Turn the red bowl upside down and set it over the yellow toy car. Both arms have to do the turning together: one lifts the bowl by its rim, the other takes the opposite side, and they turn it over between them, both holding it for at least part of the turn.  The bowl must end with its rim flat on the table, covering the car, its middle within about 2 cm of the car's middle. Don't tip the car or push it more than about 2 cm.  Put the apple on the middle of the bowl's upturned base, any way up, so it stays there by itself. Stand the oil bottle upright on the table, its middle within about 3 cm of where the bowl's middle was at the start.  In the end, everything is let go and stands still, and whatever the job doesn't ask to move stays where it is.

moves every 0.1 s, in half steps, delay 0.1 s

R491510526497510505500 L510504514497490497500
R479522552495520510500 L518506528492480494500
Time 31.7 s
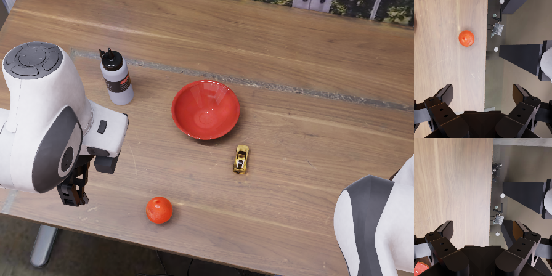C563 R571715310500600499480499402085e546627197 L447717334501600496482496402085e423627223

R475528565493526510500 L524508535491476490500
R468538584489530513493 L530514546486472487493
R462544594486534516493 L534518553484468486493
R462544594487534518494 L532520553482466487493
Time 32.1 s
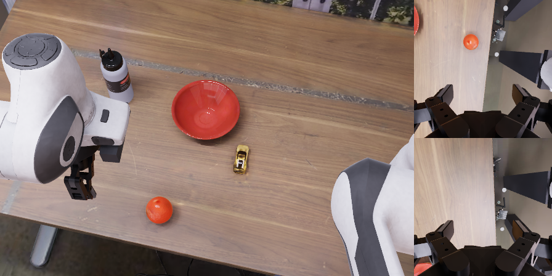C563 R568718317495600497468496405078e547624206 L450716338506600494493495400078e424625227

R462544598485536519500 L532522555482464487500
R462544600485538519500 L531520558482464487500
R462540594486534516500 L528518554482466488500
R461540596488536518492 L530518554482464487493
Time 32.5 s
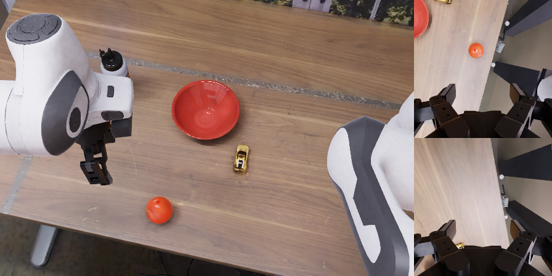C563 R564722328487599493455488412078e550621221 L454718343513599489506488401077e426622237

R460542599488538518492 L531518556482464487493
R463538590488536518494 L529516550484466486494
R462540592488536518500 L529518552484466486500
R461540595487538518500 L530518554482464487500
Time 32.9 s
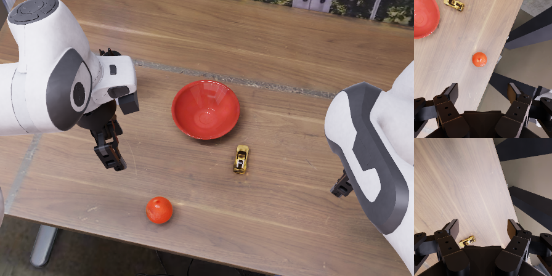C563 R559728341476597491441479422071e553621237 L459720350522596485522480405071e428620247

R463538588488534516500 L526516549484466488500
R462540592488536516492 L528516552484464488493
R459542595488538518492 L530516554484464486493
R463538590488536516493 L529516550484466486493
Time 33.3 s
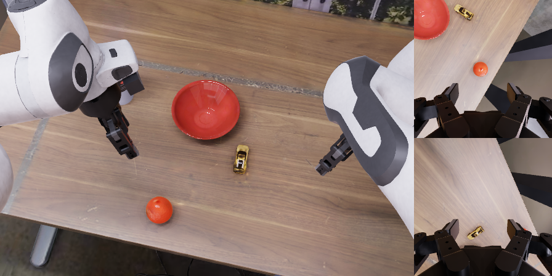C563 R555732352468594491430470435063e556623250 L463721356530594483536473411063e429620255

R462540592488536516500 L527518551484466486500
R461542595488538518500 L530518554482464487500
R463538588490534515500 L527518551484466488500
R461542590488536516493 L528518552484464488493
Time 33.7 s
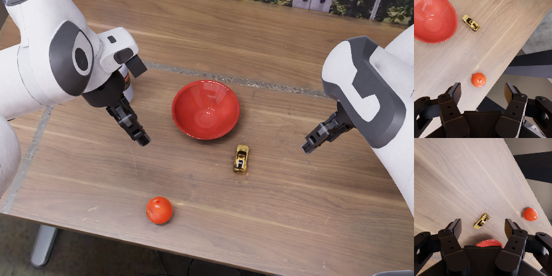C563 R551736362460592493424463447063e557626260 L466722361537591483546465418063e430620261

R458544593488538518493 L530518554484464486493
R461542588490536517494 L527516551484466488494
R459546589488536518500 L528518552484466486500
R457550589488538518500 L529518556484464486500
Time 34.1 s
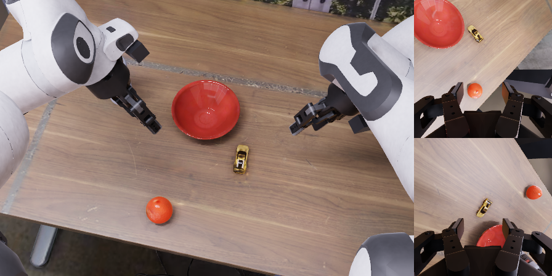C563 R545742374451587496419453464056e559632272 L471723367546587484557457431056e431621268

R461546582490534515500 L528518552484466488500
R457550583488536516492 L528518554484464488492
R453554582488538518492 L531518558484462486492
R457550575490536515494 L528516552486466487494
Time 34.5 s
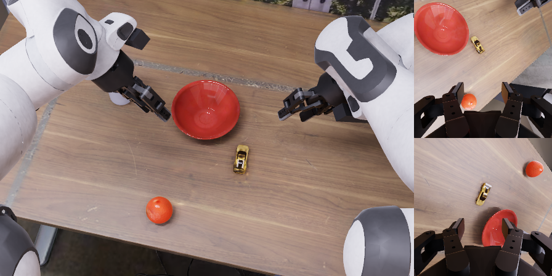C563 R541747383446584500418447479052e560637279 L474724373553584486564450442051e432622273

R453558570488538516500 L528518554484466486500
R452560564488536516500 L530518554484466486500
R453558559490536515500 L530518554484468488500
R457556548491530513492 L527518551487472489492
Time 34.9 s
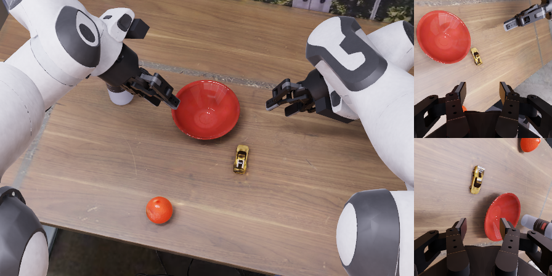C563 R534755392439579506421439497049e560644287 L479725380561579491569442458049e433623278

R463550538493526512492 L523516545489476491492
R468542528493522510493 L521514538490480493493
R474534524494520508500 L520512532491482492500
R477528521496518507500 L520512527492486494500
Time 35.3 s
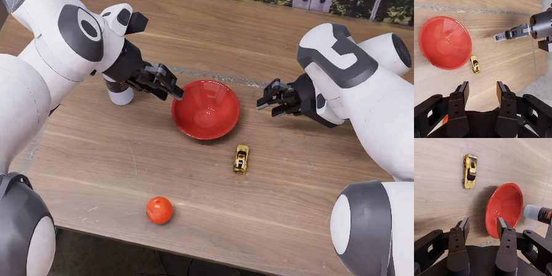C563 R530761395437577509423436506041e560647290 L480726384564577493571438466041e434624281

R479524521496516507500 L520512526494486493500
R480522518495514505500 L517512524495488495500
R480522516495514505500 L517512524495488495500
R480524518497514505500 L517512522493488496500
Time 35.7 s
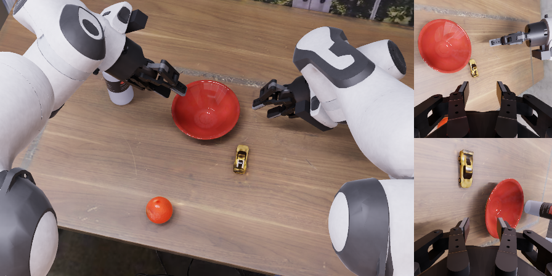C563 R528764396435575512425434511041e560649292 L482727386566575495571436471041e434625283

R482520518497512505500 L516510520495490495500
R485518515497510503500 L514510519495492497500
R489514512499508502500 L513510515497494497500
R491510513499506502500 L513510515497496497500
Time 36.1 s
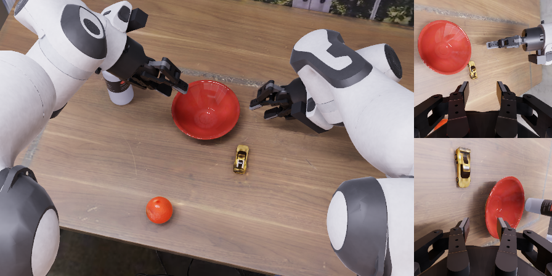C563 R527765396435575513426434513041e560650292 L482727387566575496571435474041e434625283

R491508513499506502500 L512510513497496497500
R491508513499506502500 L510510514
R491508511499506502500 L510510514
R491508511499506502500 L510510512
R491508511499506502500 L510510512
R491508511499506502500 L510510512
R491508511499506502500 L510510512
R493508510 L510510512
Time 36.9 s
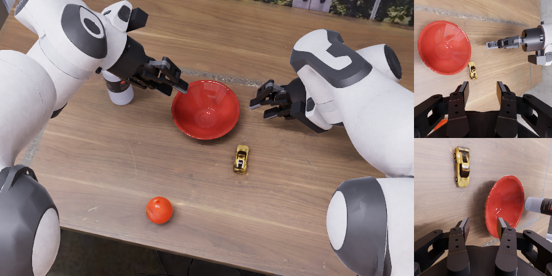C563 R526765397435575513427433515041e560650293 L483727387567574496571435474041e434625284

R496508507 L510510512
R497506505 L507506509
L504504505
hold
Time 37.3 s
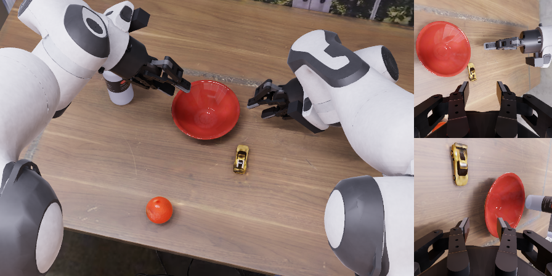C563 R526767398435574514427433516041e559651293 L484728388567574496571434475041e435626285

hold
L501496502
L501496502
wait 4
R478516502
R456536504
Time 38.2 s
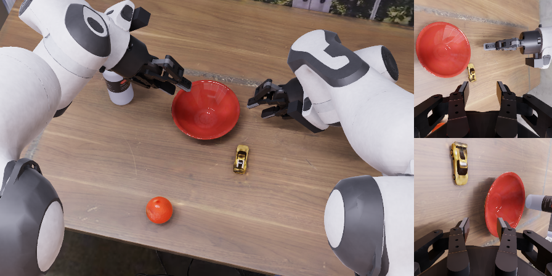C563 R525767398435574514428433516041e559652294 L484728389567574496571434476041e435626286

R447544505
R443558506
R445562510
R458554512
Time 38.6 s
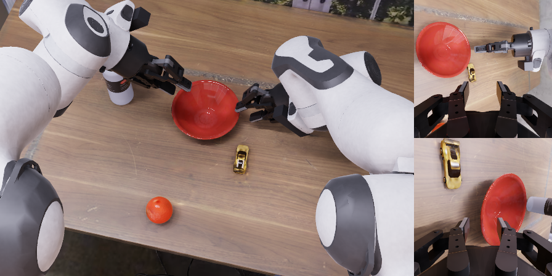C563 R517773398435575514427433516041e557654296 L484728389567574496571434476041e435626286

R467544514
R479532514
R487520512
R493512510502498501460
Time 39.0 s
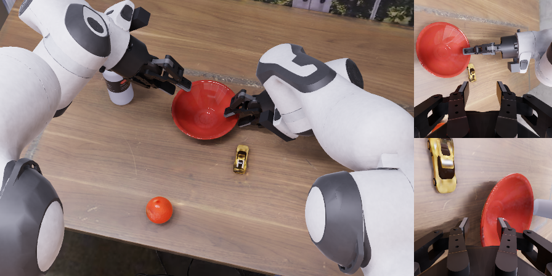C563 R512779399435575514427433517041e555658299 L484728389567574496571434476041e435626286

R496506507502498501460
R498502507502498499462
R499502504502498499478
R499502504502498499493
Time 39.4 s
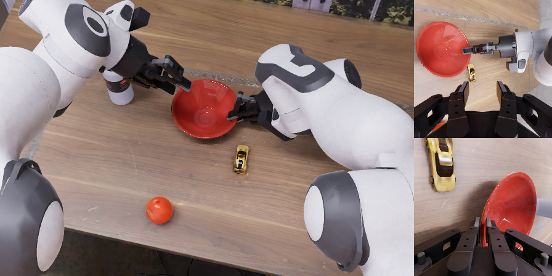C563 R512780399435574514427433517007e555659300 L484728389567574496571434476041e435626286

R499502504502498499493
R499502504502498499493
hold
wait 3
R500480500
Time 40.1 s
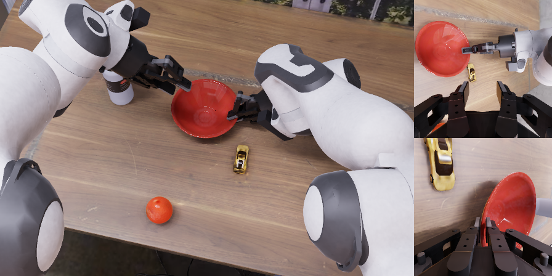C563 R512780400435574514427433517007e555660300 L484728389567574496571434476041e435626286

R501458498
R507418490
R515382479502498499493
R529358454504498499493
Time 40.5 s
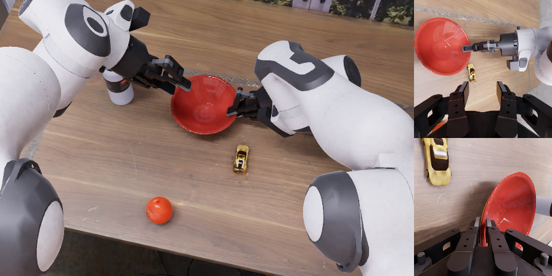C563 R511774402434574516428433515007e555656298 L484728389567574496571434476041e435626286

R546350427505500496493
R542390421
R554402399503500497493
R561410387506498498493
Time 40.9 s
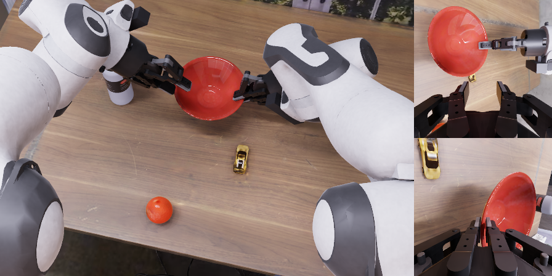C563 R515758400436574520427433512007e555647290 L484728389567574496571434476041e435626286

R570406376510498497493
R555426395508498498493
R556418390510498499493
R535442413506498500493
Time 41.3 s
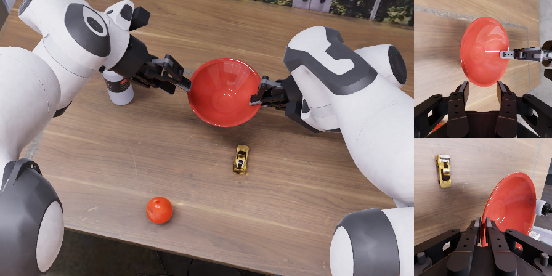C563 R524745389437574524425434509007e556635277 L484728389567574496571434476041e435626286

R521462429
R512480447
R505492459
R505496465
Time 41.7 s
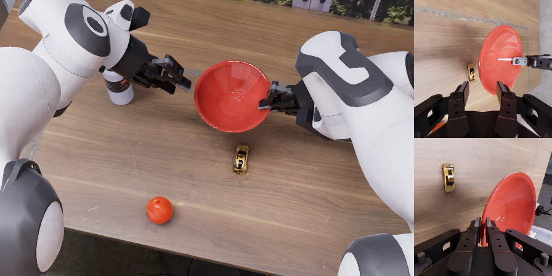C563 R527741385438574525425434508007e556631271 L484728389567574496571434476041e435626286

R503494468
R504492470
R504492472
R505490476
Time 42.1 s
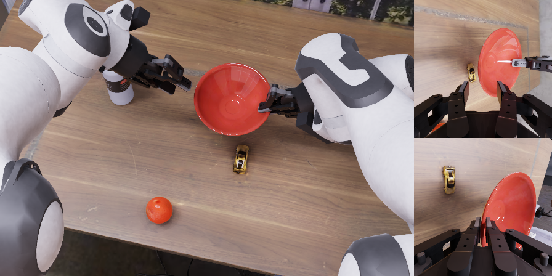C563 R527742384437574525425434508007e556631271 L484728389567574496571434476041e435626286

R504488476
R504488478
R504488478
R504488478
R504488478
R504490478
R505490480
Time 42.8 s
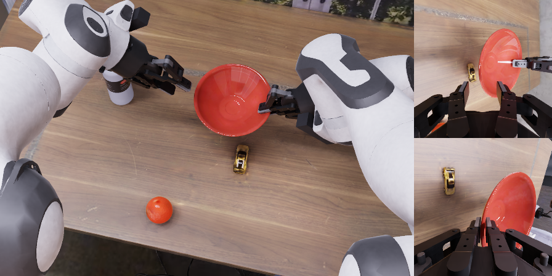C563 R527741383437574525426434507007e556631270 L484728389567574496571434476041e435626286

R504492484
R503496489
R502498491
R500500494
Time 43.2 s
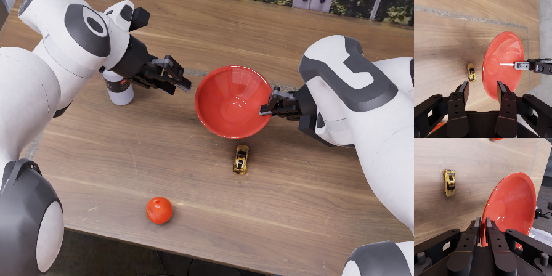C563 R527741381437573525426434507007e556630269 L484728389567574496571434476041e435626286

R501500496
R501498496
R501498496
R501498496
R501498496
R501498496 L522518504499502502500
R501498496 L545538510497504505500
R501498496 L545538512497504505500
L550550515498502507500
L549558519500502506500
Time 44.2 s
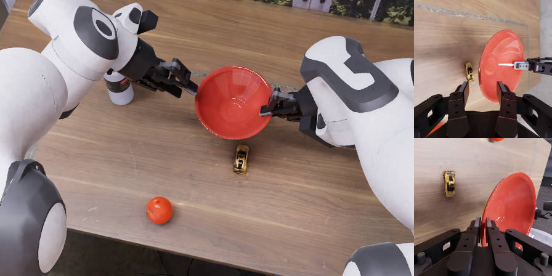C563 R527740381437573525426433507007e556630268 L489731387567574494571434475041e436627287

L543554521
L538550522
L529540523
L524532524
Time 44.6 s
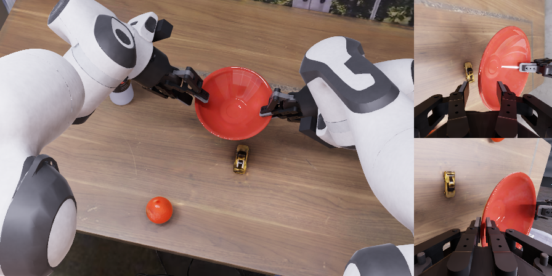C563 R527740380437573525426433507007e556629268 L493737386565575493572435475041e438628289

L520522526502500499460
L516516527502500499460
L513514525502500501462
L513514525502500501477
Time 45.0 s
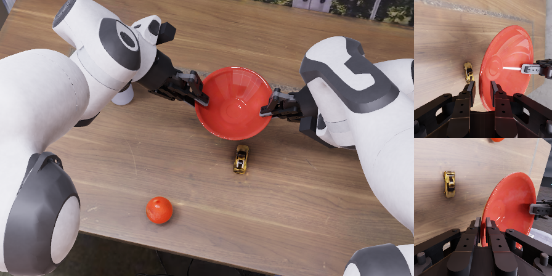C563 R527740381437573525426433507007e556629268 L494738387565575493572435476008e438628290

L513514523502502501492
L512514521502502501492
L514514521502502501492
L514514521
L514514521
L512514521
L514514521
R499502502510498497493 L512512521512502499493
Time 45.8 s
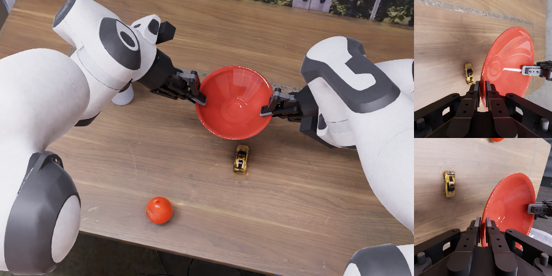C563 R527740381437573525426433507007e556629268 L494738387566575493572435477008e438628291

R499502502519498494493 L512512521522502498493
R497500503533498493493 L510508522538504493493
R493498498543498490493 L508506514548504493493
R491492492547498489493 L504500507554504493493
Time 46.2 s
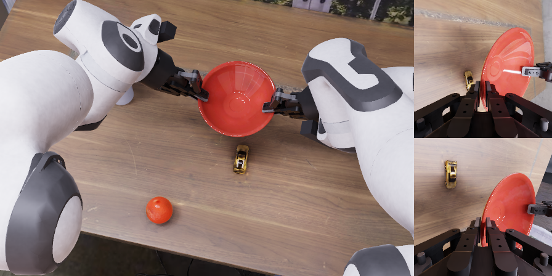C563 R529741384439570536424435498007e556629267 L496738391568573503570436469007e438628290

R488484487549496488493 L502490499557502494493
R487474485549496488493 L499482496559502494493
R485470485549496488493 L499476496559502494493
R485468485549496488493 L499472498559502494493
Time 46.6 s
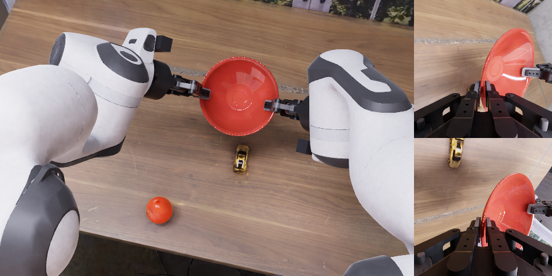C563 R530740385443563552420442484007e555628265 L496738391572566520567441455007e438627287

R485468485549496488493 L498470501559502496493
R486466487549496488493 L500468500557502496493
R486466487551496488493 L500466500557502496493
R486464487551494488493 L500464500557502496493
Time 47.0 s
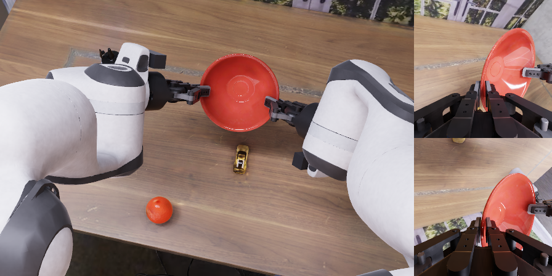C563 R530736385448549570416455468007e554626262 L496734392575552540564454439007e438625283

R488464489551494488493 L500462500559504494493
R488462489551494488493 L502460499559504494493
R486460487552494487493 L500460500560504493493
R486460487552494487493 L499460498560504493493
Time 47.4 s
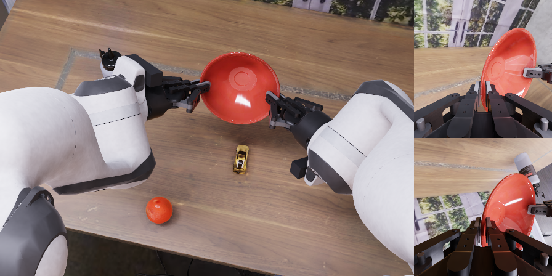C563 R530731386450531581414470458007e554626260 L496730392577536552563469429007e437624281

R485462485552494487493 L499458498560504493493
R485462485552496487493 L499460498560502493493
R485462485552496487493 L499460498560502493493
R486466487552496487493 L499464498559500494493
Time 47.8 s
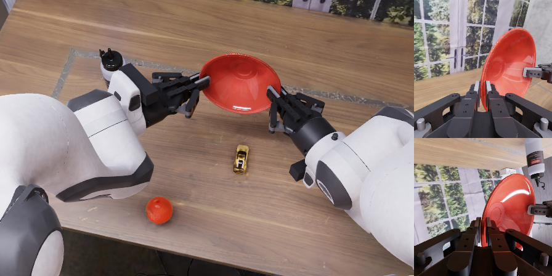C563 R530726386451511586413488452007e555626260 L496724392579516559561487422007e436624281

R487470489552496487493 L500468500559500494493
R485478492552496485493 L501474502559500494493
R486484496552496485493 L499480504559500494493
R485490498550498486493 L500486506559498494493
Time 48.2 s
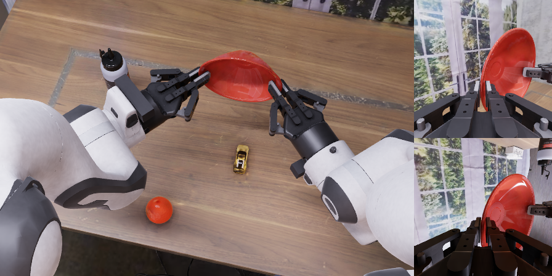C563 R530719385451489586413507451007e557627263 L496718391580494560560506420007e435625284

R485494500551498488493 L500490508558498492493
R487498499551498488493 L500492508558496492493
R487500499552498487493 L502494508558496492493
R490502501552496485493 L505496509556498492540
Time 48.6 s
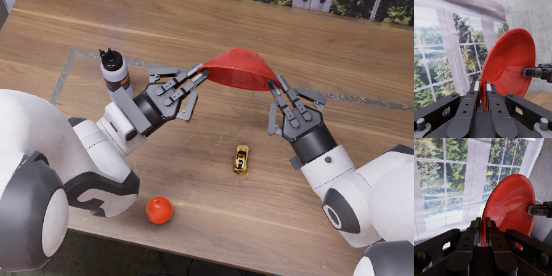C563 R529714384451469581413525457007e560631270 L495714390578473556562524425007e435629293

R491504505551494483493 L505498511559498494540
R490508509551492483493 L503502512559500494539
R490506509552492487493 L501506510556502492526
R492508509551490490493 L482522497540504495517
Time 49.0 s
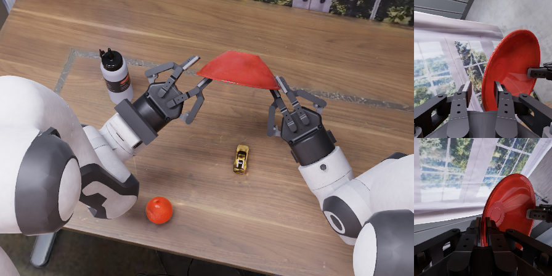C563 R529713383449453572415542468007e563637279 L496711390574454549566540437045e435635303

R492510509549490490493 L465536487525506499505
R491512507545490491493 L443546475507506502507
R491512505543490490493 L426544467495506504500e486512516
R488512503535488492493 L435534469493506504500e489504505
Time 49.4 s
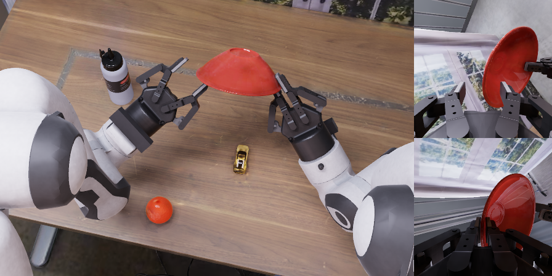C563 R529712384447440560418553480007e566645287 L489716389574451546567544440054e434640309

R483528499526484482493 L442522471479506506500
R476544495521480471493 L454514476467508507500
R470556490520478461493 L463502481457510508507
R467564487520478455493 L468490482451510512507
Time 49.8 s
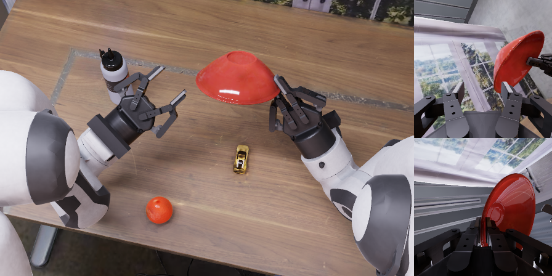C563 R529715383438440551425564484007e567650292 L480721389574458552566537435055e432638306

R463572488519478449493 L468482484449508512510
R461576488516478448493 L468480482449508512500
R461578488516476448493 L467480480449508512507
R463578488516476448493 L469484480449508512500
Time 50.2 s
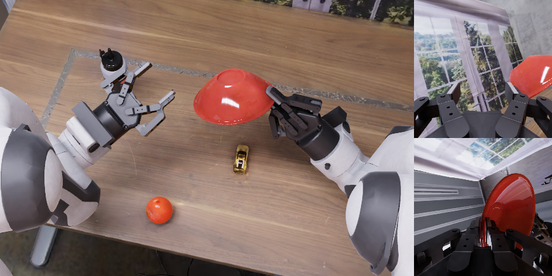C563 R526722381424451543441580487007e566652293 L475720390576474559564524427065e431631296

R465582487516476448493 L470488482449506512506
R467584487516478448493 L470490484449506512500
R468590484516478448493 L470492484449506512506
R470594484516478446493 L469492486449506510500
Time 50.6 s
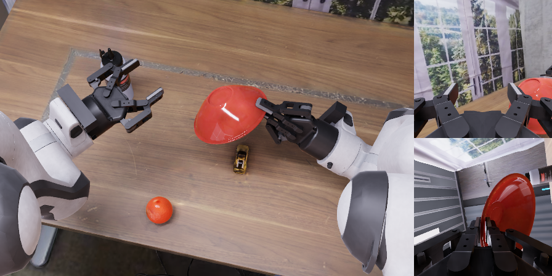C563 R522733380411471534467594492007e563652294 L469719390578497563563505422071e429624281

R472598483514478448493 L469494486449506510507
R475596484513478452493 L472494489453506511500
R479582485510480462493 L477494494463506510500
R484576488506482469493 L481494499469506509500
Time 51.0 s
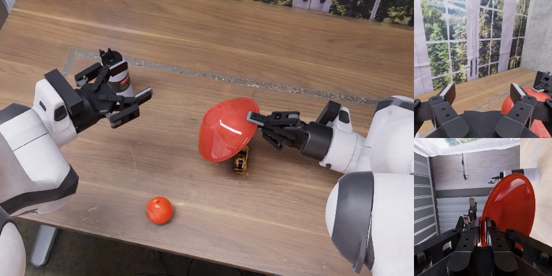C563 R519743378404490528489599498007e560652294 L464718389578515561563489423078e428622272

R488570489504484476493 L483498499471506508500
R493564490503486480493 L484500501473506508500
R495558489501486483493 L484500501477504509500
R495552491500488485493 L485498500481504507500
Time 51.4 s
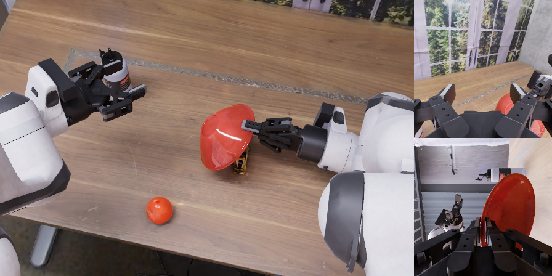C563 R517749378403497526497600501007e558653295 L462718389578523558562481424078e427621269

R495546491501488487493 L485498500479504508507
R495544491499488488493 L483496499477504509507
R495542491499488490493 L479496500476504509506
R495544491499488490493 L477494500474504510500
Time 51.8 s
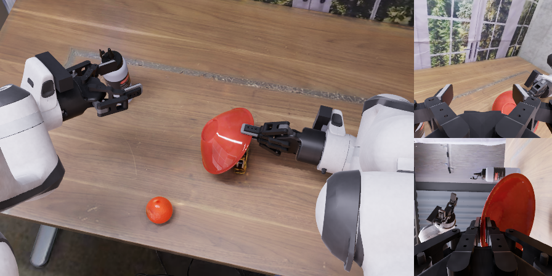C563 R517753377403500526500600502007e558654296 L460718390577531555563474427085e427621268

R496538493497488490493 L482494501479504508500
R496534493497488490493 L485496500487504506500
R496528493498488492493 L489498499493504506500
R496526493498488492493 L493502496495504505500
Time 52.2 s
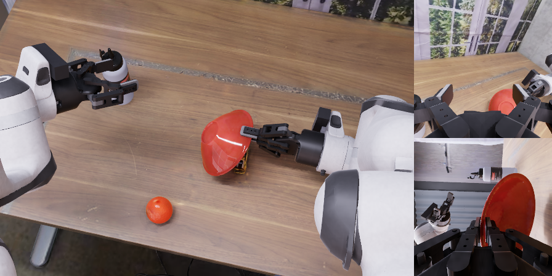C563 R517754377403500526501600503007e558655297 L458717390577536552563469428085e427621267

R498524492498488492493 L493502496497504505500
R497526490498488492493 L493502496497504505500
R497526490498488492493 L493502496497504505500
R497526490496488493493 L493502496497504505500
R498526492496488493493 L493502496497504505500
R498526492496488493493 L493502496497504505500
R498524492496488493493 L493500498
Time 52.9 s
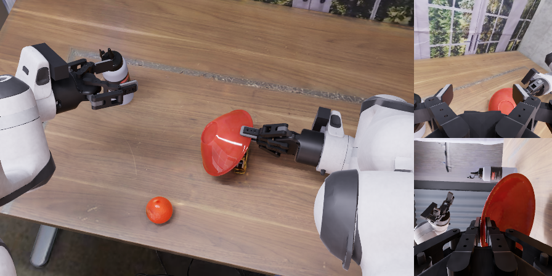C563 R517754377403501525501600503007e558655297 L458718390577537552562470428085e427621267

R498524492496488493493 L496498499
R498524492496488493493
R498524492496488493493
R498526492496490493493
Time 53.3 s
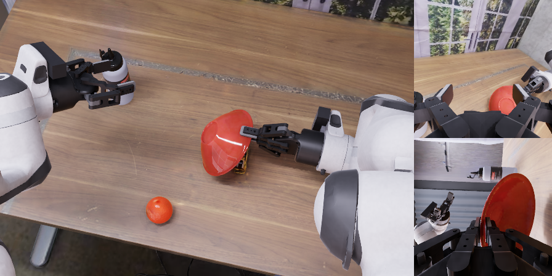C563 R517755377403501524502600503007e558655297 L457718390577538550562470428085e427621267

R497522497496492495493
R498516499497494497493
R498510499
R499506498
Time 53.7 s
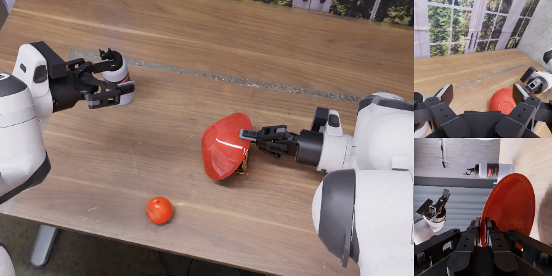C563 R517757377402503522504600503007e557656298 L457717390577538551562470428085e427621267

R499506498
R499504496
R499504498
R499504498
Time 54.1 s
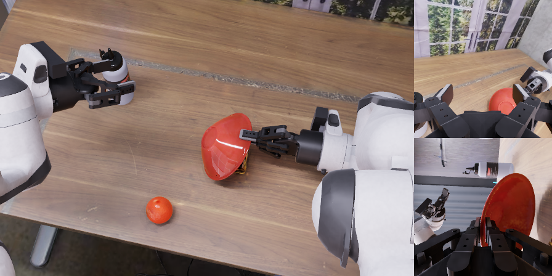C563 R517757376402504521504600503007e557657298 L457718390577539550562470428085e427621267

R499504498
R499504498
R499504498
hold
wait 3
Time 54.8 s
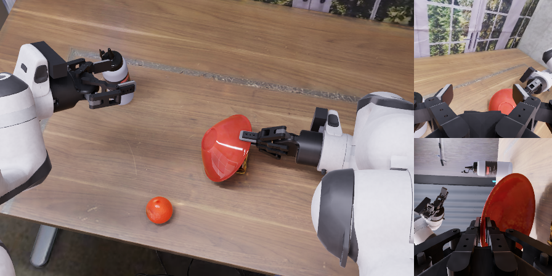C563 R517758376402504520505600502007e557657298 L457718390577539550562470428085e427621267

hold
hold
hold
hold
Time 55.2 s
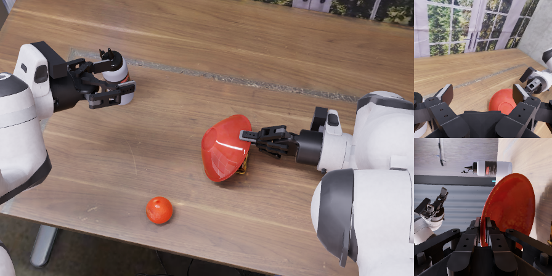C563 R517758376402504520505600502007e557657298 L457718390577539550562470428085e427621267

R512506499498506494514 L503512489496500507500
R524514495495512489510 L508524477494502514500
R531522493493510483521 L512536463490506522500
R532522489492508479510 L518542453489508526500
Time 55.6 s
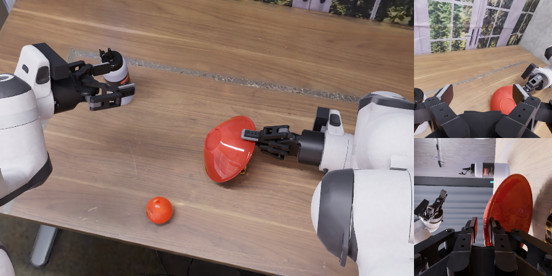C563 R519760377403508522508600500018e557657298 L457721388575544549563472428085e427621266

R529522483494504479522 L519544451487510529500
R524520481493502477513 L521544448487510529500
R518520482493502477522 L521544448487508529500
R513522482493502477511 L519546451488508531500
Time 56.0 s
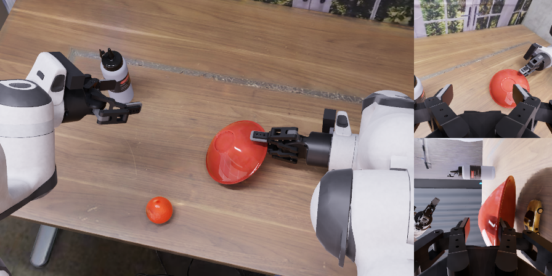C563 R524765377404519522518598497042e556656298 L460727381570558542564476427085e428620263

R510524483493500477521 L519548449488508531500
R507526481491500476511 L519548449486510531500
R503528482491500476523 L517546449485510529500
R502530485493500475513 L517546451485510529500
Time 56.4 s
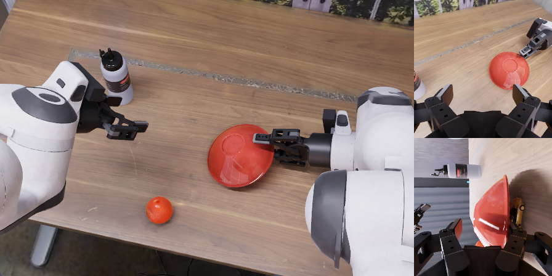C563 R525770376407530520529595494064e554656297 L462734374561571535564482426085e429620260

R496534487493500477521 L515546452487508529500
R492536488493500477511 L517548449487508529500
R501526487494500479510 L517550449485508529500
R512516484494500481500 L516550448485508529500
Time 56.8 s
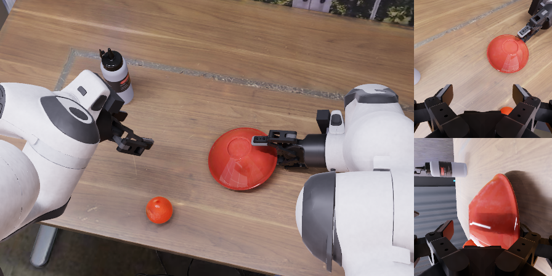C563 R525776376410541518540591492085e552655297 L464741368550582528564487424085e431620260

R525508485496502485500 L517550449485508529500
R533502484496502485500 L515550450485510529500
R541498482498504484500 L514552448485510529500
R543494482498504484500 L512554449486508531500
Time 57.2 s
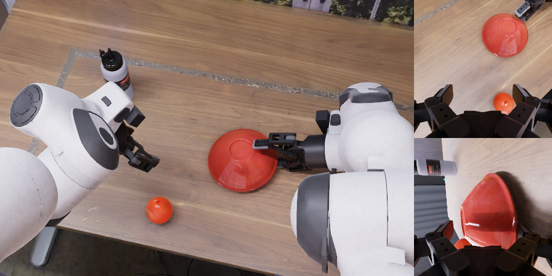C563 R529779375413547516546588490085e551655297 L466747361538590520562491422085e433620259

R548488478498502484500 L510556449486508531500
R551484473496502485500 L508558450484508532500
R558464469497504488500 L506558455485508527500
R563448467498504494500 L503558460485506527500
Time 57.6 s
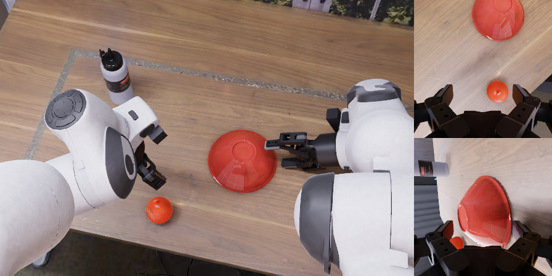C563 R537778375417553515552584490085e552653295 L469752354524596513560496420085e435620259

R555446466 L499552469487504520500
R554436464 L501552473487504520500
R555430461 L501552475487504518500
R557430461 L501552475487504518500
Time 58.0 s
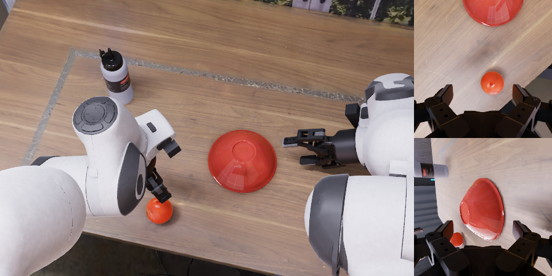C563 R545772374418556516555583489085e554649292 L470756349514599510558499418085e437620259

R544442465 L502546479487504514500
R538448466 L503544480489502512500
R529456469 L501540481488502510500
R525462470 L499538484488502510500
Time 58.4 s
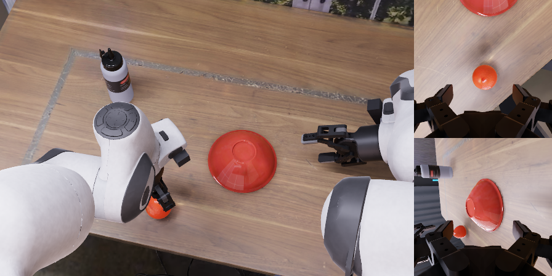C563 R554763372418555516554583489085e557645289 L471760346506600507556502417085e438621262

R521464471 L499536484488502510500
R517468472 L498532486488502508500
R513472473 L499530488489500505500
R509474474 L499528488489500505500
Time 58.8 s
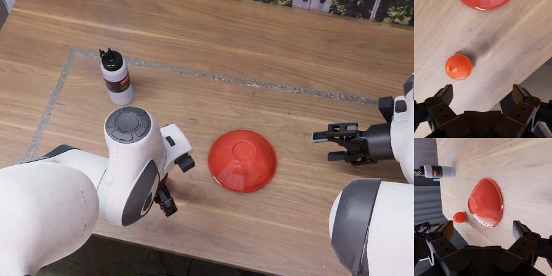C563 R558759370418556516554583489085e559644287 L471762344503600505555503417085e438621263

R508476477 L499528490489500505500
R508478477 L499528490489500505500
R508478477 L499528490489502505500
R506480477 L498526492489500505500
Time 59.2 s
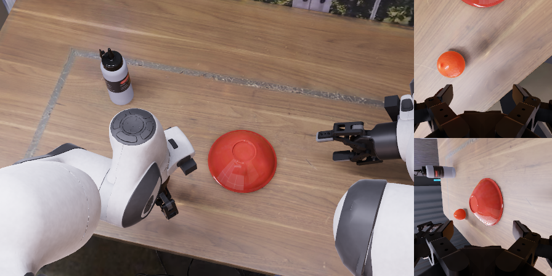C563 R560758370418556516554583489085e560643286 L471763343501600505555503416085e439621264

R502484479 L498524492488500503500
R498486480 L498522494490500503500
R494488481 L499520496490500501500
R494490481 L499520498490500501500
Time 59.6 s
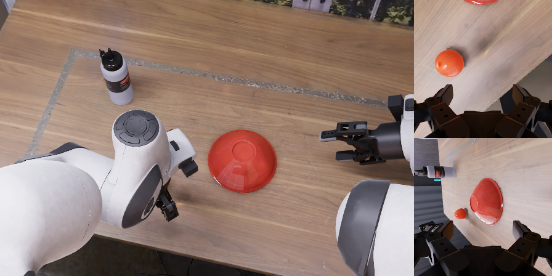C563 R561757370418555516554583489085e560642285 L471764343500600504555503416085e439621265

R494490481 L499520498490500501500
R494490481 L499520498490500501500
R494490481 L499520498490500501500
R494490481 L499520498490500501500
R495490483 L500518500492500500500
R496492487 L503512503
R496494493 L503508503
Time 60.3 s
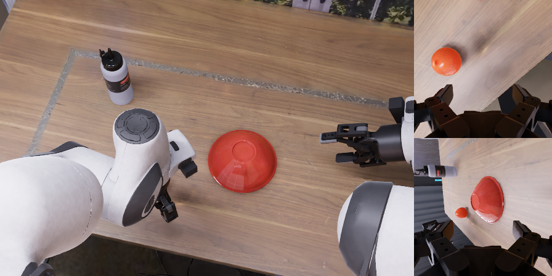C563 R561756368418555516553584488085e560641284 L471766342500600501555501417085e439621267

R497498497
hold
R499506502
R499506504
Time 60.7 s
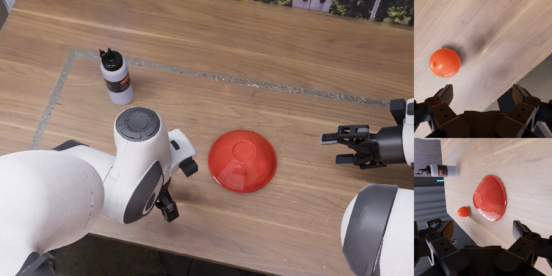C563 R560755367417554517553584488085e561640283 L471766343500600500555500417085e439621268

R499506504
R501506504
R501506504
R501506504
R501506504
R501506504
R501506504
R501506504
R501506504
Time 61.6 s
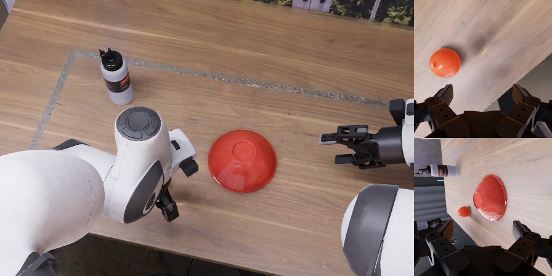C563 R560755367417554517553584488085e561640283 L471766343500600500555500416085e439621268

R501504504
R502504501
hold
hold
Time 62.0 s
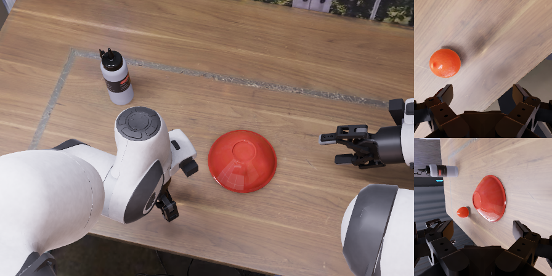C563 R560755367418554517553584488085e561640283 L471766343500600500555500416085e439622269

L491508527500492500500
L485516556500486500500
L483524571500480500500
L484540584498476499500
L487554587497474497500
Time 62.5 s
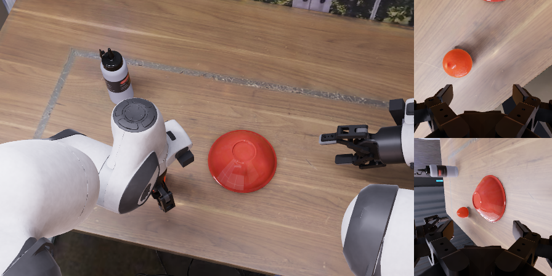C563 R560755367418554517553584488085e561640283 L468766349498600501558502419085e438622272

L491560584497474497500
L499570563499480496500
L506572544499486496500
L511570524499490498500
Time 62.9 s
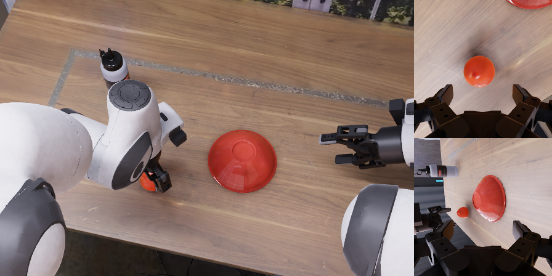C563 R560755367418554517553584488085e561640283 L465774360498600500566501425085e436627287

L513560515501492498500
L514548513501494498500
L515538510502494499500
L513532509
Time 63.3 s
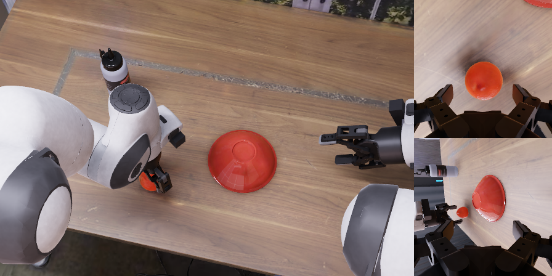C563 R560756367418554517553584488085e561640283 L464781361499600498567499426085e435630295

L514528506504496499500
L514528506
L512530505
L512530505
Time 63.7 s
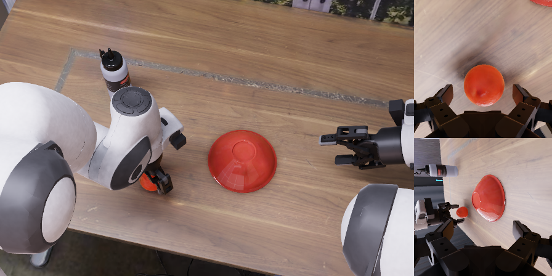C563 R560756367418554517553584488085e561640283 L465783362499600499567500426085e436632297

L512524505
L512518505
L512512507
L512510507504494499500
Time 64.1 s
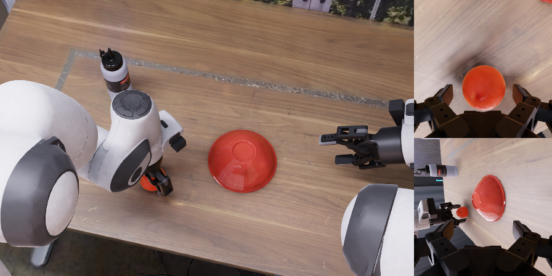C563 R560756367418554517553584489085e561640283 L465785361499600499567499426085e436633299

L512510507504494499500
L512510505
L512510505
L510510505
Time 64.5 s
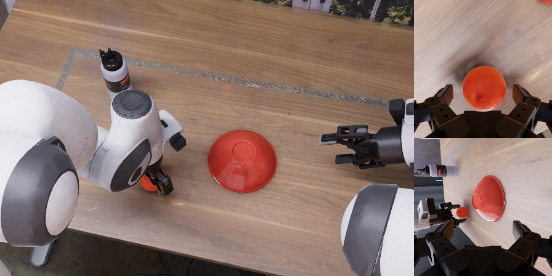C563 R560756367418554517553584488085e561640283 L465785362499600499567499426085e436633299

L512510505
L512510505
L512510505
L512510505
L512510505
L509510504
L507508502
L502504501
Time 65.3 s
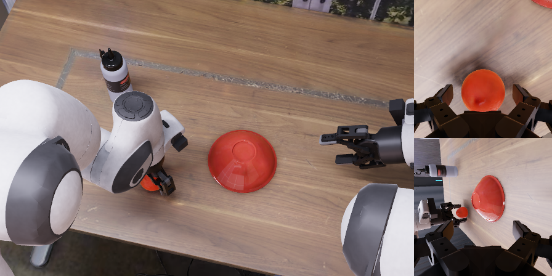C563 R560756367418554517553584488085e561640283 L466786362500600500569500427085e437633300

hold
hold
hold
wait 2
L500500500500500500460
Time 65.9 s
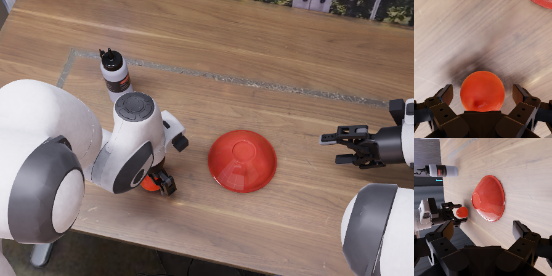C563 R560756367418554517553584489085e561640283 L466786362500600500569500427085e437634300

L500500500500500500460
L500500500500500500460
L500500500500500500460
L500500500500500500460
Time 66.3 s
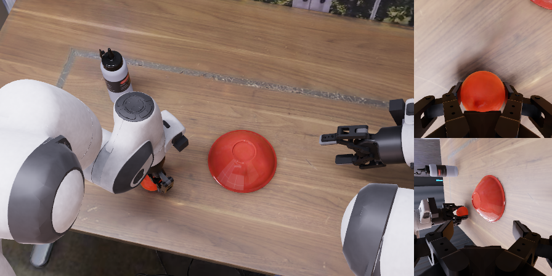C563 R560756367418554517553584489085e561640283 L466786362500600500569500427054e437634300

L499500498500500500460
L499500498500500500460
hold
hold
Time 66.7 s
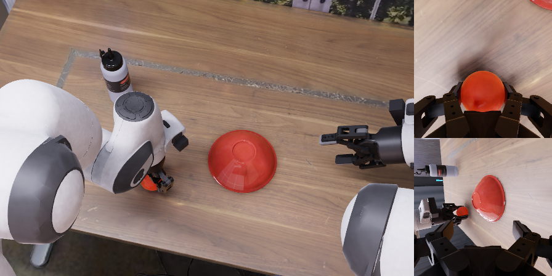C563 R560756367418554517553584489085e561640283 L466786362500600500569500427053e437633299

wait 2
L499472498
L499446498
L511404501
L520366503498502501490
L541366505
L559382508498506501490
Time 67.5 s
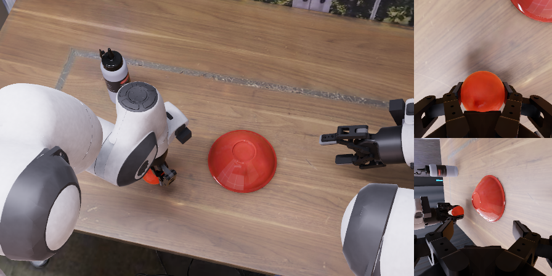C563 R560756367418554517553584489085e561640283 L469777364499600501569501428053e438630294

L569412507498506499490
L583448507495504497490
L594474508495502495490
L601490511493502496490
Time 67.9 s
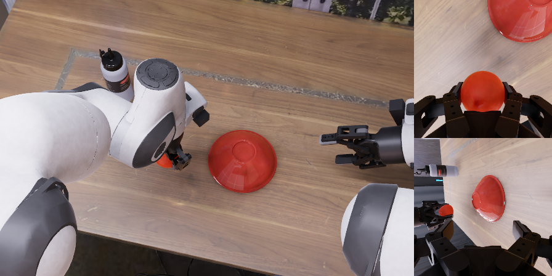C563 R560756367418554517553584489085e561640283 L479764368498600503566504425053e440627287

L606498515493502496490
L606504520493504496490
L605506524493504498490
L601506527494504500490
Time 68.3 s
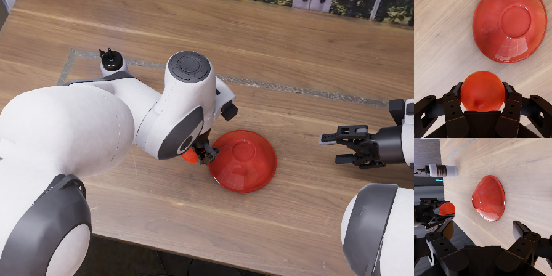C563 R560756367418554517553584489085e561640283 L494763370500600503565502424053e443629291

L601504527494504502490
L600502530494504502490
L591510528494504502490
L580516525496504501490
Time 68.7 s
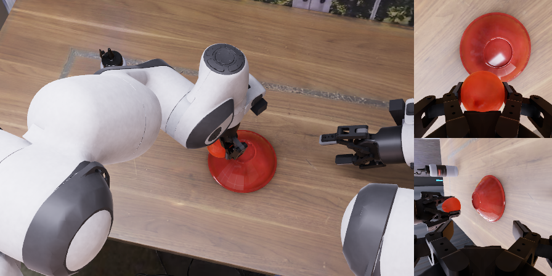C563 R560756367418554517553584489085e561640283 L507764373500600502564501423053e447633296

L565522523
L549520519e518534541
L533522513e512530534
L521520508496502501490
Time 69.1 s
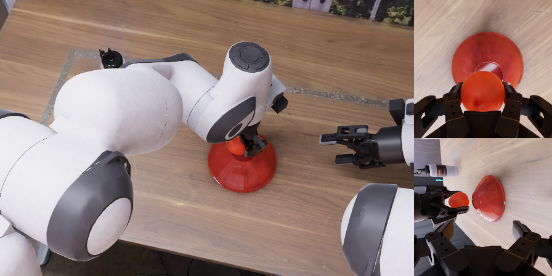C563 R560756367418554517553584489085e561640283 L517768377500600502563502422053e452638302

L516516504
L513514502
L513508502
L513508501
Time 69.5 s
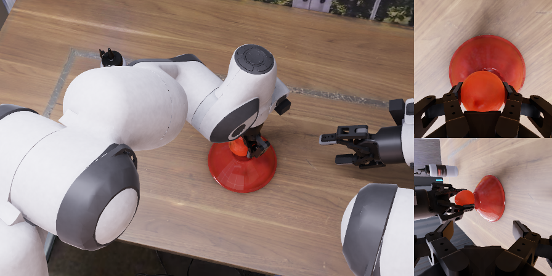C563 R560756367418554517553584489085e561640283 L518771377499600501563501422053e453641305

L513508501
L511510501
L511504501
L511502501
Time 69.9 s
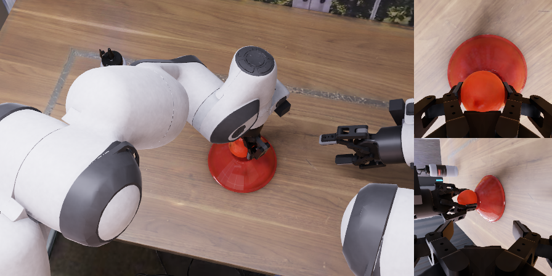C563 R560756367418554517553584489085e561640283 L518773377499600501563501422053e453642306

L511502501
L511502501
L511502501
L510502499
L510502499
L510502499
L510502499
L510502499
L510502499
L508502498
L505502496
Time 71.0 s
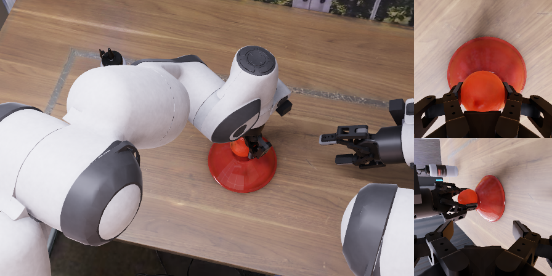C563 R560756367418554517553584489085e561640283 L519773378500600501562501422053e453642307

L503502497
L503502497
L502502491
L502502485
L502502485
L501502483
L501502481
L499502482
L499502482
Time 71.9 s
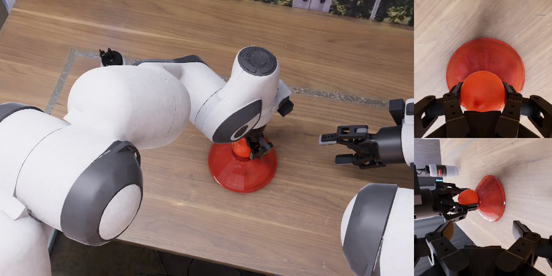C563 R560756367418554517553584488085e561640283 L519773377500600501562501422053e453642307

L497504482
L497504482
L496504485
L496504485
L496502485
L496502485
L496502485
L496502485
L496502485
L496502485
L496492485
L494480487
L494480485
L492478486
L488484489
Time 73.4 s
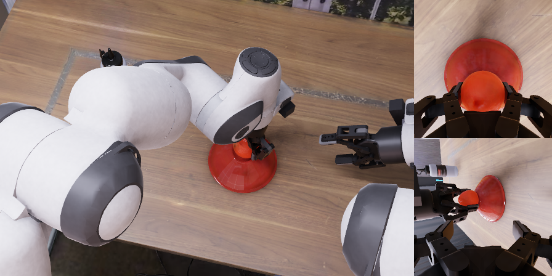C563 R560756367418554517553584488085e561640283 L520773377500600501562500421053e453642307

L487490491
L487492491
L487496491
L487500491
L487500491
L487500491
L487500491
L487500491
L487500491
L487500491
L487500491
L487500491
L490500495499500502514
L495500495
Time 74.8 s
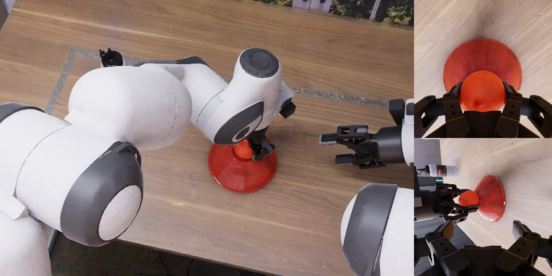C563 R560756367418554517553584488085e561640283 L521773376500600501562500422053e454643307

L495500495
L495498497499500502496
L496494499501500502494
L496490501
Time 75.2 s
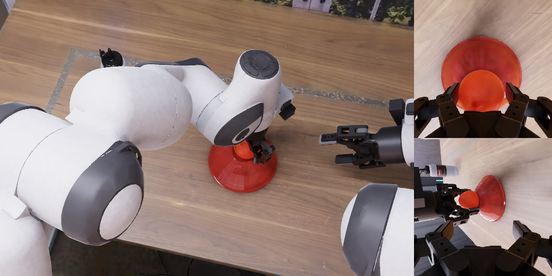C563 R560756367418554517553584488085e561640283 L520774376500600500562500421056e454643307

L497488503501500502516
L495488504501500502511
L495488504501500502523
L495488504501500502513
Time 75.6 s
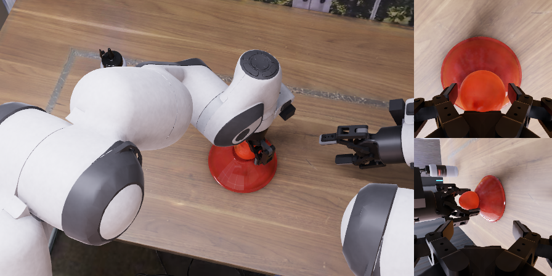C563 R560756367418554517553584488085e561640283 L520774376500600500562500421073e454643307

L495460504501500502512
L495432504
L488388503502500499500
L482352503
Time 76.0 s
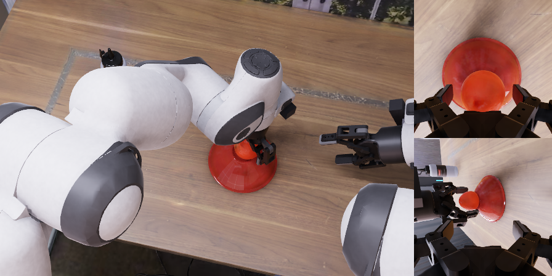C563 R560756367418554517553584488085e561640283 L521770376499600501562501421085e453641305

L453368503504502491500
L424400505503506482500
L401440501504510478500
L413474494503508480500
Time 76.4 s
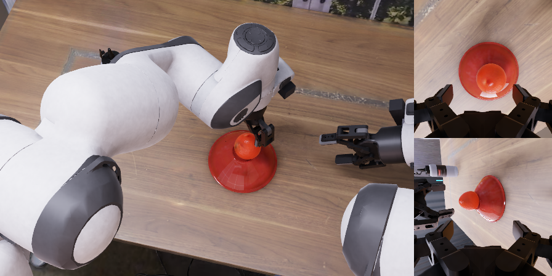C563 R560756367418554517553584488085e561640283 L515754380504600505560501420085e448634298

L413486494505506480500
L419488492506508477500
L413482496509510474500
L428480496509508481500
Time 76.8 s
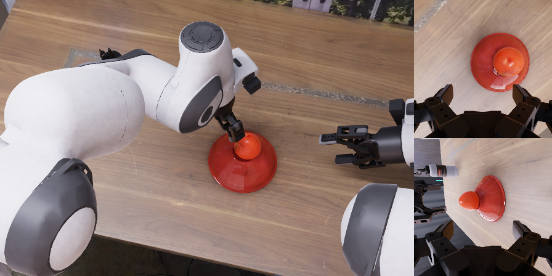C563 R560756367418554517553584488085e561640283 L504755382513599506558498418085e442631294

L420478498509506481500
L418476498510508478500
L411474501512510476500
L425478499512506482500
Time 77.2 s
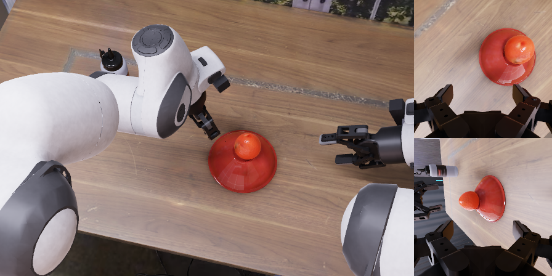C563 R560756367418554517553584488085e561640283 L492754384526596510554494416085e437628291

L419480500512506482500
L421478502513506480500
L412478504514510477500
L428480502512506484500
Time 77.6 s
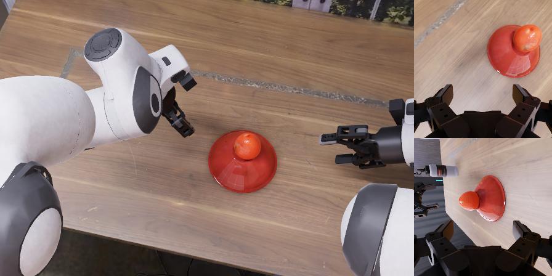C563 R560756367418554517553584488085e561640283 L481753386536592513550493414085e434627289

L423480501512506482500
L425478501512508478500
L420476502513510473500
L434478500511508480500
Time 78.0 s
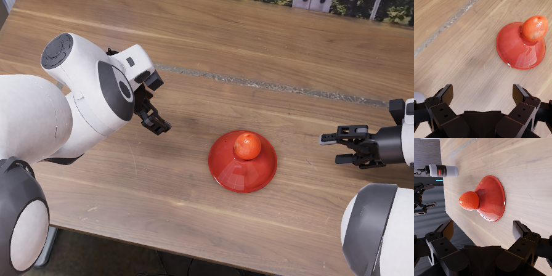C563 R560756367418554517553584488085e561640283 L469753388544588517547493412085e430627288

L430476503511508480500
L429474508512508478500
L423472514515510473500
L440470515514508475500
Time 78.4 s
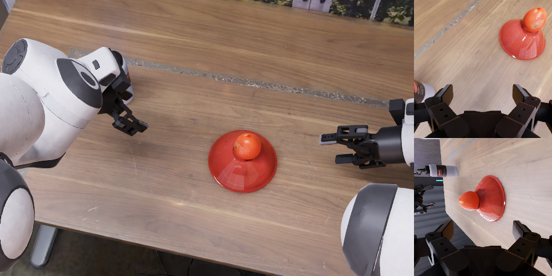C563 R560756367418554517553584488085e561640283 L459753388551584517543492410085e426627288

L436472525516506475500
L436474531516508470500
L428478539520510467500
L444482537517506472500
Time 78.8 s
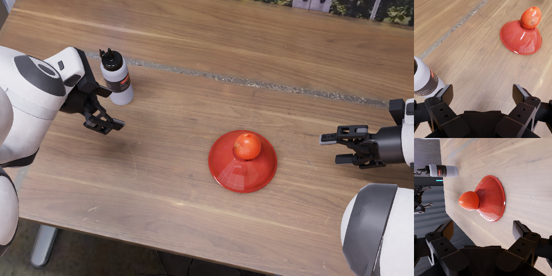C563 R560756367418554517553584488085e561640283 L446750389560578518538492408085e421628288

L439486549518506470500
L441488554520508467500
L435484562521510463500e434544554
L448486557518506470500e449538546
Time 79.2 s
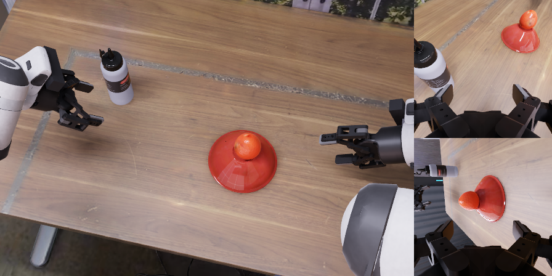C563 R560756367418554517553584488085e561640283 L436750392570569519533492406085e414631292

L447488569520506467500
L454488580522508467500
L458484587525508464500
L465484574522506469500
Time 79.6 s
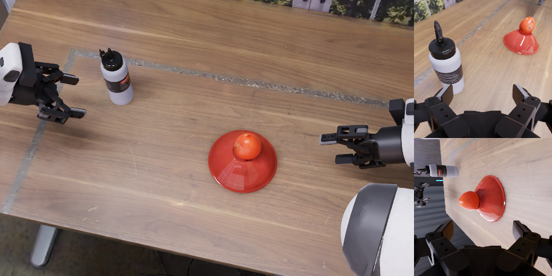C563 R560756367418554517553584488085e561640283 L429751398577561519529493405085e407636298

L475488574519504474500
L487488570518504476500
L495484568519504478500
L498480565517504480500
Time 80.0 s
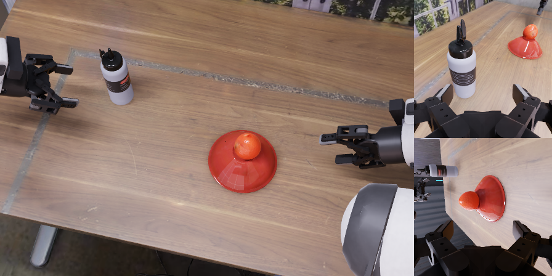C563 R560756367418554517553584488085e561640283 L425753405583552519526494404085e400644305

L498480559518504482500
L500478552516502483500
L501478546516502485500
L500476544515502485500
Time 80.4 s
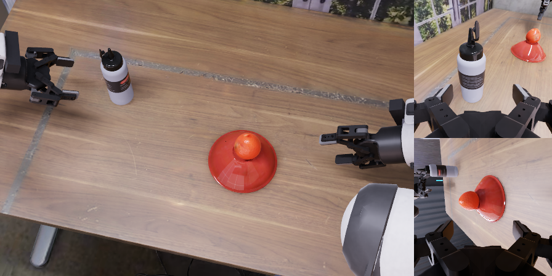C563 R560756367418554517553584488085e561640283 L424754411586547519525495403085e397650309

L499476542515502485500
L499474542515502487500
L500476535515502487500
L500474529514500490500
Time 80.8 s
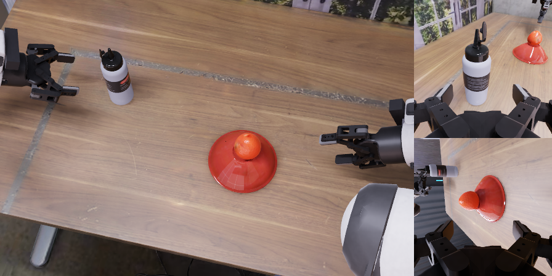C563 R560756367418554517553584488085e561640283 L424754414588544519524495403085e395653311

L500474523512500492500
L500472521512500492500
L499472519512500492500
L501472518512500492500
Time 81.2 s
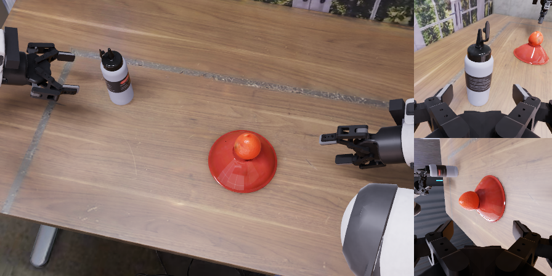C563 R560756367418554517553584488085e561640283 L424754415588543519524495403085e395654311

L501472518512500492500
L501472518512500492500
L501472518512500492500
L501472518512500492500
L501476518510500493500
L499482513509498493500
L500492508505498496500
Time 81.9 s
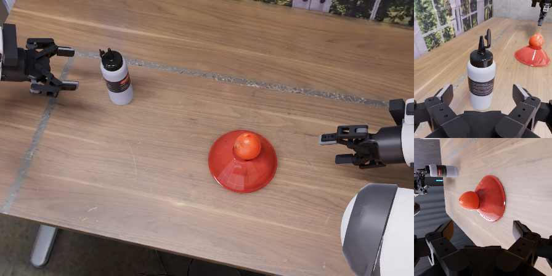C563 R560756367418554517553584488085e561640283 L424751416589541520523499403085e395654311

L499496504
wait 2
L499496502
L499496502
hold
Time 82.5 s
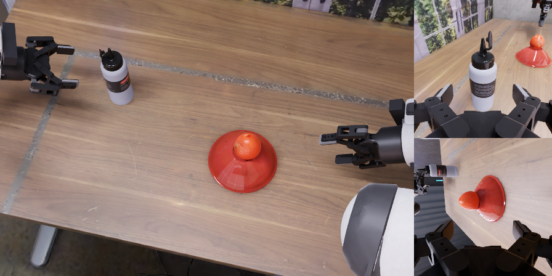C563 R560756367418554517553584488085e561640283 L424751417589540521523500403085e394654312

hold
hold
hold
hold
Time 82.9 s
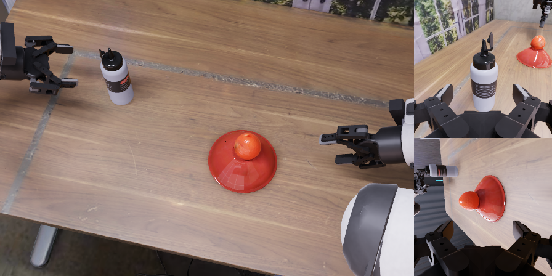C563 R560756367418554517553584488085e561640283 L424751417589540522524500403085e394655311

hold
L528512504
L555524511
L577536515
L564536513
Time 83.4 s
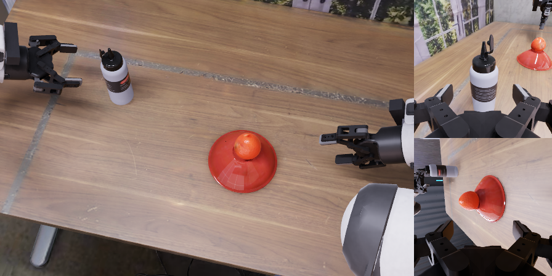C563 R560756367418554517553584488085e561640283 L427751418590538522523500403085e394655312

L562538511
L553534512
L546530510
L542528509
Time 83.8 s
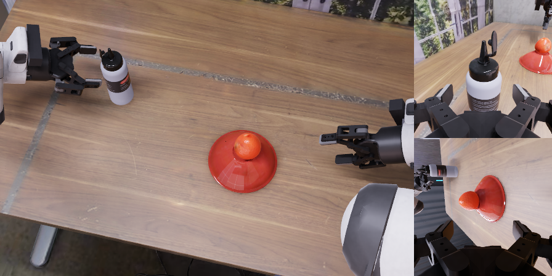C563 R560756367418554517553584488085e561640283 L438756420590537521523500403085e397658315

L537524506
L524520504
L520518503
L518518503
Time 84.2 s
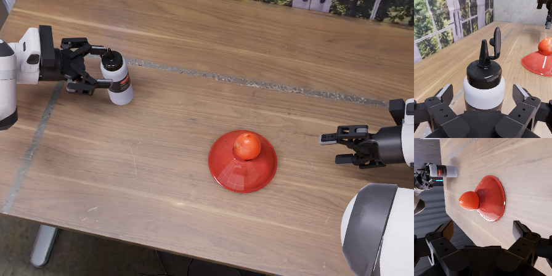C563 R560756367418554517553584488085e561640283 L442758421590537521523500403085e398659317

L520518503
L522518504
L522518504
L522518504
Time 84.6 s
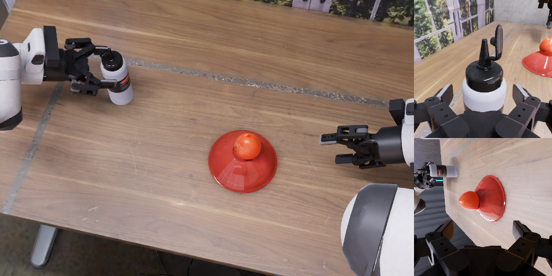C563 R560756367418554517553584488085e561640283 L445759422590537521523500403085e398659317

L516516504
L511514501
L504512501
L502510501
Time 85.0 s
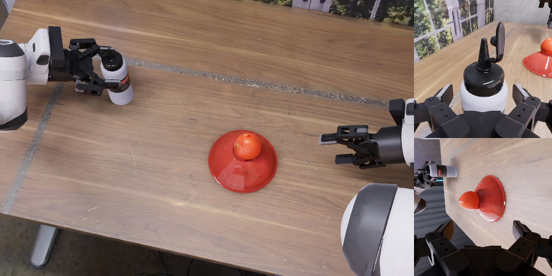C563 R560756367418554517553584488085e561640283 L446759422590537521523500403085e399660318

L502510501
L502510501
L502510501
L504510499
L504508499
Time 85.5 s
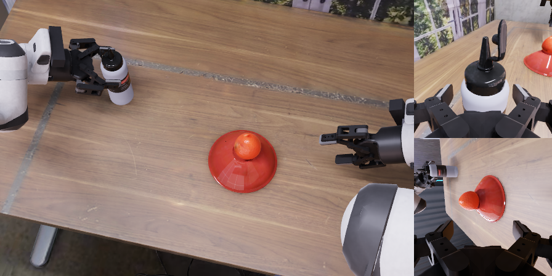C563 R560756367418554517553584488085e561640283 L446760423590538522524500403085e399660318

L501504498
L499502496
L497502497
L496502495
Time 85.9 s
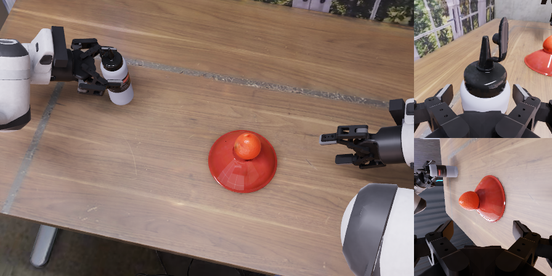C563 R560756367418554517553584488085e561640283 L447761423590539522524500403085e400660318

L496502495
L496502495
L496502495
L497502497
L497502497
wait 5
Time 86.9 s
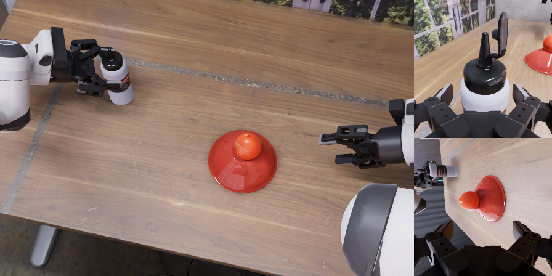C563 R560756367418554517553584488085e561640283 L447761422589539522524500403085e400660318

L499496498
L499496498
L499496498500500500460
L499496498500500500460
L499496498500500500460
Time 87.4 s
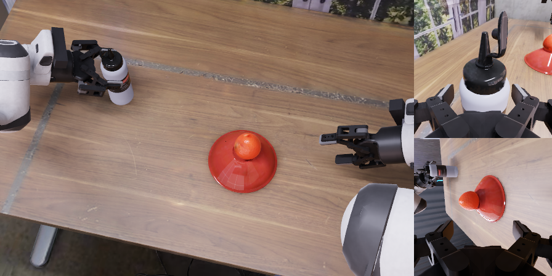C563 R560756367418554517553584488085e561640283 L447761422589539522524500403075e400660318

L499496498500500500460
L499496498500502500460
L499498496498502501460
L499496498500502500460
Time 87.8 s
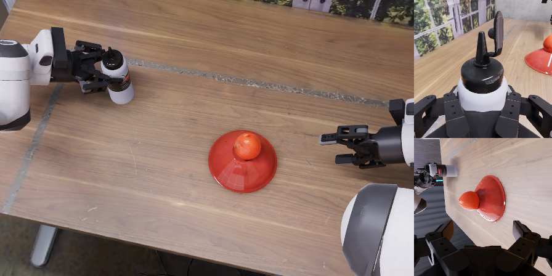C563 R560756367418554517553584488085e561640283 L446761423589539522524500403051e400659318

L501496498500502500460
L501496498
L499496498
L499496498
L499496498
L503470495
L507444494
L533434484498506501490
L561434474498510499490
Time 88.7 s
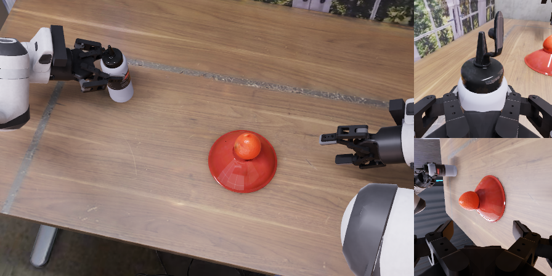C563 R560756367418554517553584488085e561640283 L447757423589539522523502403051e401657317

L584444466496510499490
L597464460495512497490
L598482457493512498490
L595494460494512500490
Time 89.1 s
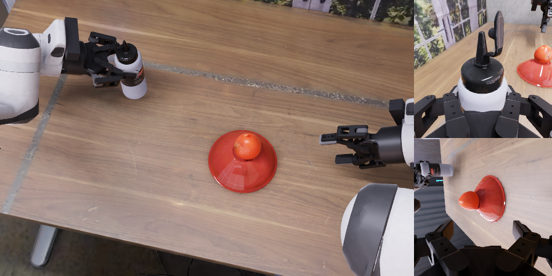C563 R560756367418554517553584488085e561640283 L458751419591539516517502401051e405653315

L567498472496506499490
L566498475496506501490
L569496474498508501490
L581494471498510501490
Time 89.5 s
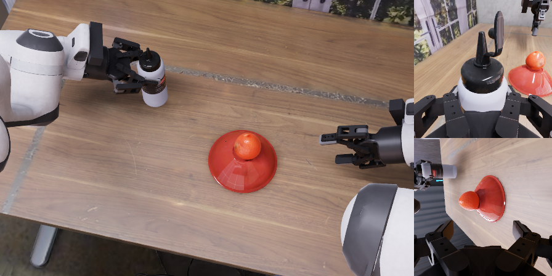C563 R560756367418554517553584488085e561640283 L471751413591539510510500401051e409651316

L566494477498508501490
L572494475498508501490
L574494475500508500490
L582494472500508500490
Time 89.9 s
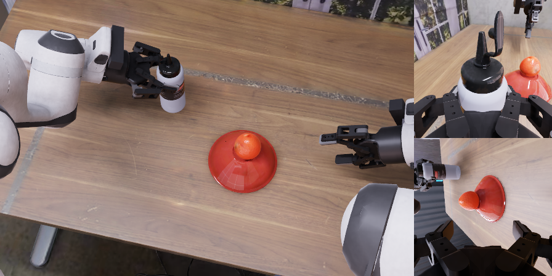C563 R560756367418554517553584488085e561640283 L481752410592539505505500400051e412650316

L566494477500506500490
L566502477500508500490
L560508479500508500490
L557514482500506500490
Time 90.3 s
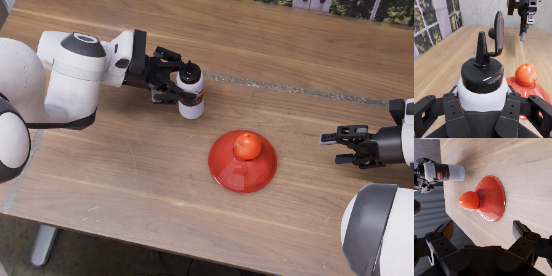C563 R560756367418554517553584488085e561640283 L492752406592539500500500400051e416650317

L550514486500506500490
L534522494
L520528503
L509532508
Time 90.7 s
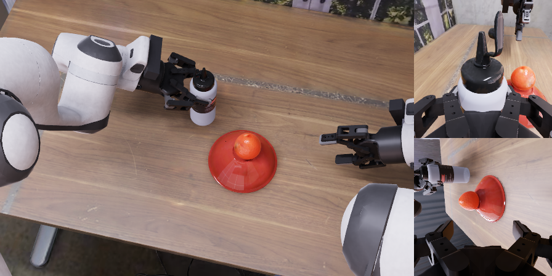C563 R560756367418554517553584488085e561640283 L499754402591541497497499400051e418651318

L505532509
L503530512
L504526513
L504522515
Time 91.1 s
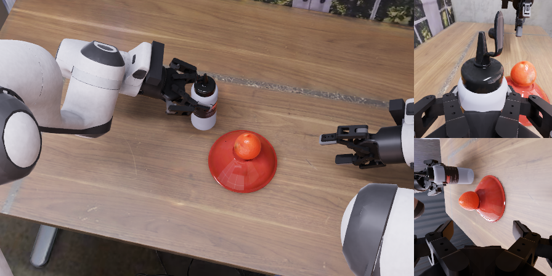C563 R560756367418554517553584488085e561640283 L499758401591541497497499400051e418652319

L505522517
L505516517
L506512519
L506506519
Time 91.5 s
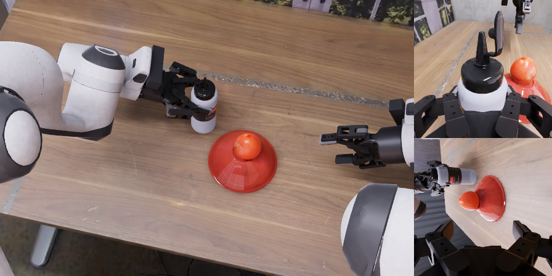C563 R560756367418554517553584488085e561640283 L499761401591541497497499400051e418653320

L504504522
L504502522
L504504522
L506504519
L506504519
L506504519
L506504519
L506504519
L505504517
L506504513
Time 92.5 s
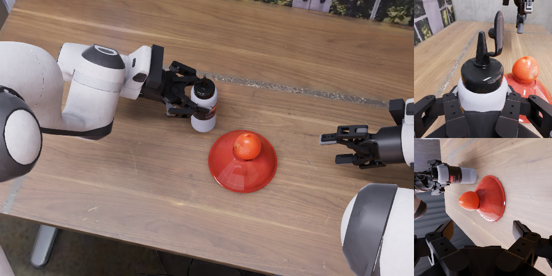C563 R560756367418554517553584488085e561640283 L499761403591540498498499400051e417655321

L506502507
hold
L501502496
L500502494
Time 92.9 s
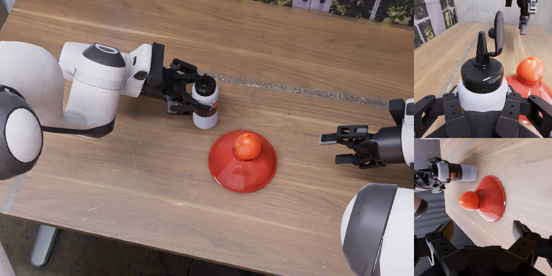C563 R560756367418554517553584488085e561640283 L500761404592539498498500400051e417656322

L500500494
L500502494
L500502494
L500502494
L500502494
L500502494
L498502494
L498502494
L498502494
L498502494
L498500494500502500514
L496500495
L496500495500500500505
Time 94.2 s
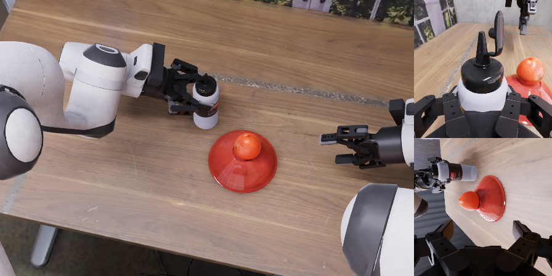C563 R560756367418554517553584488085e561640283 L500761404592539498498500400057e417656322

L496500495
L495498495
L495498495
L493498496501500502515
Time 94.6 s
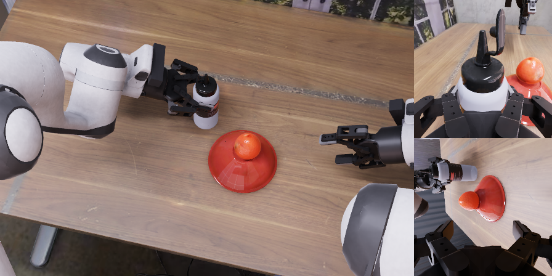C563 R560756367418554517553584488085e561640283 L500761404592539498498500400056e417656322

L493498496501500502515
L493498496501500502527
L493498496501500502515
L470486498501500502512
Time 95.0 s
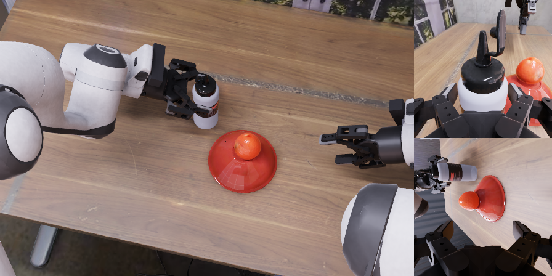C563 R560756367418554517553584488085e561640283 L500761404592539498498500400084e417656322

L448474498
L412450498
L384426496
L367406492
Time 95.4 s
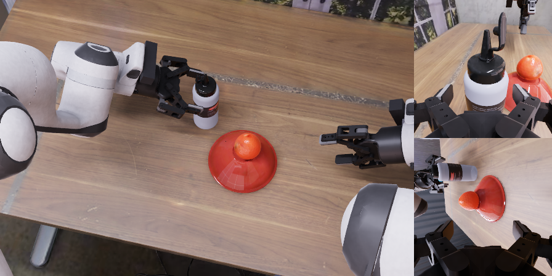C563 R560756367418554517553584488085e561640283 L492758406592538499498501400085e414654320

L363396487
L403420480495502504500
L448450478495502504500
L487476475493502504500
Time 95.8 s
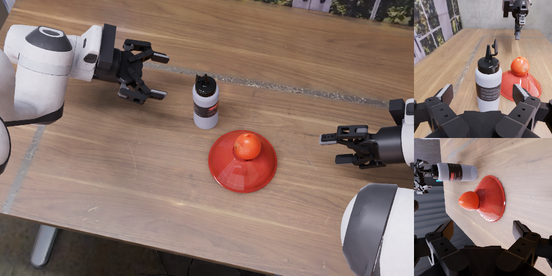C563 R560756367418554517553584488085e561640283 L475747407593538500499503400085e409650315

L505492476493504504500
L508496479493504504500
L505494482495502504500
L502492485495502504500
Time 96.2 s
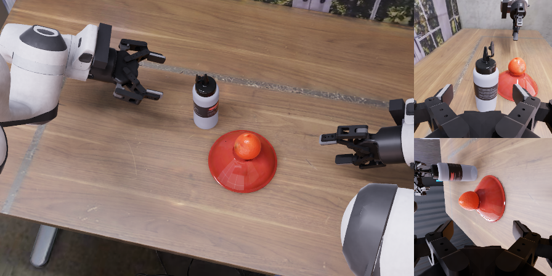C563 R560756367418554517553584488085e561640283 L475746406593538499498502400085e409648313

L501492487495502504500
L501490487495502504500
L501490487495502504500
L501490487495502504500
L501490487495502504500
L501490487495502504500
L501490489
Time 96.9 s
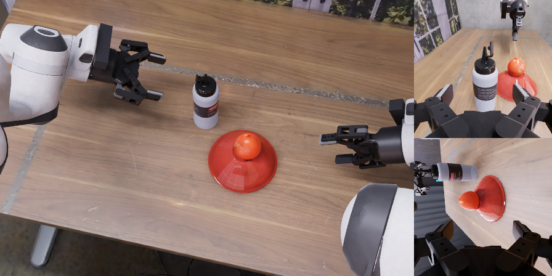C563 R560756367418554517553584488085e561640283 L475746405593538498498501400085e409648313

L499492490
L498494492
L498498494
L496500495
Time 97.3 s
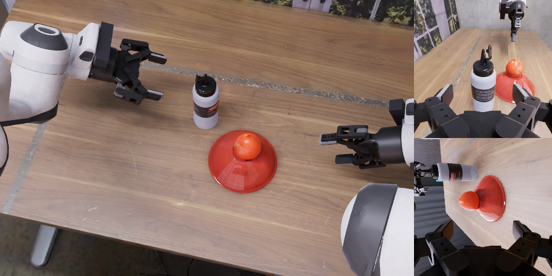C563 R560756367418554517553584488085e561640283 L475745405592539498497500400085e410647313

L496502495
L497502497
L497502497
L497502497
L497502497
L497502497
L497500497
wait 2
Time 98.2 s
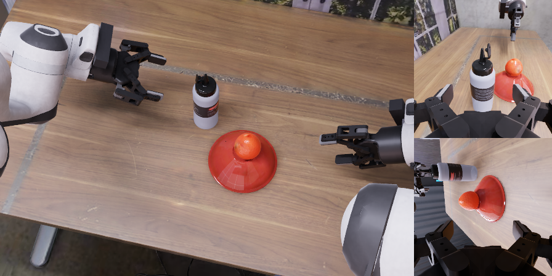C563 R560756367418554517553584488085e561640283 L475745404592539497497500400085e410647312

hold
hold
hold
hold
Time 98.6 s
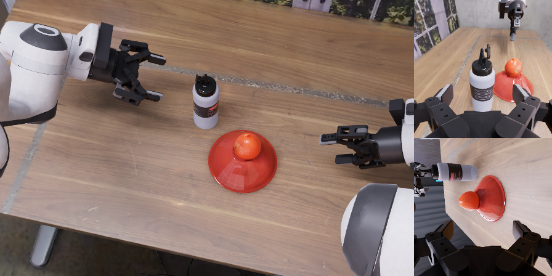C563 R560756367418554517553584488085e561640283 L475745404592539497497500400085e410647312

hold
hold
hold
hold
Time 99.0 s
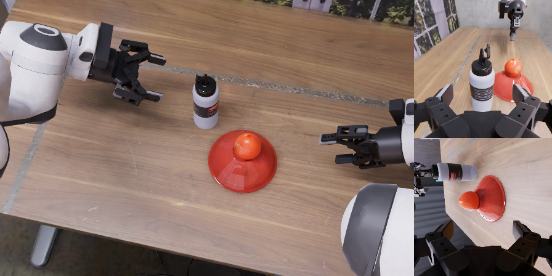C563 R560756367418554517553584488085e561640283 L475745404592539497497500400085e410647312

hold
hold
hold
hold
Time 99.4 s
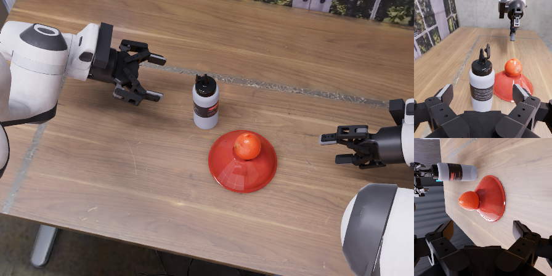C563 R560756367418554517553584488085e561640283 L475745404592539497497500400085e410647312

done
